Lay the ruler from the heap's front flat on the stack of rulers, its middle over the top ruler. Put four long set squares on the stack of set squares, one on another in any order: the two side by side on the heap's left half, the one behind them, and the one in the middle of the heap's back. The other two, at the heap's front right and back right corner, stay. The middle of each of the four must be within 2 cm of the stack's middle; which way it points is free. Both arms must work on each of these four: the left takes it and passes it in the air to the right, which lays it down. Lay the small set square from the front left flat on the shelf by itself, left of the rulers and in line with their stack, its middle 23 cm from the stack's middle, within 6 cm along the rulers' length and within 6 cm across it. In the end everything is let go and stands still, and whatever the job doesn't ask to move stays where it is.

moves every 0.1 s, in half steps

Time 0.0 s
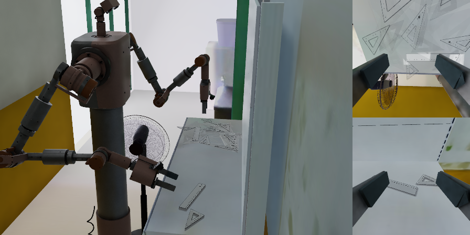C520 R499691588592537489488501401078e347665593 L540690794501600501486501401078e480671808

L499504498500494500467
R502496503 L502502499499488498467
R502496503 L497508495499472498487
L493514493500458500500
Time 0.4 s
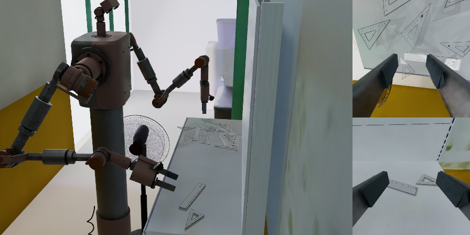C520 R499691588592537489488501401078e347665593 L538692793501600500502500400046e478672804

L491522489500446500500
L490528488499434498500
L487530484499430498500
L486530483500428500500
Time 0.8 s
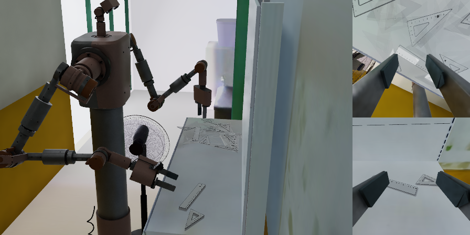C520 R499691588592537489488501401078e347665593 L535698790500600501551501414046e473676794

L486528483500428500500e474512464
L487528484499428498500e474512474
L488530489499430498500
L487530487497432499500
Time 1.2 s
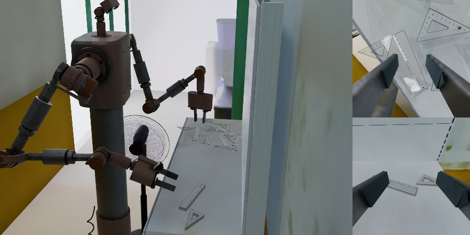C520 R499691588592537489488501401078e347665593 L531705787500600500589500455046e466678786

L488524486497444499500e477508484
L492520488500454500500e482508502
L498512497502472499500
L499504498501484497500
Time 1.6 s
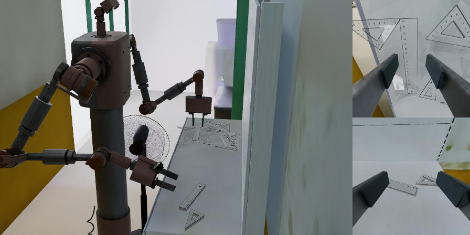C520 R499691588592537489488501401078e347665593 L529709784499600500599501484046e462680783

L502500499499492498500e499504517
L504498502e505502523
L506496506
L505496504
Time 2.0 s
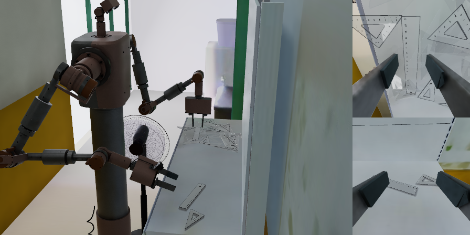C520 R499691588592537489488501401078e347665593 L529710784499600499599501486046e462680785

L505496504
L505494504
L504496502
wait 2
L500502500
L500504500
L499512503500498500500e497506535
L498518504e496508548
L497522507
L498526504
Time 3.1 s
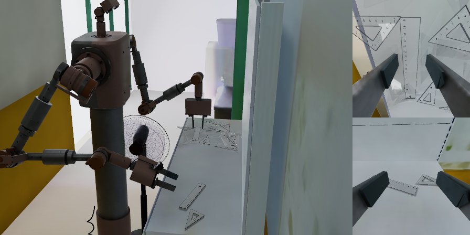C520 R499691588592537489488501401078e347665593 L529713785500600499599500487046e461681792

L498524501
L498522501e494504538
L498514501e500502543
L499510503
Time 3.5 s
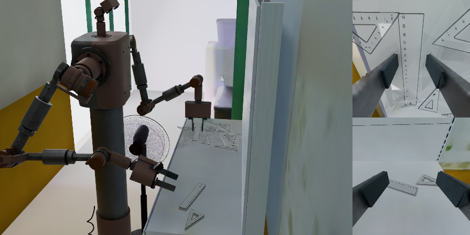C520 R499691588592537489488501401078e347665593 L529717785500600499599500487046e459682796

L500504500
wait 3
L500504500
L500506500
hold
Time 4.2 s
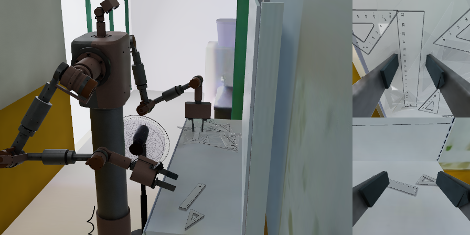C520 R499691588592537489488501401078e347665593 L529718785500600499599500487046e459682797

Le503500512
Le503500512
hold
hold
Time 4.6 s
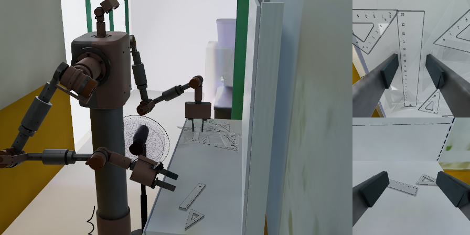C520 R499691588592537489488501401078e347665593 L529718785500600499599500487045e459682798

hold
L500498500500500500479
L500498500500500500479
L500500500501500502493
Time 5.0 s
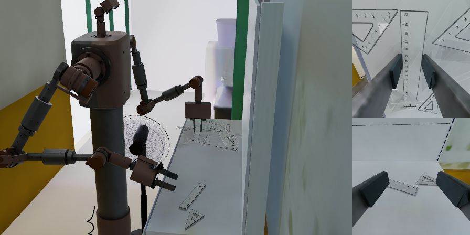C520 R499691588592537489488501401078e347665593 L529718785500600499599500487031e459682798

L500500500500500500493e502498511
L500500500500500500493e500500512
hold
hold
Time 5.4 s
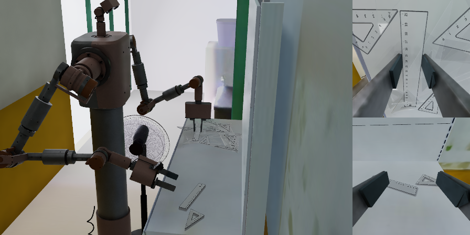C520 R499691588592537489488501401078e347666594 L529718785500600499599500487031e460682799

hold
hold
R502500511504504502469 L500488500
R506502520506508506469 L497478499
R514502543514516510488 L496460483
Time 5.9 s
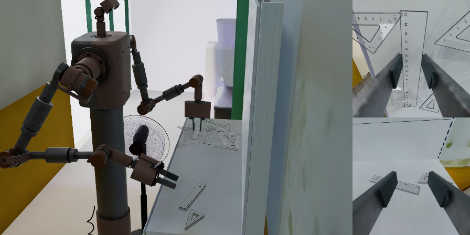C520 R499692591590541486483504401049e350668605 L528715785498600500599502487031e461682799

R522504562521524515500 L499444465
R532502589531536522500 L500454423e530488469
R536502606537544528500 L500472390499498498490e526486456
R539498615543548529500e642530596 L501482373
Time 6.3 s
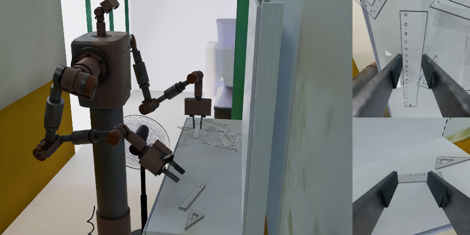C520 R504695610575562475454521414047e372673643 L528707768499600499599501489031e466679791

R541496614539546530500e664560498 L501488370500502500504
R542492609533542529500 L500490369
R542494609535542528500 L499488367500502500490e531474449
R542494609537544528500e710512470 L499488367e536470457
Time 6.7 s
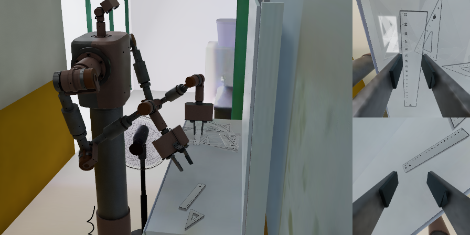C520 R511696633548584475421528445047e408681642 L527705741499600500599501490031e471675777

R543496606537542531500e703488467 L502490372502502499504
R543498603535542532500 L501490373
R541498607537542531500 L499488374500502500490e561450477
R539500611537540531500e636446481 L502490396e568450494
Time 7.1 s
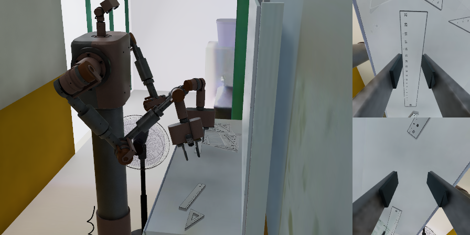C520 R518697657520598490403518484047e443674638 L527703714499600500600501490031e479666768

R539502608536540529500e618444480 L502492420502504499504
R535502590528532525500 L502496448
R528500575523524521500 L503496467499502498490
R517500551516516513500e541474490 L500498486
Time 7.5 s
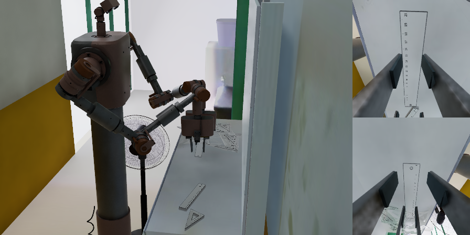C520 R524697675502600508401501510047e460665637 L528702704499600500599501489031e487660766

R511500528510508508500 L501500497500500500504e519488514
R505502511504504502500 Le519490514
L502498503502500499490
Re505498492 L500500500
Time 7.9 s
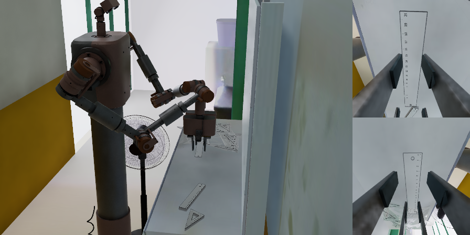C520 R525697678500599511401499513047e462664636 L528702704499600500599501490031e489659768

Re506498491 L500500500500500500504
hold
L500500500500500500490
hold
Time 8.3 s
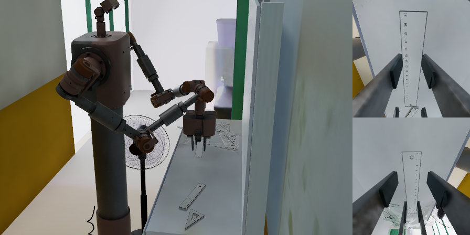C520 R525697678500599511401499513047e463664635 L528702704499600500599501490031e489659768

L500500500500500500504
R501502502
R502504503 L500500500500500500490
R502508506e515498476
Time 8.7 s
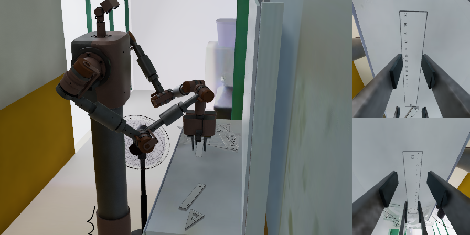C520 R525698679501599511401499513047e463664635 L528702704499600500599501490031e489659768

R501512509500498500500e518498469 L500500500500500500504
R504518507
R503520512500496500500 L500500500500500500490
R502518511
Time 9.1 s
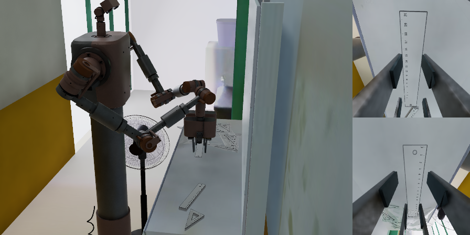C520 R526701680501599511401499512047e465664632 L528702704499600500599501490031e489659768

R500516507e514498474 L500500500500500500504
R501512504e517496467
R503508498 L500500500500500500490
R501504497
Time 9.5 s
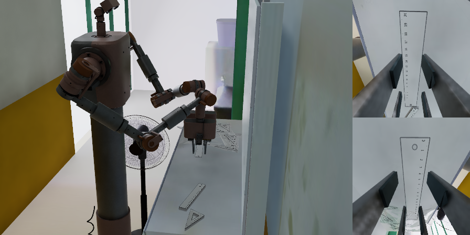C520 R526703682500599511401499510047e467663628 L528702704499600500599501490031e489659768

L500500500500500500504
hold
L500500500500500500490
hold
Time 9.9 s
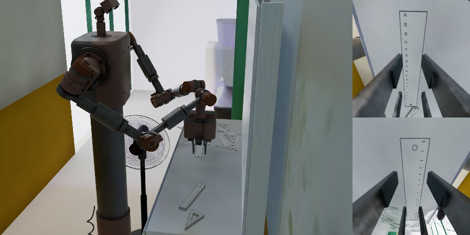C520 R526703681500599511401499511047e467663628 L528702704499600500599501490031e489659768

R500500500500500500477 L500500500500500500504
R500500500500500500477
R500500500500500500492 L500500500500500500490
R501500502500500500493
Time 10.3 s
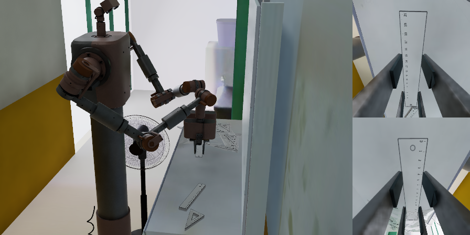C520 R526703681500599511401499511031e467663628 L528702704499600500600501490031e489659768

R501500502500500500493 L500500500500500500504
hold
L500500500500500500490
hold
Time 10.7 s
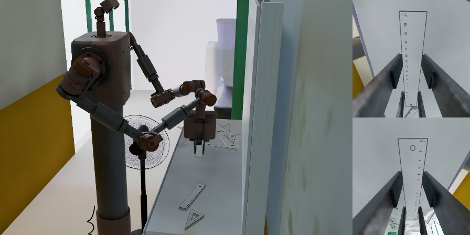C520 R526703681500599511401499511031e467663628 L528702704499600500600501490031e489659768

L500500500500500500504
hold
L500500500500500500540
L500500500500500500540
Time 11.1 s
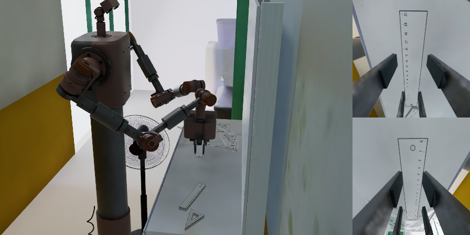C520 R526703682500599511401499510031e467663628 L528702704499600500599501490060e489659768

L500500500500500500521
hold
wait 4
R498500489 L501494509
R496502479500502500490 L501488516
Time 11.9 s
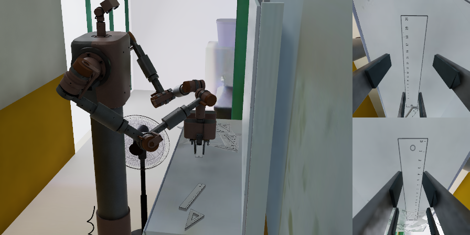C520 R526703680500599511401499511031e467664626 L528702705499600500599501490071e489659770

R491502453500506500490 L507480541500506500500
R487502432500508500490e494518437 L510476563500514500500
R484502406498512501490e490524418 L518490593500534500500e532498596
R481504386497512499490 L524504611500552500500e535496623
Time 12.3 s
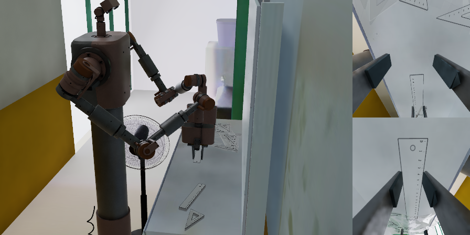C520 R523703665501599510402499517031e464668614 L530699720498600500595501469071e493659783

R478504378497514499490 L529512625502560499500
R477504374498514501490 L528516623500566500500
R479504373500514500490 L528518623502566499500
R477504374500516500490 L528516620502564499500
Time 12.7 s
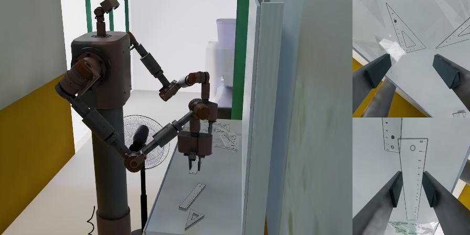C520 R518704639502600510404499528031e457673598 L536702745499600500567501426071e496657809

R476504372498516501490 L526516617500564500500e491484606
R476504372497514499490 L524516618502564499500e484482604
R477502377497514499490e453510440 L526516617502564499500
R476502379498514501490e453508447 L524518618500566500500
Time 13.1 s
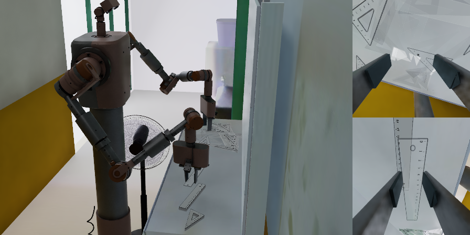C520 R514705613502600508407499537031e448675584 L541705769499600500520500402071e494651830

R481502398500514500490 L526518620500564500500
R486502416500512500490 L526516620502562499500
R490502444500506500490 L522514603502548499500e474474567
R494502466500504500490 L517512589502536499500e477482549
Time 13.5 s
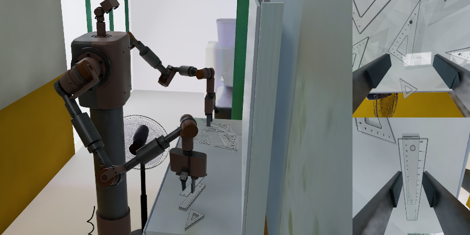C520 R511705598503600508410499543031e442675576 L547708790500600500476500403071e490644847

R496502483 L510508556500524500500
R498500497 L506506534501512502500
L504502517500506500500
hold
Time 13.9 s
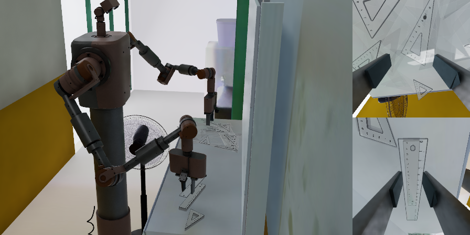C520 R511705597503600508410499544031e442675575 L548709797500600500467500406071e488642851

hold
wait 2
R500504500 L501502497
R500506500 L501504497
R499514498 L501510497
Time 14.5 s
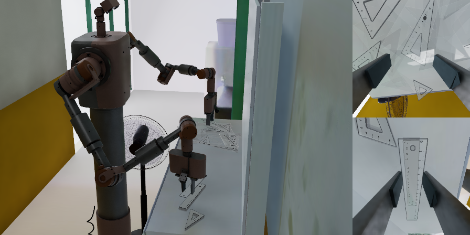C520 R511706597503600508410499544031e441675575 L548710797500600500467500406071e488643851

R499520496 L501514497
R497526495500498500490 L499518496
R498532497 L501522494
R498530497 L499524496
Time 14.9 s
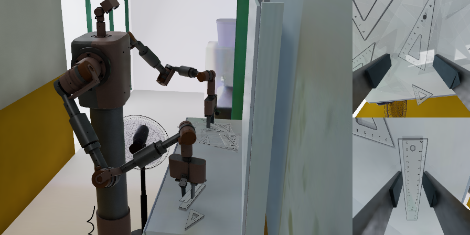C520 R511711596504600508410500543031e438676575 L548713796500600500467500406071e487644850

R498524497 L499524498
R499516498 L500520500
R500512500 L500518500
R500506500 L500512500
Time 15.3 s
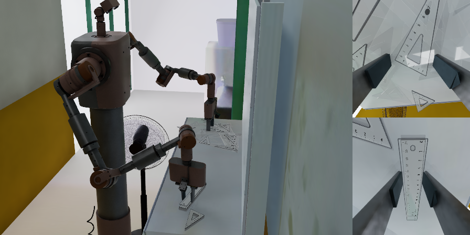C520 R511714596504600508410500543031e437677575 L548717795500600500467500406071e487646849

L500506500
hold
hold
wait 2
R500500500500498500514 L500502500501500502479
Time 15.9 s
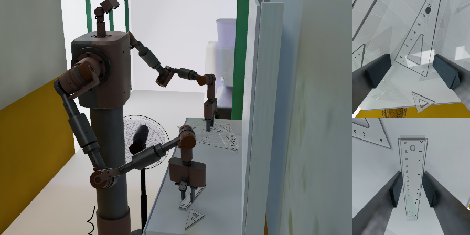C520 R510714596503600508410500543035e437677575 L548718795500600500467500406064e487646849

R500500500500498500514 L500500500500500500479
R500500500500500500505 L500500500500500500493
L500502500500500500493
L500500500500500500493
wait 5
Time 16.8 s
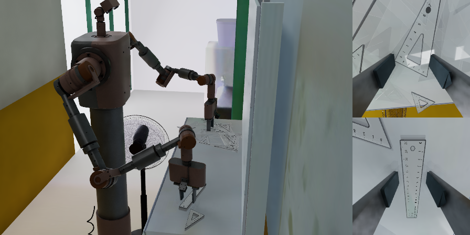C520 R510714596503600508409500542045e437677575 L548718795500600500467500406057e487646849

R500492500500500500488 L498490501
R500482500500500500488 L498480501
R502464511 L495460484500506500490
R503450519 L491444468500512500490
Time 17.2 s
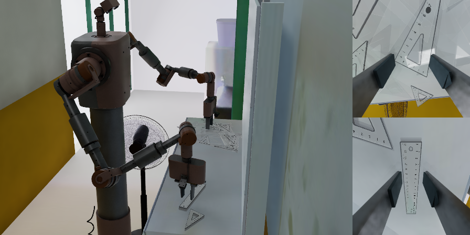C520 R510710597502600508409499542033e439676575 L547713794499600501464500407057e488645848

R510454551502496499500 L485454429500526500490
R515464581503494498500 L479470394500540500490
R517478599505494497500 L477482377499546498490
R516488604506494498500 L477488374499548498490e528534408
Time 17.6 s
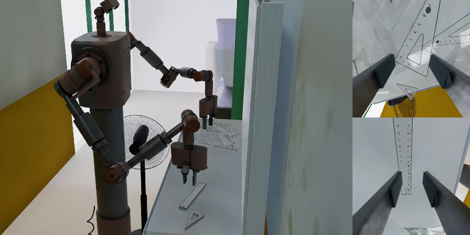C520 R513703613504599511408499540033e447676584 L543707773500600501439501421057e495646837

R514492606506494498500 L475490373498548501490e523538396
R514490606506494498500e525502579 L474490369498546501490
R514490606504494499500e524500580 L475490373500548500490
R515490607504494499500 L476488372500548500490e514522386
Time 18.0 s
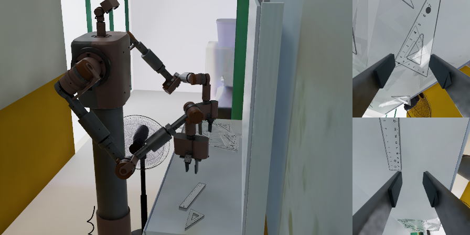C520 R516701635504599514407498536033e452676599 L538705747500600501414500448057e500650816

R516490604505494497500 L476488372500548500490e501528377
R516490604505494497500 L470490367498546501504
R514490606506494498500 L472490373498546501500
R514490606504494499500 L476490379498544501490e494498389
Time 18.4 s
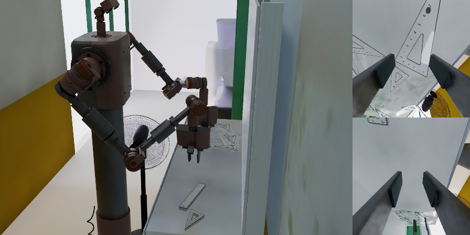C520 R519700656505598518406499533033e456674612 L533703721500600501402500482057e502651793

R513490601504494499500 L481490398500536500490e485504400
R512490599506494498500 L479492413498528501504
R510492584503494498500 L487494444500518500500
R508494571502496499500e523480521 L494496466500510500490
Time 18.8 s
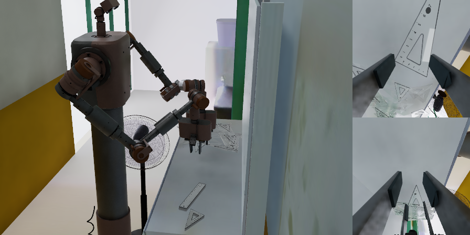C520 R522698675505598521405498530033e460670623 L529703705499600501400499500057e500650778

R506494546e523484499 L496498483e486510478
R505496526502496499500 L498498494500500500504e484516487
R502498511
L499500498498500501490
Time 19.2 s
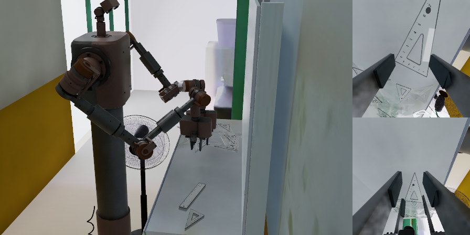C520 R522697680505597522404499529033e462668623 L530702704500600500400500501057e499651776

hold
L500500500500500500504
hold
L500500500500500500490
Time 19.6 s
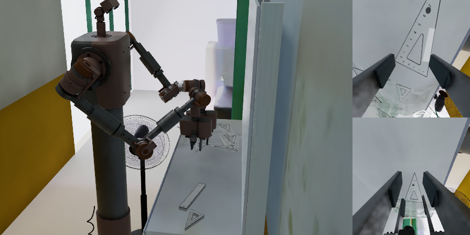C520 R522697680505597522404499529033e462668623 L530702704500600500400500501057e499651776

R499502503
R501504504 L500500500500500500504
R501508509
R500512514498498501500e516492485 L500500500500500500490
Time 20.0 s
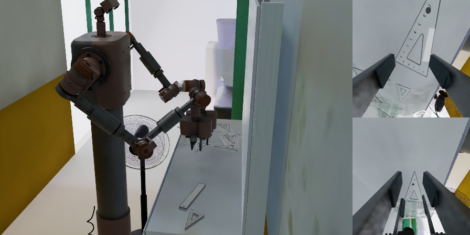C520 R522698682505597523404498528033e462668623 L530702704500600500400500501057e499651776

R500516519e520490482
R502520518496496501500 L500500500500500500504
R501520516
R500518512 L500500500500500500490
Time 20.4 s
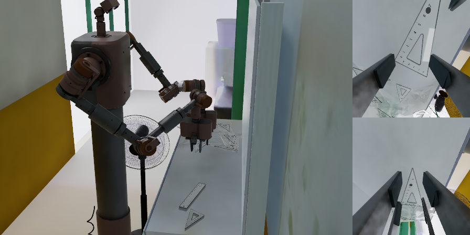C520 R523702685504598521404498527033e465667622 L530702704500600500400500501057e499651776

R502512506e510496482
R501508502e514494477 L500500500500500500504
R502504499
L500500500500500500490
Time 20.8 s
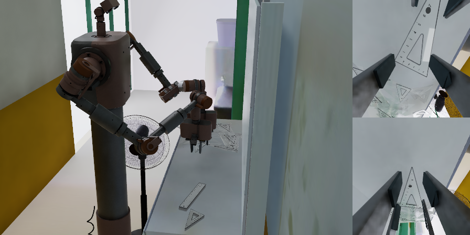C520 R523704686504598521404498526033e466666620 L530702704500600500400500501057e499651776

hold
L500500500500500500504
R500500500499500498477
R500500500499500498477 L500500500500500500490
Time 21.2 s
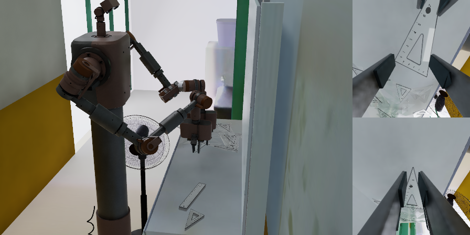C520 R523704686504598520404499527017e466666620 L530702704499600500400499502057e499651776

R500500500500498500493
R499500498500498500493 L500500500500500500504
R499500498500500500493
L500500500500500500490
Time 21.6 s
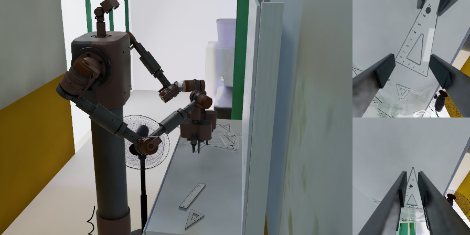C520 R523704686504598520404499526017e466666620 L530702704499600500400499502057e499651776

hold
L500500500500500500504
hold
L500500500500500500514
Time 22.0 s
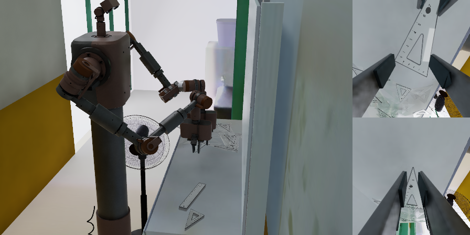C520 R523704686504598520404499526017e466666620 L530702704500600500400500502061e499651776

L500500500500500500514
hold
hold
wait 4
R501500490 L501492509
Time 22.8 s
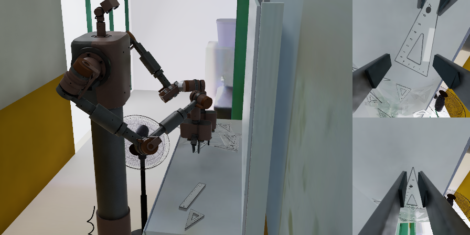C520 R523704686504598520404499526017e466666619 L530702704500600500400500502070e499651776

R500500478 L502486518
R497502452500502500490 L510482541500488500500
R495502429498504501490 L516478561499474498500
R493502402497506499504e487514422 L524486573499454498500
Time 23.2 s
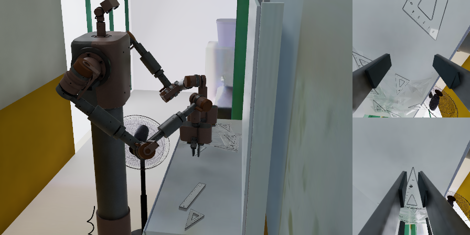C520 R522704677504598520404498527017e465668614 L531698712500600500400500492070e499652781

R491502384e481516412 L529498577500438500500
R491502370497506499490 L531506573501432502500
R490502368497508502490 L530508569500430500500
R490502368497506502504 L532510567500430500500
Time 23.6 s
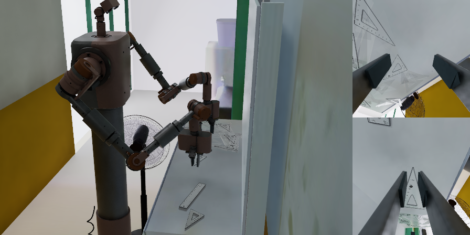C520 R520704648505598518405499531017e459671593 L538699729500600500421500438070e496658790

R490502368498506501500 L530512569500430500500
R490502368498508501490e458508429 L530510569500430500500
R490502368497508499490e457504435 L532510570498430501500e490512535
R490502368497508499504 L533510572500430500500e491510534
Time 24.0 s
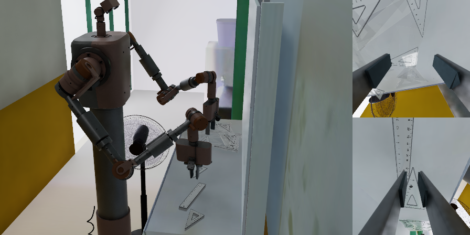C520 R518704621505599516406499535017e451672578 L545701744499600501465500406070e493661795

R490502368497506502500 L533510572500432500500
R490502368498506501490 L530512569500430500500
R490500368497508499490 L530512569500428500500
R487502367497508502504e459488445 L530510569500430500500
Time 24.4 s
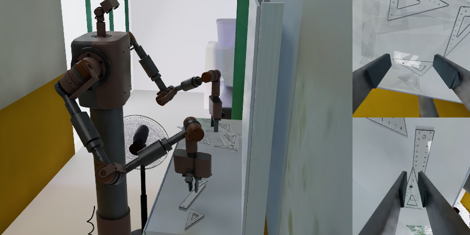C520 R516704594505599514407500538017e442669563 L551703758500600500518500402070e490664798

R488502369498508501500e463486450 L530510569500430500500
R490502371498508501490 L530510569500430500500
R489500373498506501490 L530510569500430500500e500500514
R490500394498506501504 L532510570500430500500e503496515
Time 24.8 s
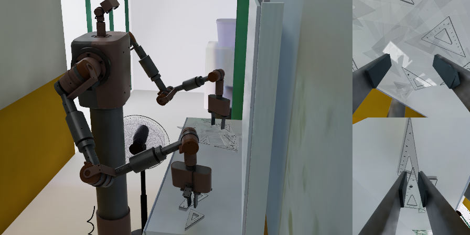C520 R514705568505599513409499541017e436665553 L557706772499600500566501425070e489664800

R492500412498506501500 L533510572500430500500
R495500441498504501490 L533510569500430500500
R496500464 L533510569500430500500
R499500484499502498504 L530508569500430500500
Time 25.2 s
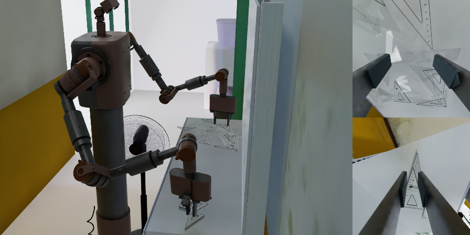C520 R512705558505599512410499543017e433662548 L563708787499600501596501470070e490663800

R499500496 L529508567499430498500
R500500500500500500490 L530508564499430498500
L530508564498432501500
R500500500500500500504 L526508555498444501500
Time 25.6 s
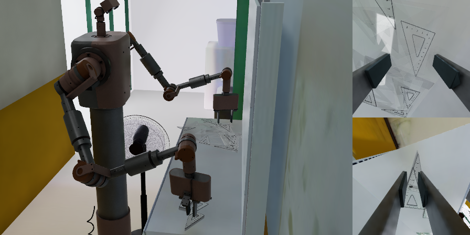C520 R512705557505599512410500543017e433662548 L570710799499600500598501521070e493660800

L522506545500456500500
R500502500500500500490 L515504531500472500500
L509502521500484500500e507492514
R500500500500500500504 L504500509500492500500e503496512
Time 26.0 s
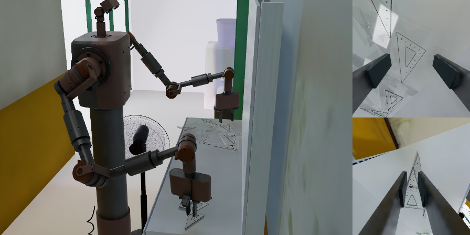C520 R513705557505599512410500543017e433662548 L572711805499600500591501541070e495658802

hold
R500500500500500500490
hold
R500502500500500500504 L500502500
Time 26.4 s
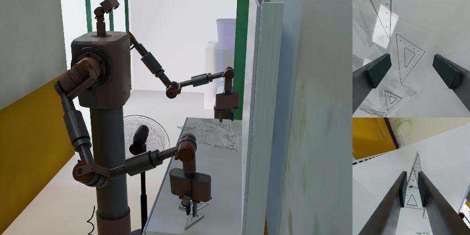C520 R513705557505599512410500543017e433662548 L572711806499600500591501541070e495658802

R499506498 L498504501
R499514496500500500490 L496510505
R499520496 L496516505
R498528494501500502504 L496522505
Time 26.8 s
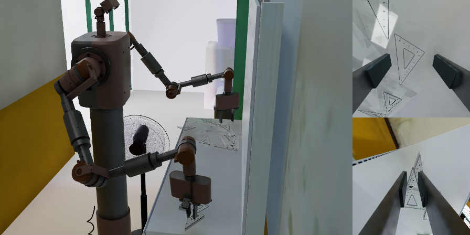C520 R513708556506599512410500543017e432663548 L573712806500600500591500541070e494659803

R498532494 L496526505
R498528497500502500490 L498524504
R497524499 L498522501
R497518499500500500504 L498516501
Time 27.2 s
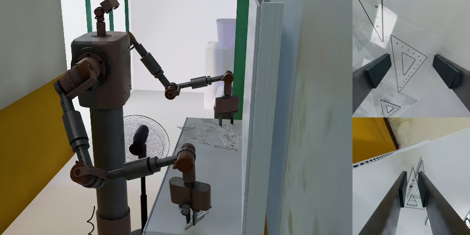C520 R513713555506599512410500544017e430664548 L572717807500600500591500541070e493660803

R500512500 L498510501
R500506500500500500490 L500504500
hold
R500500500500500500504
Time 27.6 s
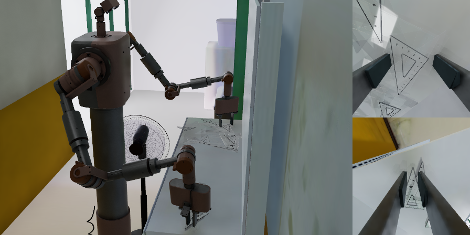C520 R512714555506599512410500544017e430664549 L572718807500600500591501541070e493660803

hold
R500500500500500500490
R500500500500500500514 L500500500500502500479
R500500500500500500514 L500500500500502500479
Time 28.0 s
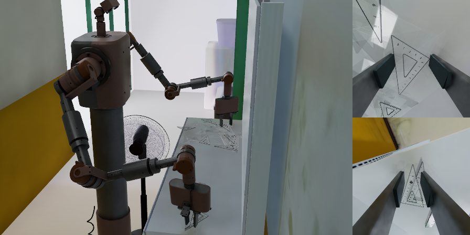C520 R512714555506599512410500544028e430664549 L572718807500600500592501540057e493660803

R500500500500500500505 L500500500500500500493
L500500500500500500493
L500500500500500500493
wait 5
R500490500500500500508 L498490501
R500478500500500500508 L497480499
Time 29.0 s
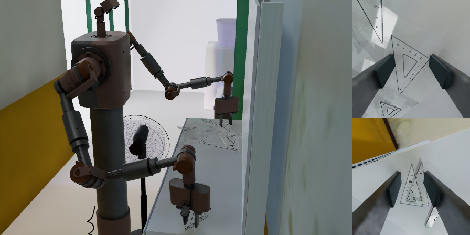C520 R512713556505599512410499544037e430664549 L572717807499600500592501540057e493660803

R501460516 L491462487500502500490
R504446531 L485446474500504500490
R507456569500498500500 L475458440500510500490
R510472603 L464474409500514500490
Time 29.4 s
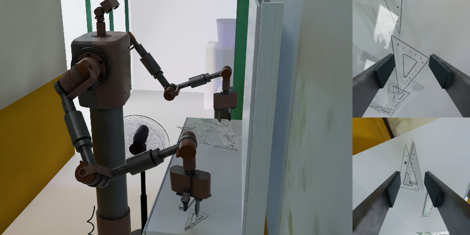C520 R513704565505599512411499545038e435664551 L568708798499600500593501536057e492661799

R511486622500494500500 L457486390499514498490
R510492625 L453492388499516498490
R511492627 L453494388500516500490e474520467
R511492627502496499500e541528581 L454496386500516500490e479516475
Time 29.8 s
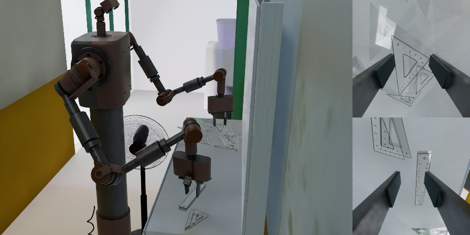C520 R515703591504599512410499543038e443669564 L558706775500600500597500526057e486666789

R509492628501494497500e541526588 L454496389500518500490
R510492629 L454494389500518500490
R509492628 L453494388500518500490
R509492628500496500500 L453494388500516500490e492502474
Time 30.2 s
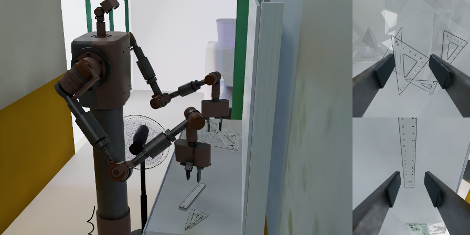C520 R517701617505599512409500542038e451673581 L549705752500600500599500514057e482668779

R509492628 L453494388500516500490e500498481
R509492628500496500500 L455494391500518500490
R508492626e530498600 L454494389500516500490
R508492626500496500500e527494604 L453494388500516500490e501486461
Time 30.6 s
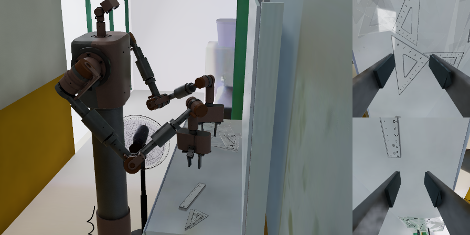C520 R519700643505599512408500540038e458672600 L539704729500600500600501503057e481666772

R508492629 L455494391500516500490e513482472
R508492629500496500500 L455496395500518500490
R508492626 L465494413500514500490
R509492623500496500500 L469494427500512500490e534468494
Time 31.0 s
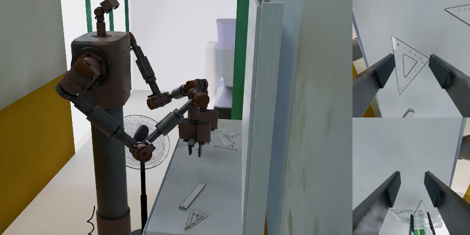C520 R521698669504599512408500539038e463669618 L530703709499600499600501493057e484662767

R506494601 L481496453500508500490e530474502
R504494583 L490498473502506499490
R503496555e521476525 L495500489
R501498535e520482506
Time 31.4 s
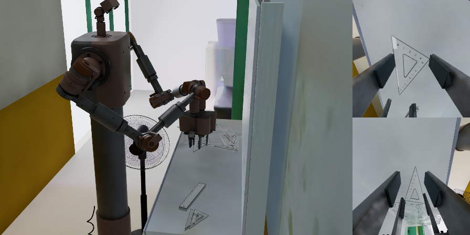C520 R522697685504599512407499538038e466664627 L528702704499600500599501490057e487659767

R502498513 Le515492512
Le515492512
hold
hold
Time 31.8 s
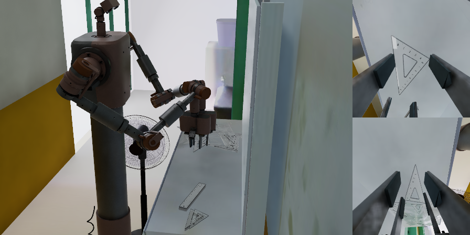C520 R522697685504599512407500538038e467663627 L528702704500600500600500490057e489659768

hold
hold
hold
hold
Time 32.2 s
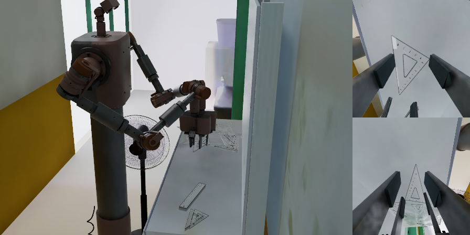C520 R522697685504599512407500538038e467663627 L528702704499600500600501490057e489659768

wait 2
R501502502500498500500
R501504504
R500510507
R499514510501498502500
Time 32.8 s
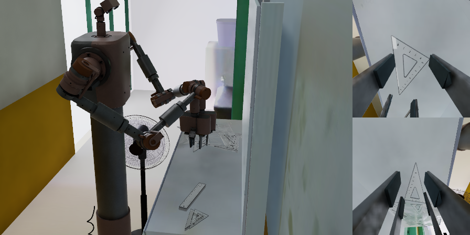C520 R522698687504599512407500537038e467663627 L528702704499600500600501490057e489659768

R499520513e506498494
R499524513498498501500e506498494 L500500500500500500504
R499522510 L501500502500500500490
R500518507 L500500500500500500493
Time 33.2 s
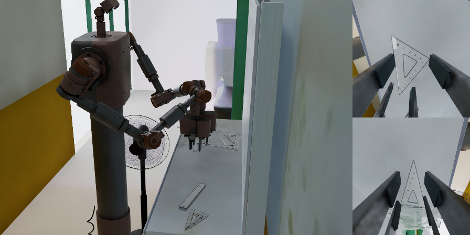C520 R522703689503599512407499536038e467663627 L528702704499600500600501490057e489659768

R501512504 L500500500500500500494
R499508503 L500500500500502500493
R501504502
Re505498492
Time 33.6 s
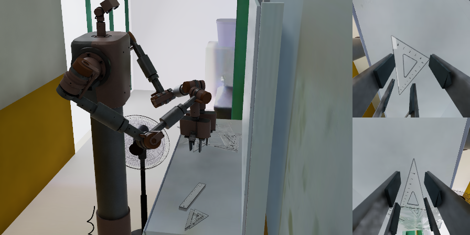C520 R522704690503599512407499536038e467663627 L528702704499600500599501490057e489659768

Re503498491
hold
hold
hold
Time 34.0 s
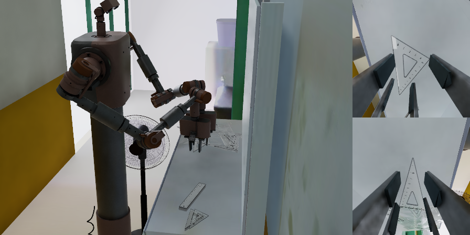C520 R522704690503599512407499536038e468663627 L528702704499600500599501490057e489659768

hold
R500500500502498499477
R500500500500498500477
R500500500500500500493
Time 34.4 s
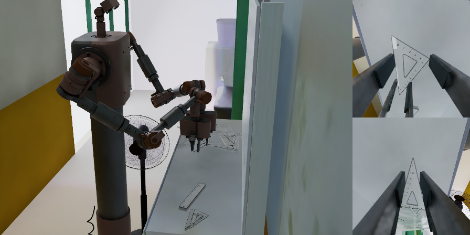C520 R522704690503599512407499536023e468663627 L528702704499600500599501490057e489659768

R498500501500500500493
R499500498500500500493
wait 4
L500500500500498500514
L500500500500500500514
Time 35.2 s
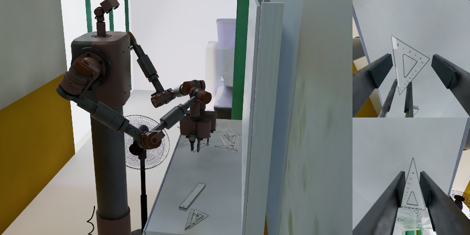C520 R522704690503599512407499536023e468663626 L528702704499600500599501490068e489659768

hold
hold
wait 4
R499502491 L501492509
R499502479 L502486518
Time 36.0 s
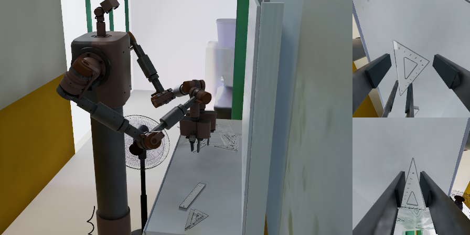C520 R522704688504599512407499535023e467664625 L528702705499600500599501489070e489659770

R496502450 L506480542500496500500
R496500428498502501490 L509476566500494500500
R495502401 L515488596500486500500
R493504380498504501490 L519500617500480500500
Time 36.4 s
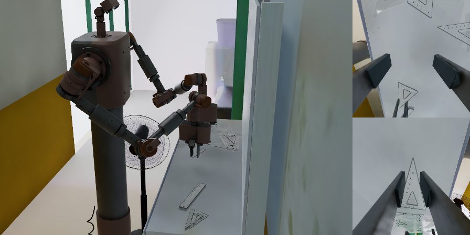C520 R521704672503599511407499536023e465667614 L531698720500600500600500496070e490662779

R493504368 L520508626500476500500
R493504366498504501490 L522512629500474500500
R493504366 L522514632500474500500
R492502367498504501490e462514424 L520516633500472500500e463532557
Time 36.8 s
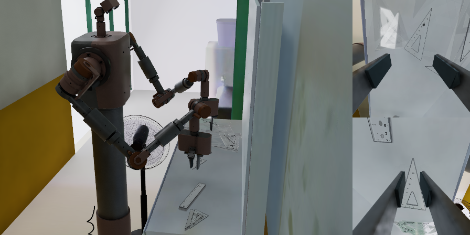C520 R519705644502599510407498537023e460671595 L535700747500600500599500515070e486667796

R492502367498506501490e461512430 L519514631500472500500e457532545
R492504367498506501490 L519514628500472500500
R491504365497504499490 L520514630500472500500
R492504364497506499490 L520514633500472500500e472512545
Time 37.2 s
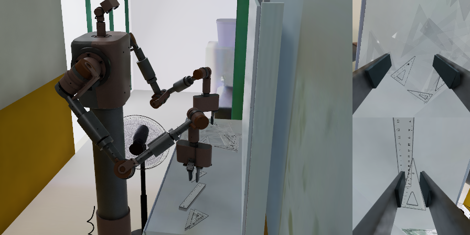C520 R517706617502600508408499539023e452672579 L540703774500600500594500534070e480671808

R492502364498506501490 L520514633500474500500e474510536
R492502364 L519514628500472500500
R491502365498504501490e462490441 L520514630500472500500
R491502365497506502490e463488448 L519514631500472500500
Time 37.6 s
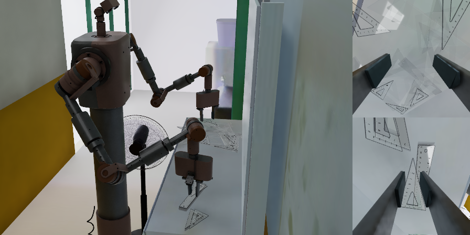C520 R516706589502600507409499541023e444669564 L544706801500600500586500552070e476672817

R491502370497508502490 L519512628500472500500e494492542
R491504372497506499490 L520512626501474502500e498488537
R491502391 L517510606500478500500
R493502409 L512508588500482500500
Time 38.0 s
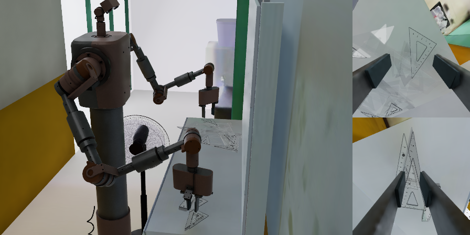C520 R514707565502600506410499543023e438665554 L547709824499600500575501566070e474670826

R497502440 L508506559500488500500
R498500463498504501490e498496494 L506502534500494500500
R499500484e502500503 L503500515
L501500504
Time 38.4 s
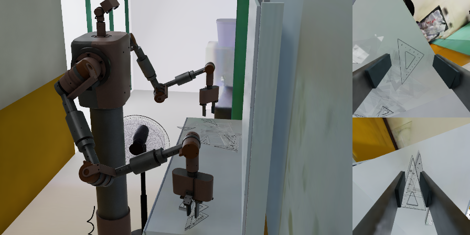C520 R514707558502600505410500544023e436664551 L548709831499600500573501569070e475668829

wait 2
R500502500 L502502499
R500504500 L500504500
R498510501 L500510500
R500516500 L501514497
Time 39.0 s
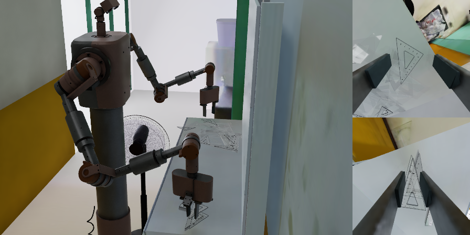C520 R513708558502600505410500544023e436664552 L549710831500600499573501569070e474669829

R500522500 L501520497
R498524501 L499524498
R498522501 L499524498
R500520500 L500524500
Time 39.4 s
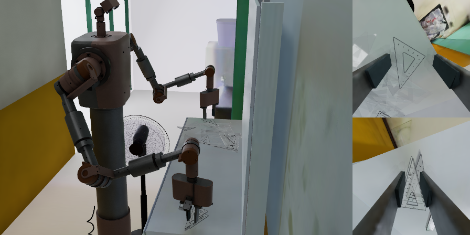C520 R513712558502600505410500545023e435665552 L549714831500600499573500569070e473669828

R500514500 L500520500
R500508500 L499518498
L500512500
L500508500
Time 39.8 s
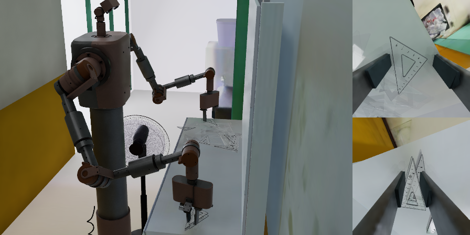C520 R513714558502600505410500545023e434666553 L549717831500600499573501569070e472670828

hold
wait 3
L500502500
L500504500
hold
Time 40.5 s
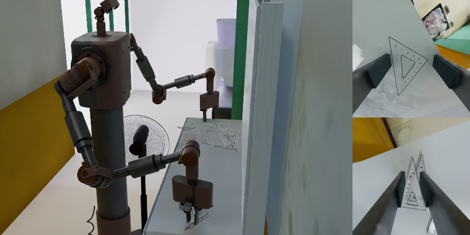C520 R513714558502600505410500545023e434666553 L549718831500600499573501569070e472670828

hold
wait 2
R500500500500500500514 L500502500500500500479
R500500500500500500514 L500502500500500500479
R500500500500500500505 L500500500500500500493
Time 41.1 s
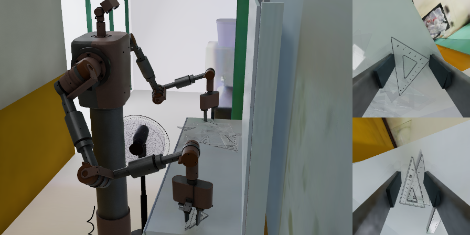C520 R513714558502600505410500545036e434666553 L549718830500600499573501569057e472670828

L498500501500500500493
L498500501500500500493
L500500500
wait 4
R500490500 L498490501
R500480500 L498478501
R501460516 L495460482500502500490
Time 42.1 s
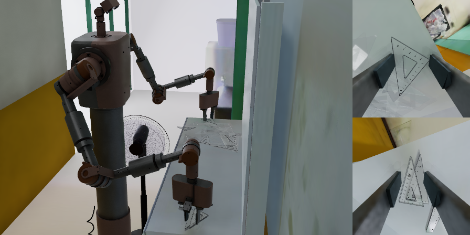C520 R513712559501600505410499544036e435665553 L548716830499600500573501568057e473670827

R503444529 L490444463500506500490
R508456567 L486456421500516500504
R511474601502498499500 L484476384500522500500
R508486619503494498500 L482488366499526498490
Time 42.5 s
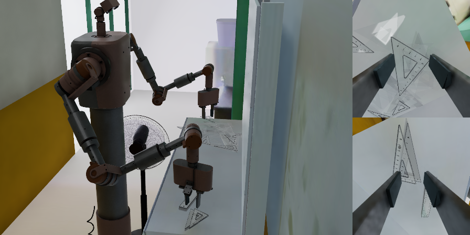C520 R514704574502600506410499545036e441667559 L545708812499600500581501559057e475671820

R509490620503494498500 L481490364499526498490
R509492623e536526577 L478492364500526500504e503516417
R510492625e536524584 L480492363500526500500e504512414
R510492625503496498500 L480492360498526501490
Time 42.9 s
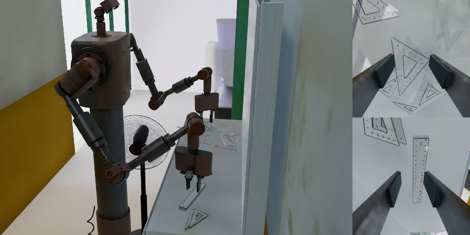C520 R516702599502600507410499543036e448671574 L540707784499600500590501543057e475674805

R510492625503494498500 L480492363500528500490
R507492624 L481492364499526498504
R509492623502496499500 L480492363500526500500
R510492625 L478492364500528500490
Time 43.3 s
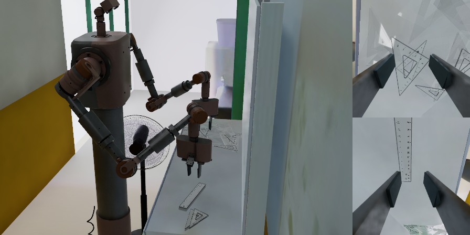C520 R518701625503600508409499541036e455673589 L536705756499600500597501525057e477673791

R507492624502496499500e525502596 L478492364500528500490
R507492624502494499500e520498597 L480492363500526500504e522476443
R508492626 L480490363500526500500e529470445
R508492626503496498500 L480492370500526500490
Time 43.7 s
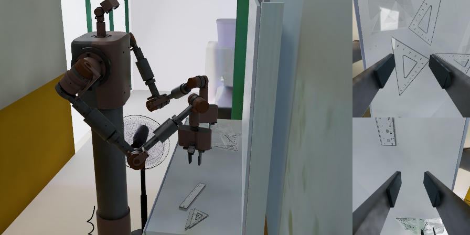C520 R520699650503599509408499539036e460671608 L532704728499600500600501506057e481668778

R507490624 L481492372500524500490
R507492620 L484492391500520500504
R507492620502496499500 L486492409500518500500e532460469
R506492601 L491496442500512500490e533468493
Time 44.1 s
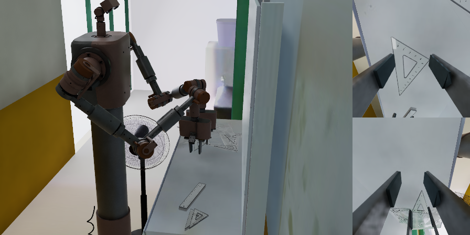C520 R521698675504599511407500537036e463667623 L528702706499600500600501492057e485662767

R505494580e523474535 L496496469500508500490
R502496554500498500500e522478512 L498498487500502500504
R502498532 L499498496
R503498515 L502498499500500500490e516492513
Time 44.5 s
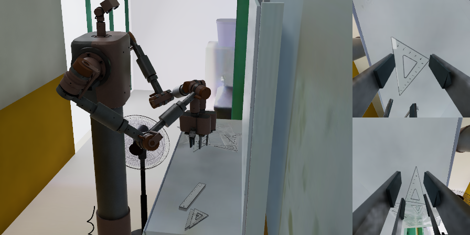C520 R522697685504599511407500537036e467664628 L528702704499600500600501490057e487660767

R501498504 Le516492513
L502500503502502499504
hold
L500500500500500500490
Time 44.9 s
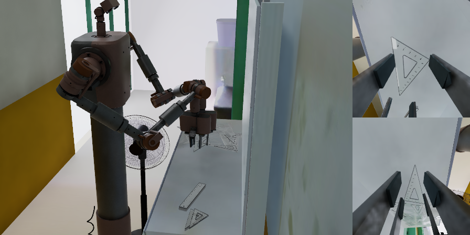C520 R522697685504599511407500536036e467663628 L528702704499600500599501490057e489659768

hold
R500502500 L500500500500500500504
R501504502
R500510507503498501500 L500500500500500500490
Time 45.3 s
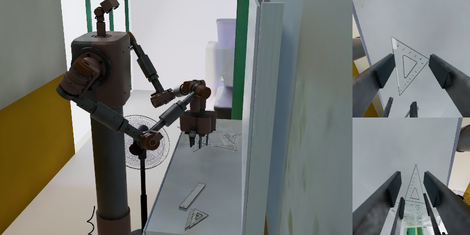C520 R522697685504599511407500536036e467663628 L528702704499600500599501490057e489659768

R500514512e507498488
R500518512e508496487 L500500500500500500504
R502522511
R501522509 L500500500500500500490
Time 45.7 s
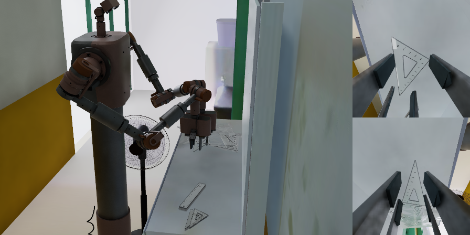C520 R522701688504599512407499536036e467663627 L528702704499600500599501490057e489659768

R500518507498498501500
R499512506 L500500500500500500504
R501508504
R501504502e507498488 L500500500500500500490
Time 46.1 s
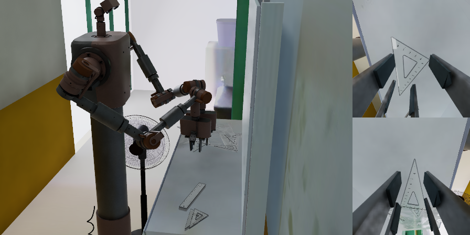C520 R522703689503599512406499535036e467663628 L528702704499600500599501490057e489659768

Re507498488
L500500500500500500504
L499500498500500500490
L500500500500500500493
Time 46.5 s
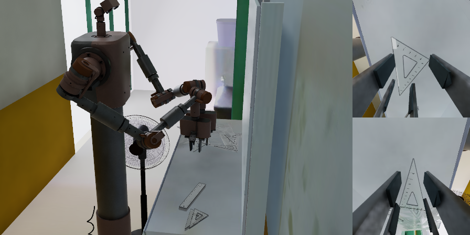C520 R522704689503599512406499535036e468663627 L528702704499600500599501490057e489659768

L500500500500500500494
L500500500500500500493
R500500500502500499479
R500500500502500499479
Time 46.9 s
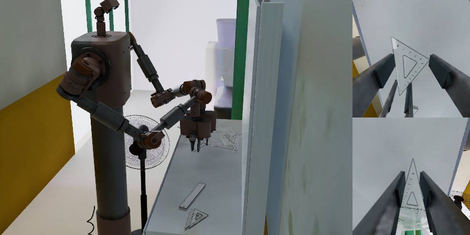C520 R522704689503599512406499535023e468663627 L528702704499600500600501490057e489659768

R500500500500500500493
R500500500500500500493
R500500500501500502493
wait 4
L500500500500500500514
L500500500500500500512
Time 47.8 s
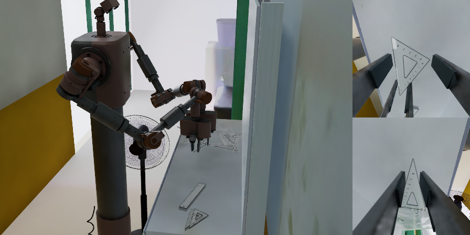C520 R522704689503599512406498535023e468663626 L528702704499600500599501490067e489659768

hold
hold
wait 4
R498500489 L501494509
R497500478 L502488518
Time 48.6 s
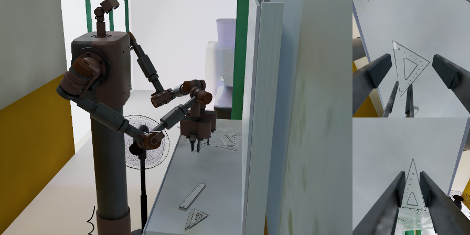C520 R522704688503599512406498535023e467664625 L528702705499600500599501490069e490658769

R497500452499502498490 L512482540500512500500
R496502428 L521478561500524500500
R495504401498502501504 L534490571500544500500e545480583
R493504380 L544502571500562500500e552470595
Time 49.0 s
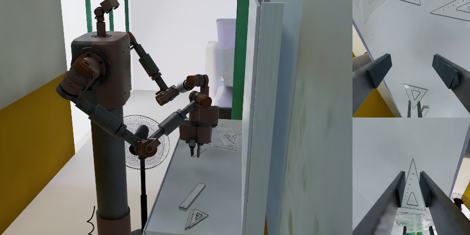C520 R521704671503599512407499536023e465667614 L533699717498600500593502463069e495657781

R491504370497504502490 L550510573502566499500
R491504365496506501490 L550514570501566497500
R491504365497504499504 L550516570500566500500
R492504367498504501500 L550516570500568500500
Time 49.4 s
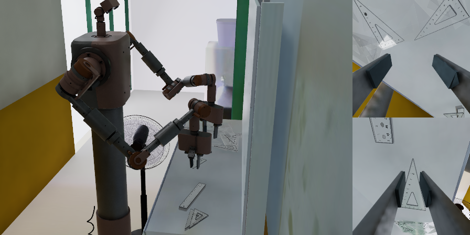C520 R519705644503600510407499538023e460671595 L543702731499600500560500420069e502651796

R491504365498504501490e462510424 L550514570502566499500
R491504365498504501490e458508429 L550514570502566499500e507488543
R491504365498506501504 L549516568500566500500e501492538
R491504365498506501500 L548516566500564500500
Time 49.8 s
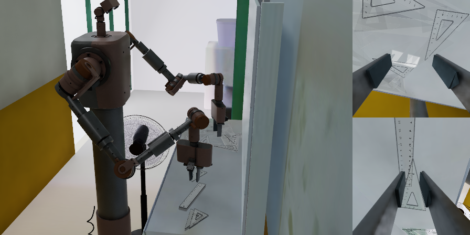C520 R517705616502600509408498539022e452671579 L554705745499600500510500400069e504647807

R491504365496506501490 L549516568500566500500
R491504365496504501490 L550516570502566499500
R491502365498504501504 L549514568502564499500e503486527
R491502365498506501500e463488443 L547514565500564500500e500490519
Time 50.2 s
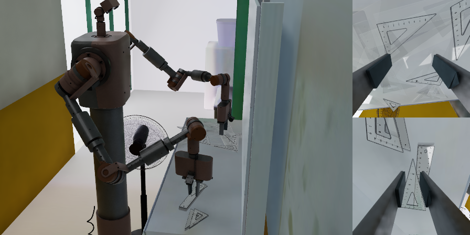C520 R516705589502600507409499541022e444668564 L564708759500600500457500410069e506642815

R490502368497506502490e466486451 L538512551500550500500
R489502373498506501504 L531510544501540502500
R491502391 L521506529500528500500
R491502410498504501490 L513504520500514500500
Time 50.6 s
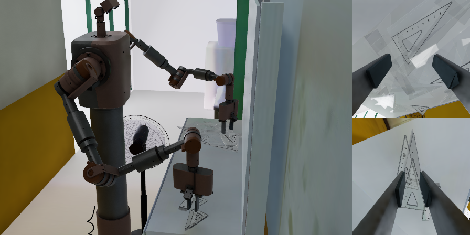C520 R514706565502600505410499543022e438665554 L570710766499600500434499425069e507640817

R495502441498504501504 L505502508500508500500e497508495
R498502463 Le495512492
R498500482
R498500494
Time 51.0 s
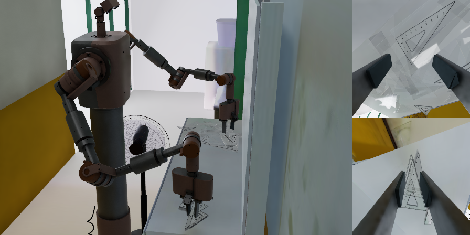C520 R513706558501600505410499544022e437663551 L571710767500600500433500426069e507640817

hold
hold
hold
R500502500 L498502501500500500477
R500504500 L499504503500500500477
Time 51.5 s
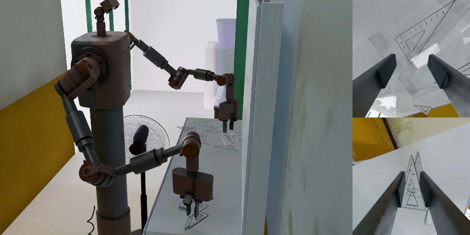C520 R513706558502600505410499544022e437663551 L571710767500600500433500426050e506641817

R498510501 L499508503500500500493
R498516501 L497512502
R498522501 L496518505
R499526498 L496522505500502500500
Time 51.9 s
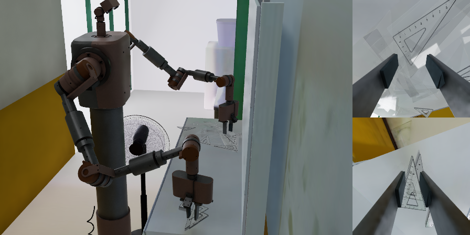C520 R513709558502600505410499545022e435664551 L571713767500600500432499426046e506642817

R497524499 L498522504
R498520501 L498524504
R498514501 L498520501
R498510501 L498516501
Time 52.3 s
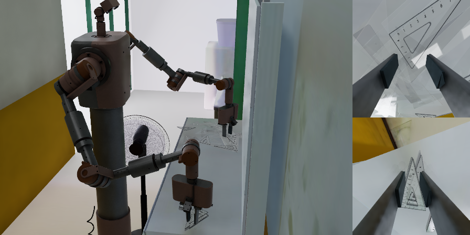C520 R513713558502600505410499545022e434665552 L570717768500600500432499427046e505643817

R500504500 L500510500
L500508500e495510492
Le496510493
hold
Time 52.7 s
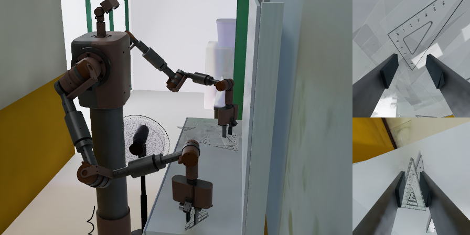C520 R513713558502600505411499545022e434665552 L570718768500600500432500427046e504644817

hold
hold
L500500500
L500496500
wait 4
R500500500497500499514 L500500500500500500478
R500500500497500499514 L500500500500500500478
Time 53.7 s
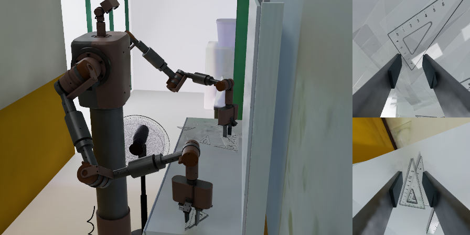C520 R513714557501600504410499545034e434665552 L570718768500600500432500427034e504645817

L500502500500500500491
L500500500500500500491
L500500500500500500491
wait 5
R500490500 L496494501
R500480500 L491488501
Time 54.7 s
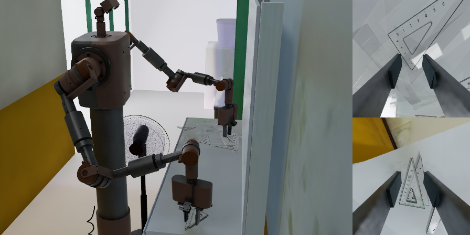C520 R513713558501600504410499544036e435665552 L570717768500600500432500427034e504645817

R501460516 L478474500
R505444533503500501500 L469462496
R510456570503498498500 L458458475500506500490
R513474604505498497500 L449460455500512500490
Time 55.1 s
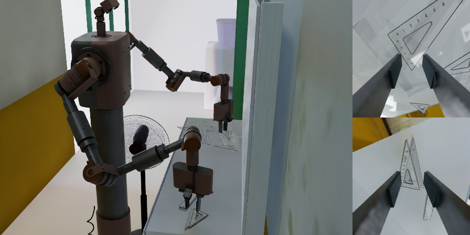C520 R514704568502600506411499545036e440665555 L562710765500600500431500428034e503645819

R513486623506496498500 L450472435500514500490
R513492625506496498500 L455484424500516500490
R514492627505496497500 L455490417500518500490e496524446
R514492627505496497500e537526586 L457492416500516500490e493528438
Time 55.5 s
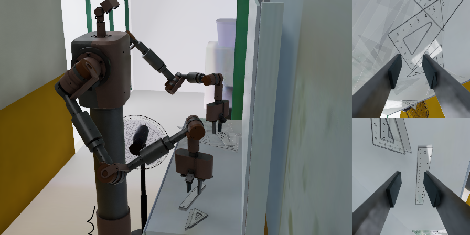C520 R517702594503600509410499543036e447670568 L553706750499600501423500436034e503648812

R512492628506496498500e536522591 L456492411500516500490
R513492630506498498500 L457492416499516498490
R512492628 L457492416499516498490
R513492630503496498500 L457492416500516500490e488518427
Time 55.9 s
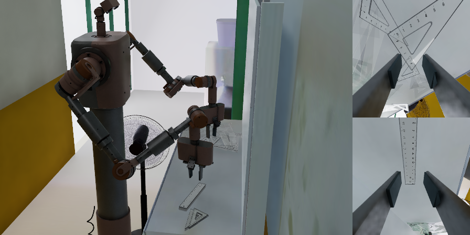C520 R519701620504599513410498543036e453673586 L544705732500600500416500446034e502650799

R513492630506496498500 L457490416500516500490e485520422
R512492628506496498500 L456492414498516501490
R512492628506496498500e519498595 L458492418498516501490
R510492629506496498500e516494594 L459492419500516500490
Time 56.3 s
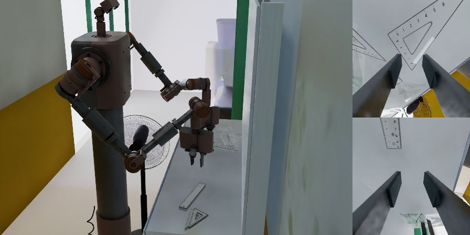C520 R522699647505598517409498541036e458672603 L535703715499600500410499456034e500652785

R511492627506498498500 L465492432500512500490
R512492624505496497500 L471494445500510500490e485502448
R508492604 L483496463500508500490e485506459
R507494584502498499500 L489498476
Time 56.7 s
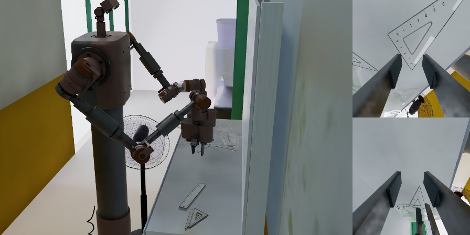C520 R524698670506598520408498540036e461670618 L530702705500600500407500462034e498652776

R506496556 L495498489
R501498535503498501500e516488499
R501498516e513492487
hold
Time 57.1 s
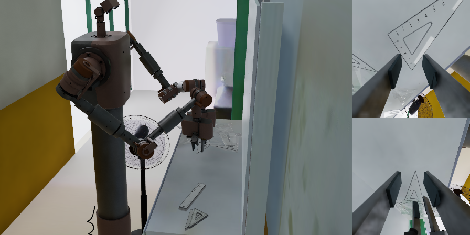C520 R525697677506598521408497539036e464668620 L530702704500600500407500462034e498652775

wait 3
R501502502
R499504503
R500508507
R500512512499500498500e506496491
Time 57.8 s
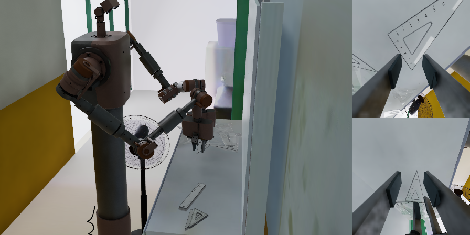C520 R525698678506598521408498540036e464668620 L530702704500600500407500462034e498652775

R501516516497498499500e508496490
R501520516
R500520514
R499518510
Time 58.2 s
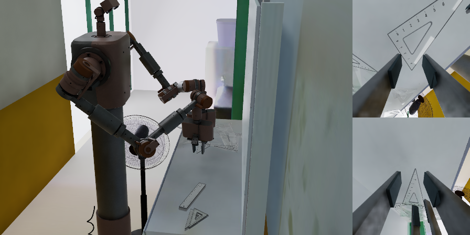C520 R525702680507598520408498539036e464667620 L530702704500600500407500462034e498652775

R499512506
R499508503
R499506503e506498487
Re506498487
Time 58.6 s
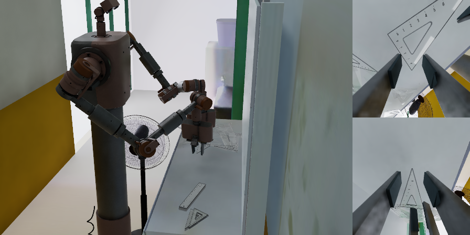C520 R525704682506598520408498538036e464668619 L530702704500600500407500462034e498652775

hold
hold
hold
R500500500499500498474
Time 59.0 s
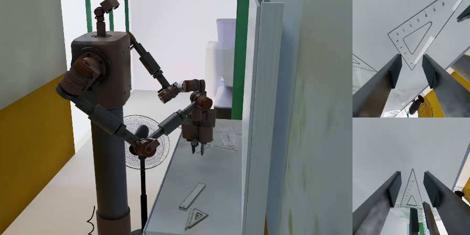C520 R525704682506598520408498538027e465667619 L530702704500600500407500462034e498652775

R500500500499500498474
R500500500500500500492
R499500498500500500494
R500500500500500500494
R500500500500500500494
R500500500500500500504
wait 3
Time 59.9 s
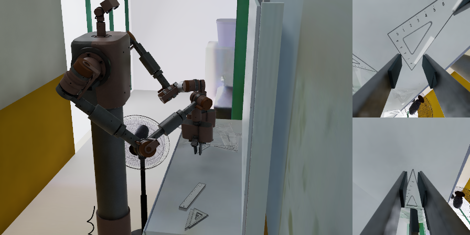C520 R525704682506598520408498538016e465667619 L530702704500600500407500462034e498652775

L498500501500500500514
L498500501500500500512
hold
hold
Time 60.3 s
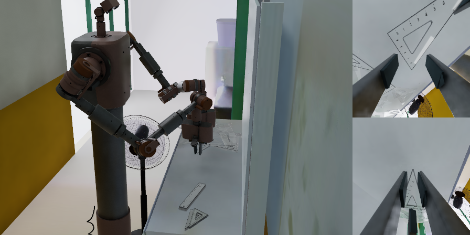C520 R525704682506598520408498538016e465668618 L530702704500600500407500462046e498652776

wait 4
R500500488 L501494509
R497500478 L502488518
R495500453 L499480546500498500500
R494502432 L494478568500494500500
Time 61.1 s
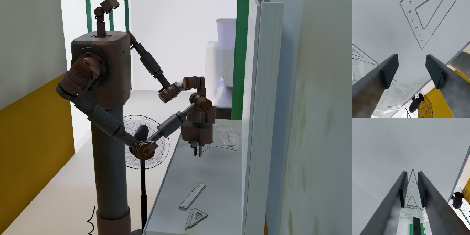C520 R524704675507598520408499538016e463669613 L529699711500600500408500461046e498654781

R493502405497502499500 L482492597500486500500
R489502385 L470506618500480500500
R487502375498504501500 L463516629500478500500
R488502372 L461520631500476500500e438560598
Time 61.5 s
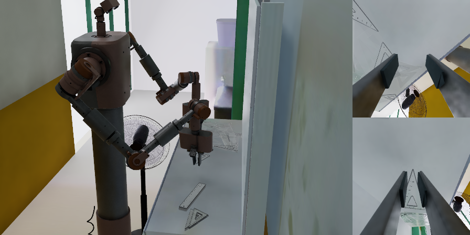C520 R522704651507598518408499539016e458672598 L523700735500600500415500448046e491662800

R487504370497504502500 L459522632500476500500e429554596
R487504370e464508430 L458522633500474500500
R488502372e460506435 L459522634500474500500
R488502372498504501500 L458522633500474500500
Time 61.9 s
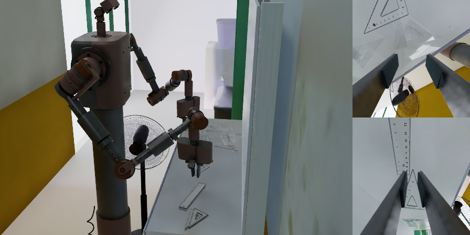C520 R519705625506598517408499540016e451673583 L515704763500600500426500432046e477670821

R488502372 L458520633501474502500
R487502370497504499500 L458520633501474502500
R487502370496504501500 L485514608502480499500
R491502424 L475512576501486497500e333618179
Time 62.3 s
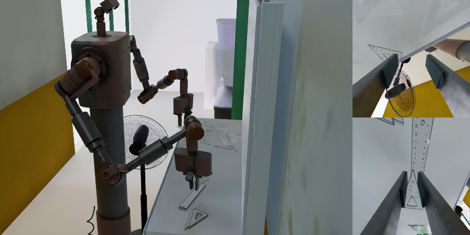C520 R517705600506599514409500541016e444671568 L512707786502600502435502424046e460674830

R491500424e477496472 L459516587499480498500e337604057
R488502393500502500500e467490457 L413530600495464510500e373550091
R488502372498506501500 L372548619496460524500e418498188
R486502373 L374548589496466527500e455480307
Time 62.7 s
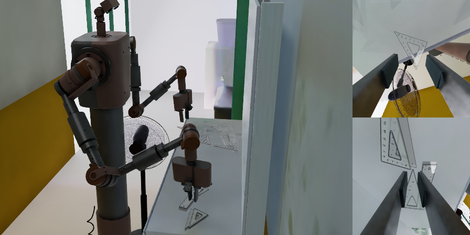C520 R515705579506599514409500541016e438668559 L507708803504600501444504417046e445685783

R486502376498504501500 L417530545495476518500e483484416
R489500395 L477508515498490504500
R492500414498504501500
R494500444
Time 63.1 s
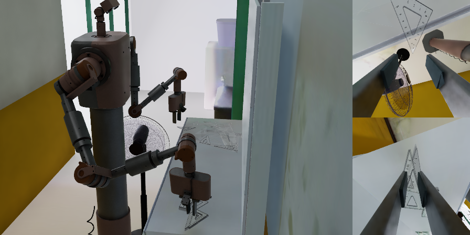C520 R512705559505599513410499543016e433664550 L500711807499600500450499413046e442683774

R496500464
R497500485
R499500496e502504506
Re503506508
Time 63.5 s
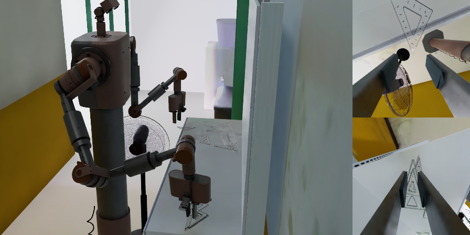C520 R512705555506599512410500543016e433663549 L500711807499600500450499413046e442683774

hold
hold
hold
R500502500 L499502498500500500474
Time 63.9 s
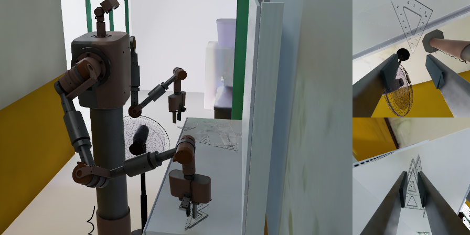C520 R512705555506599513410500544016e433664550 L500711807499600500450499413036e442683774

R500504500 L499504498500500500474
R498510501 L501510497500500500492
R498516501 L501514497
R500522500 L499518496e477514539
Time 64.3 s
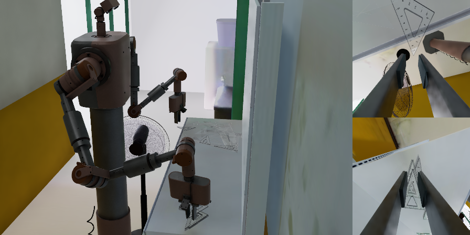C520 R512707555506599513410500544016e432664550 L501713806500600500451500413020e441684774

R501526502 L499520496e472516552
R498522501 L498522501
R498518501 L500524500
R500512500 L499520498e477510539
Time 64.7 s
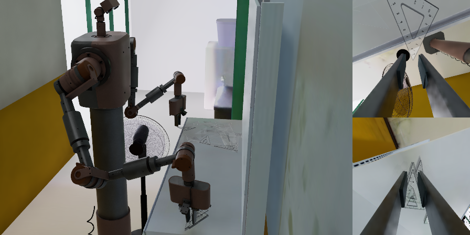C520 R512711555506599513410500544016e431665551 L501717806500600500451500413020e437686781

R500508500 L497516499e477512553
R500504500 L498512504
L498508501
Le492504524
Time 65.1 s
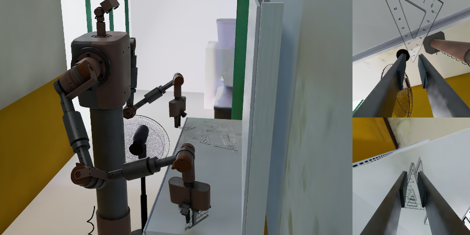C520 R512712555506599513410500544016e431665551 L501719806500600500451500413020e434687787

Le494504523
hold
hold
hold
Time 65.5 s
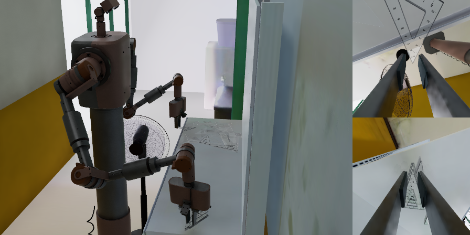C520 R512712555506599513410500544016e431665551 L501719806500600500451500413020e433687789

hold
hold
R500500500502502499514 L500500500500500500486
R500500500502502499514 L500500500500500500486
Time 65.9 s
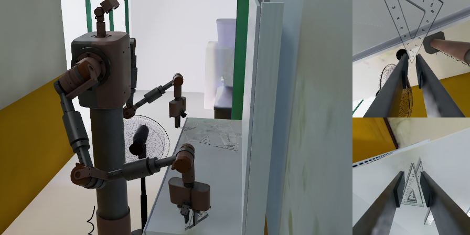C520 R512713555506599513410500544027e430666551 L501719806499600500451500413012e433687789

L500500500500500500495
L500500500500500500495
L500500500500500500495
hold
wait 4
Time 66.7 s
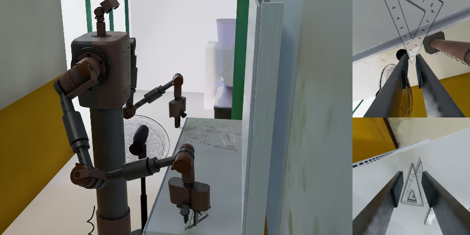C520 R512713555506599513410500544030e430666551 L501719806499600500451500413012e434687789

R500496500500500500540 L500488500
R500492500500500500540 L500478500
R500478500500500500520 L503458491500502500490e539486429
R500468500 L507438481499504498490e569466371
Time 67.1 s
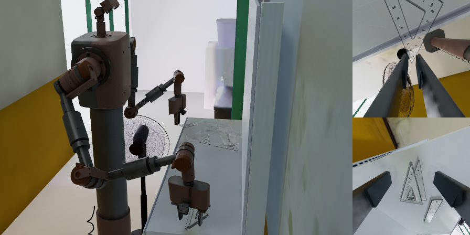C520 R512710556506599514410499544070e431665551 L501713805499600501448500415012e438686783

R502456503 L518448433495508496490
R503450508 L526466394492514495490
R503446512 L530482382494526494490
R503448515 L531494379494528494490
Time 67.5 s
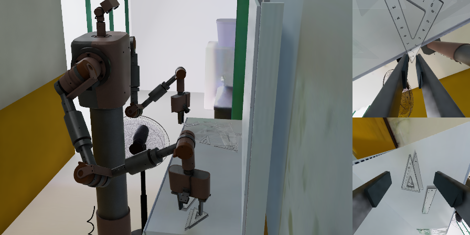C520 R512700558505599514410499544070e435663550 L507706784502600496439498421012e444683774

R504456517 L529500376495528496490e508502509
R505464516 L530500378495528496490e519500507
R504476509 L530498378495530496490
R502486506 L530498378496528498490
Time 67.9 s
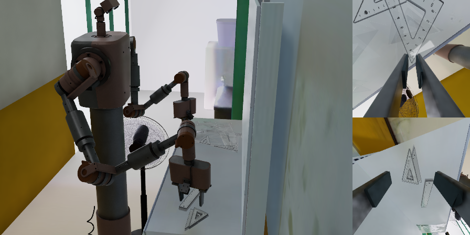C520 R512694560506599513410499544070e438662550 L513707759502600492424497435012e447683773

R501494504 L532498377495528496490e545490499
L532498377495528496490e550488503
L531498379495528496490
L531498379495528496490
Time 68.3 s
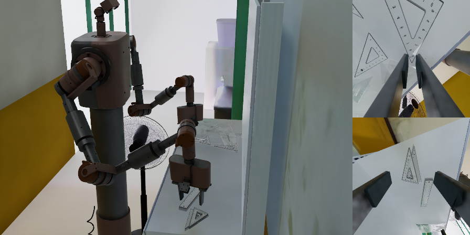C520 R512693560506599513410499544070e438662550 L520706733503599487413496451012e457679772

L533498378495526496490e569472496
L533498378495526496490e578466499
L532498381495528496490
L532498381497528495490
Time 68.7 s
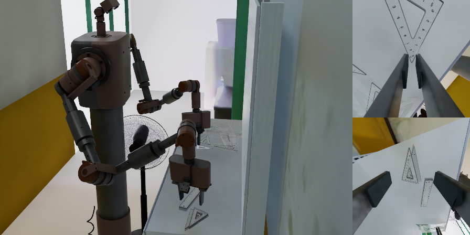C520 R512693560506599513410499544070e438662550 L526706706503598482405497469012e472672769

L534496380497526495490e594434491
L534496380495526496490e603418493
L535504389497524495490
L534512392498522497490
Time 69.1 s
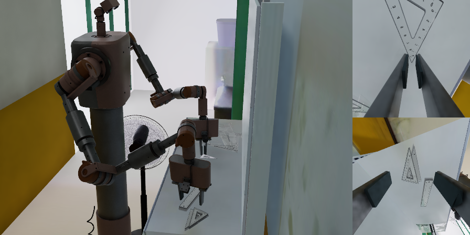C520 R512693560506599513410499544070e438662550 L532707680501597477401498487012e489657766

L523534425499516498490e566416481
L519554464501508497490
L510550489
L503532501
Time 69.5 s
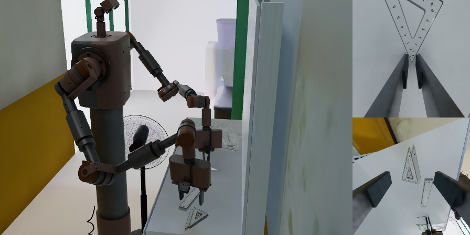C520 R512693560506599513410499544070e438662550 L535716672501597477400499492011e498646763

L501514502
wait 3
L500502500
L500502500
L500504500
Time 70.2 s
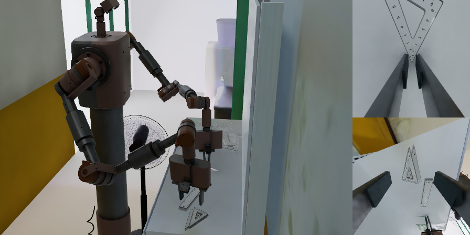C520 R512693560506599513410499544070e438662550 L535716672501597477400499492011e498646763

L500504500
L500504500
L500506500
L499506498
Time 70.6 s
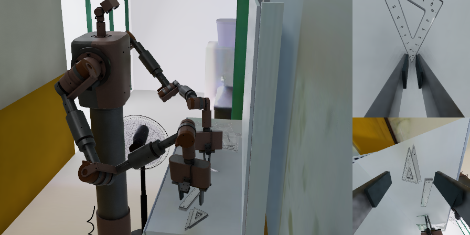C520 R512693560506599513410499544070e438662550 L535717672501597477400500492011e498646763

L499504498
L500504500
L500504500
L500506500
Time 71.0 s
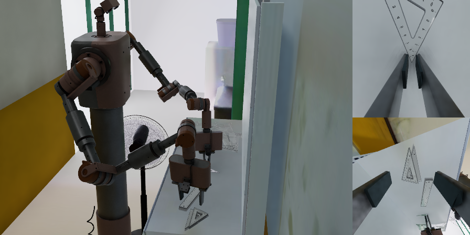C520 R512693560506599513410499544070e438662550 L535718672501597477400499492011e498646763

L500500500
L500500500
hold
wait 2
L500500500500500500524
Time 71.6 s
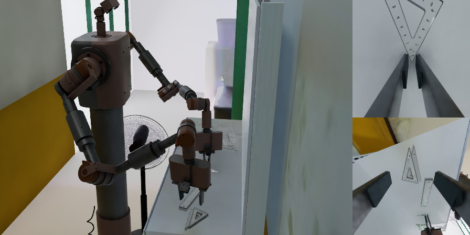C520 R512693560506599513410499544070e438662550 L535718672501597477400499492018e498646763

L500500500500500500524
L500502500500500500511
hold
hold
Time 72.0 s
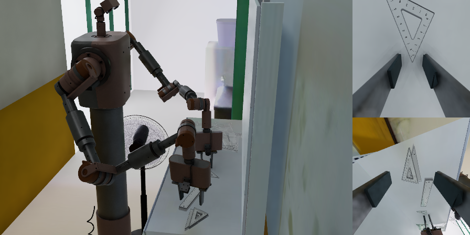C520 R512693560506599513410499544070e438662550 L535718672501597477400499492035e498646764

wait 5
L500494500
L501486502
L501468504
L498452508
L498440523e498514516
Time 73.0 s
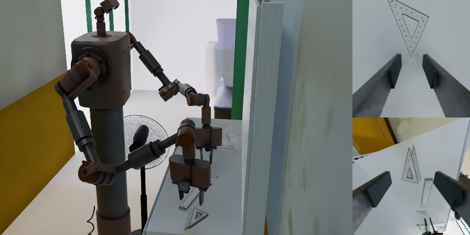C520 R512693560506599513410499544070e438662550 L535711674501597477400499493035e499645766

L495434537e496520524
L494444535
L495456532
L496470524
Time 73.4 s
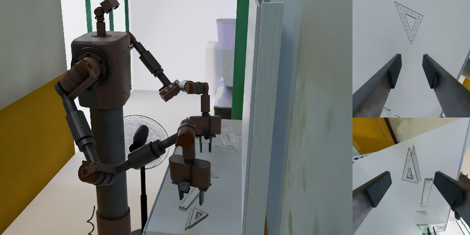C520 R512693560506599513410499544070e438662550 L534701681501597477400499493035e500648771

L498480516
L500490507
hold
hold
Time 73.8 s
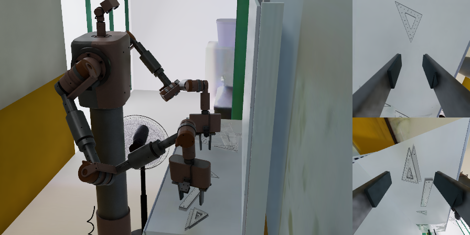C520 R512693560506599513410499544070e438662550 L534700683501597477400499493035e500648772

hold
hold
hold
hold
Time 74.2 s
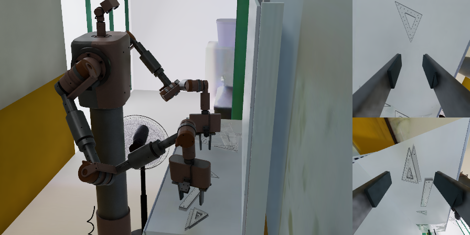C520 R512693560506599513410499544070e438662550 L534700683501597477400499493035e500648772

hold
hold
hold
hold
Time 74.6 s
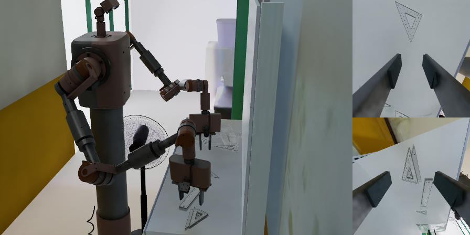C520 R512693560506599513410499544070e438662550 L534699683501597477400499493035e500648772

hold
hold
hold
hold
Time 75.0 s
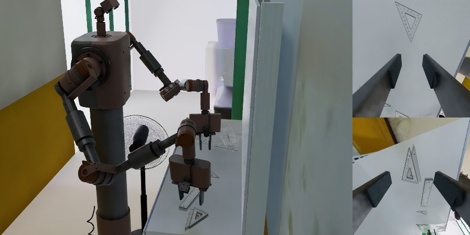C520 R512693560506599513410499544070e438662550 L534699683501597477400499493035e500648772

done
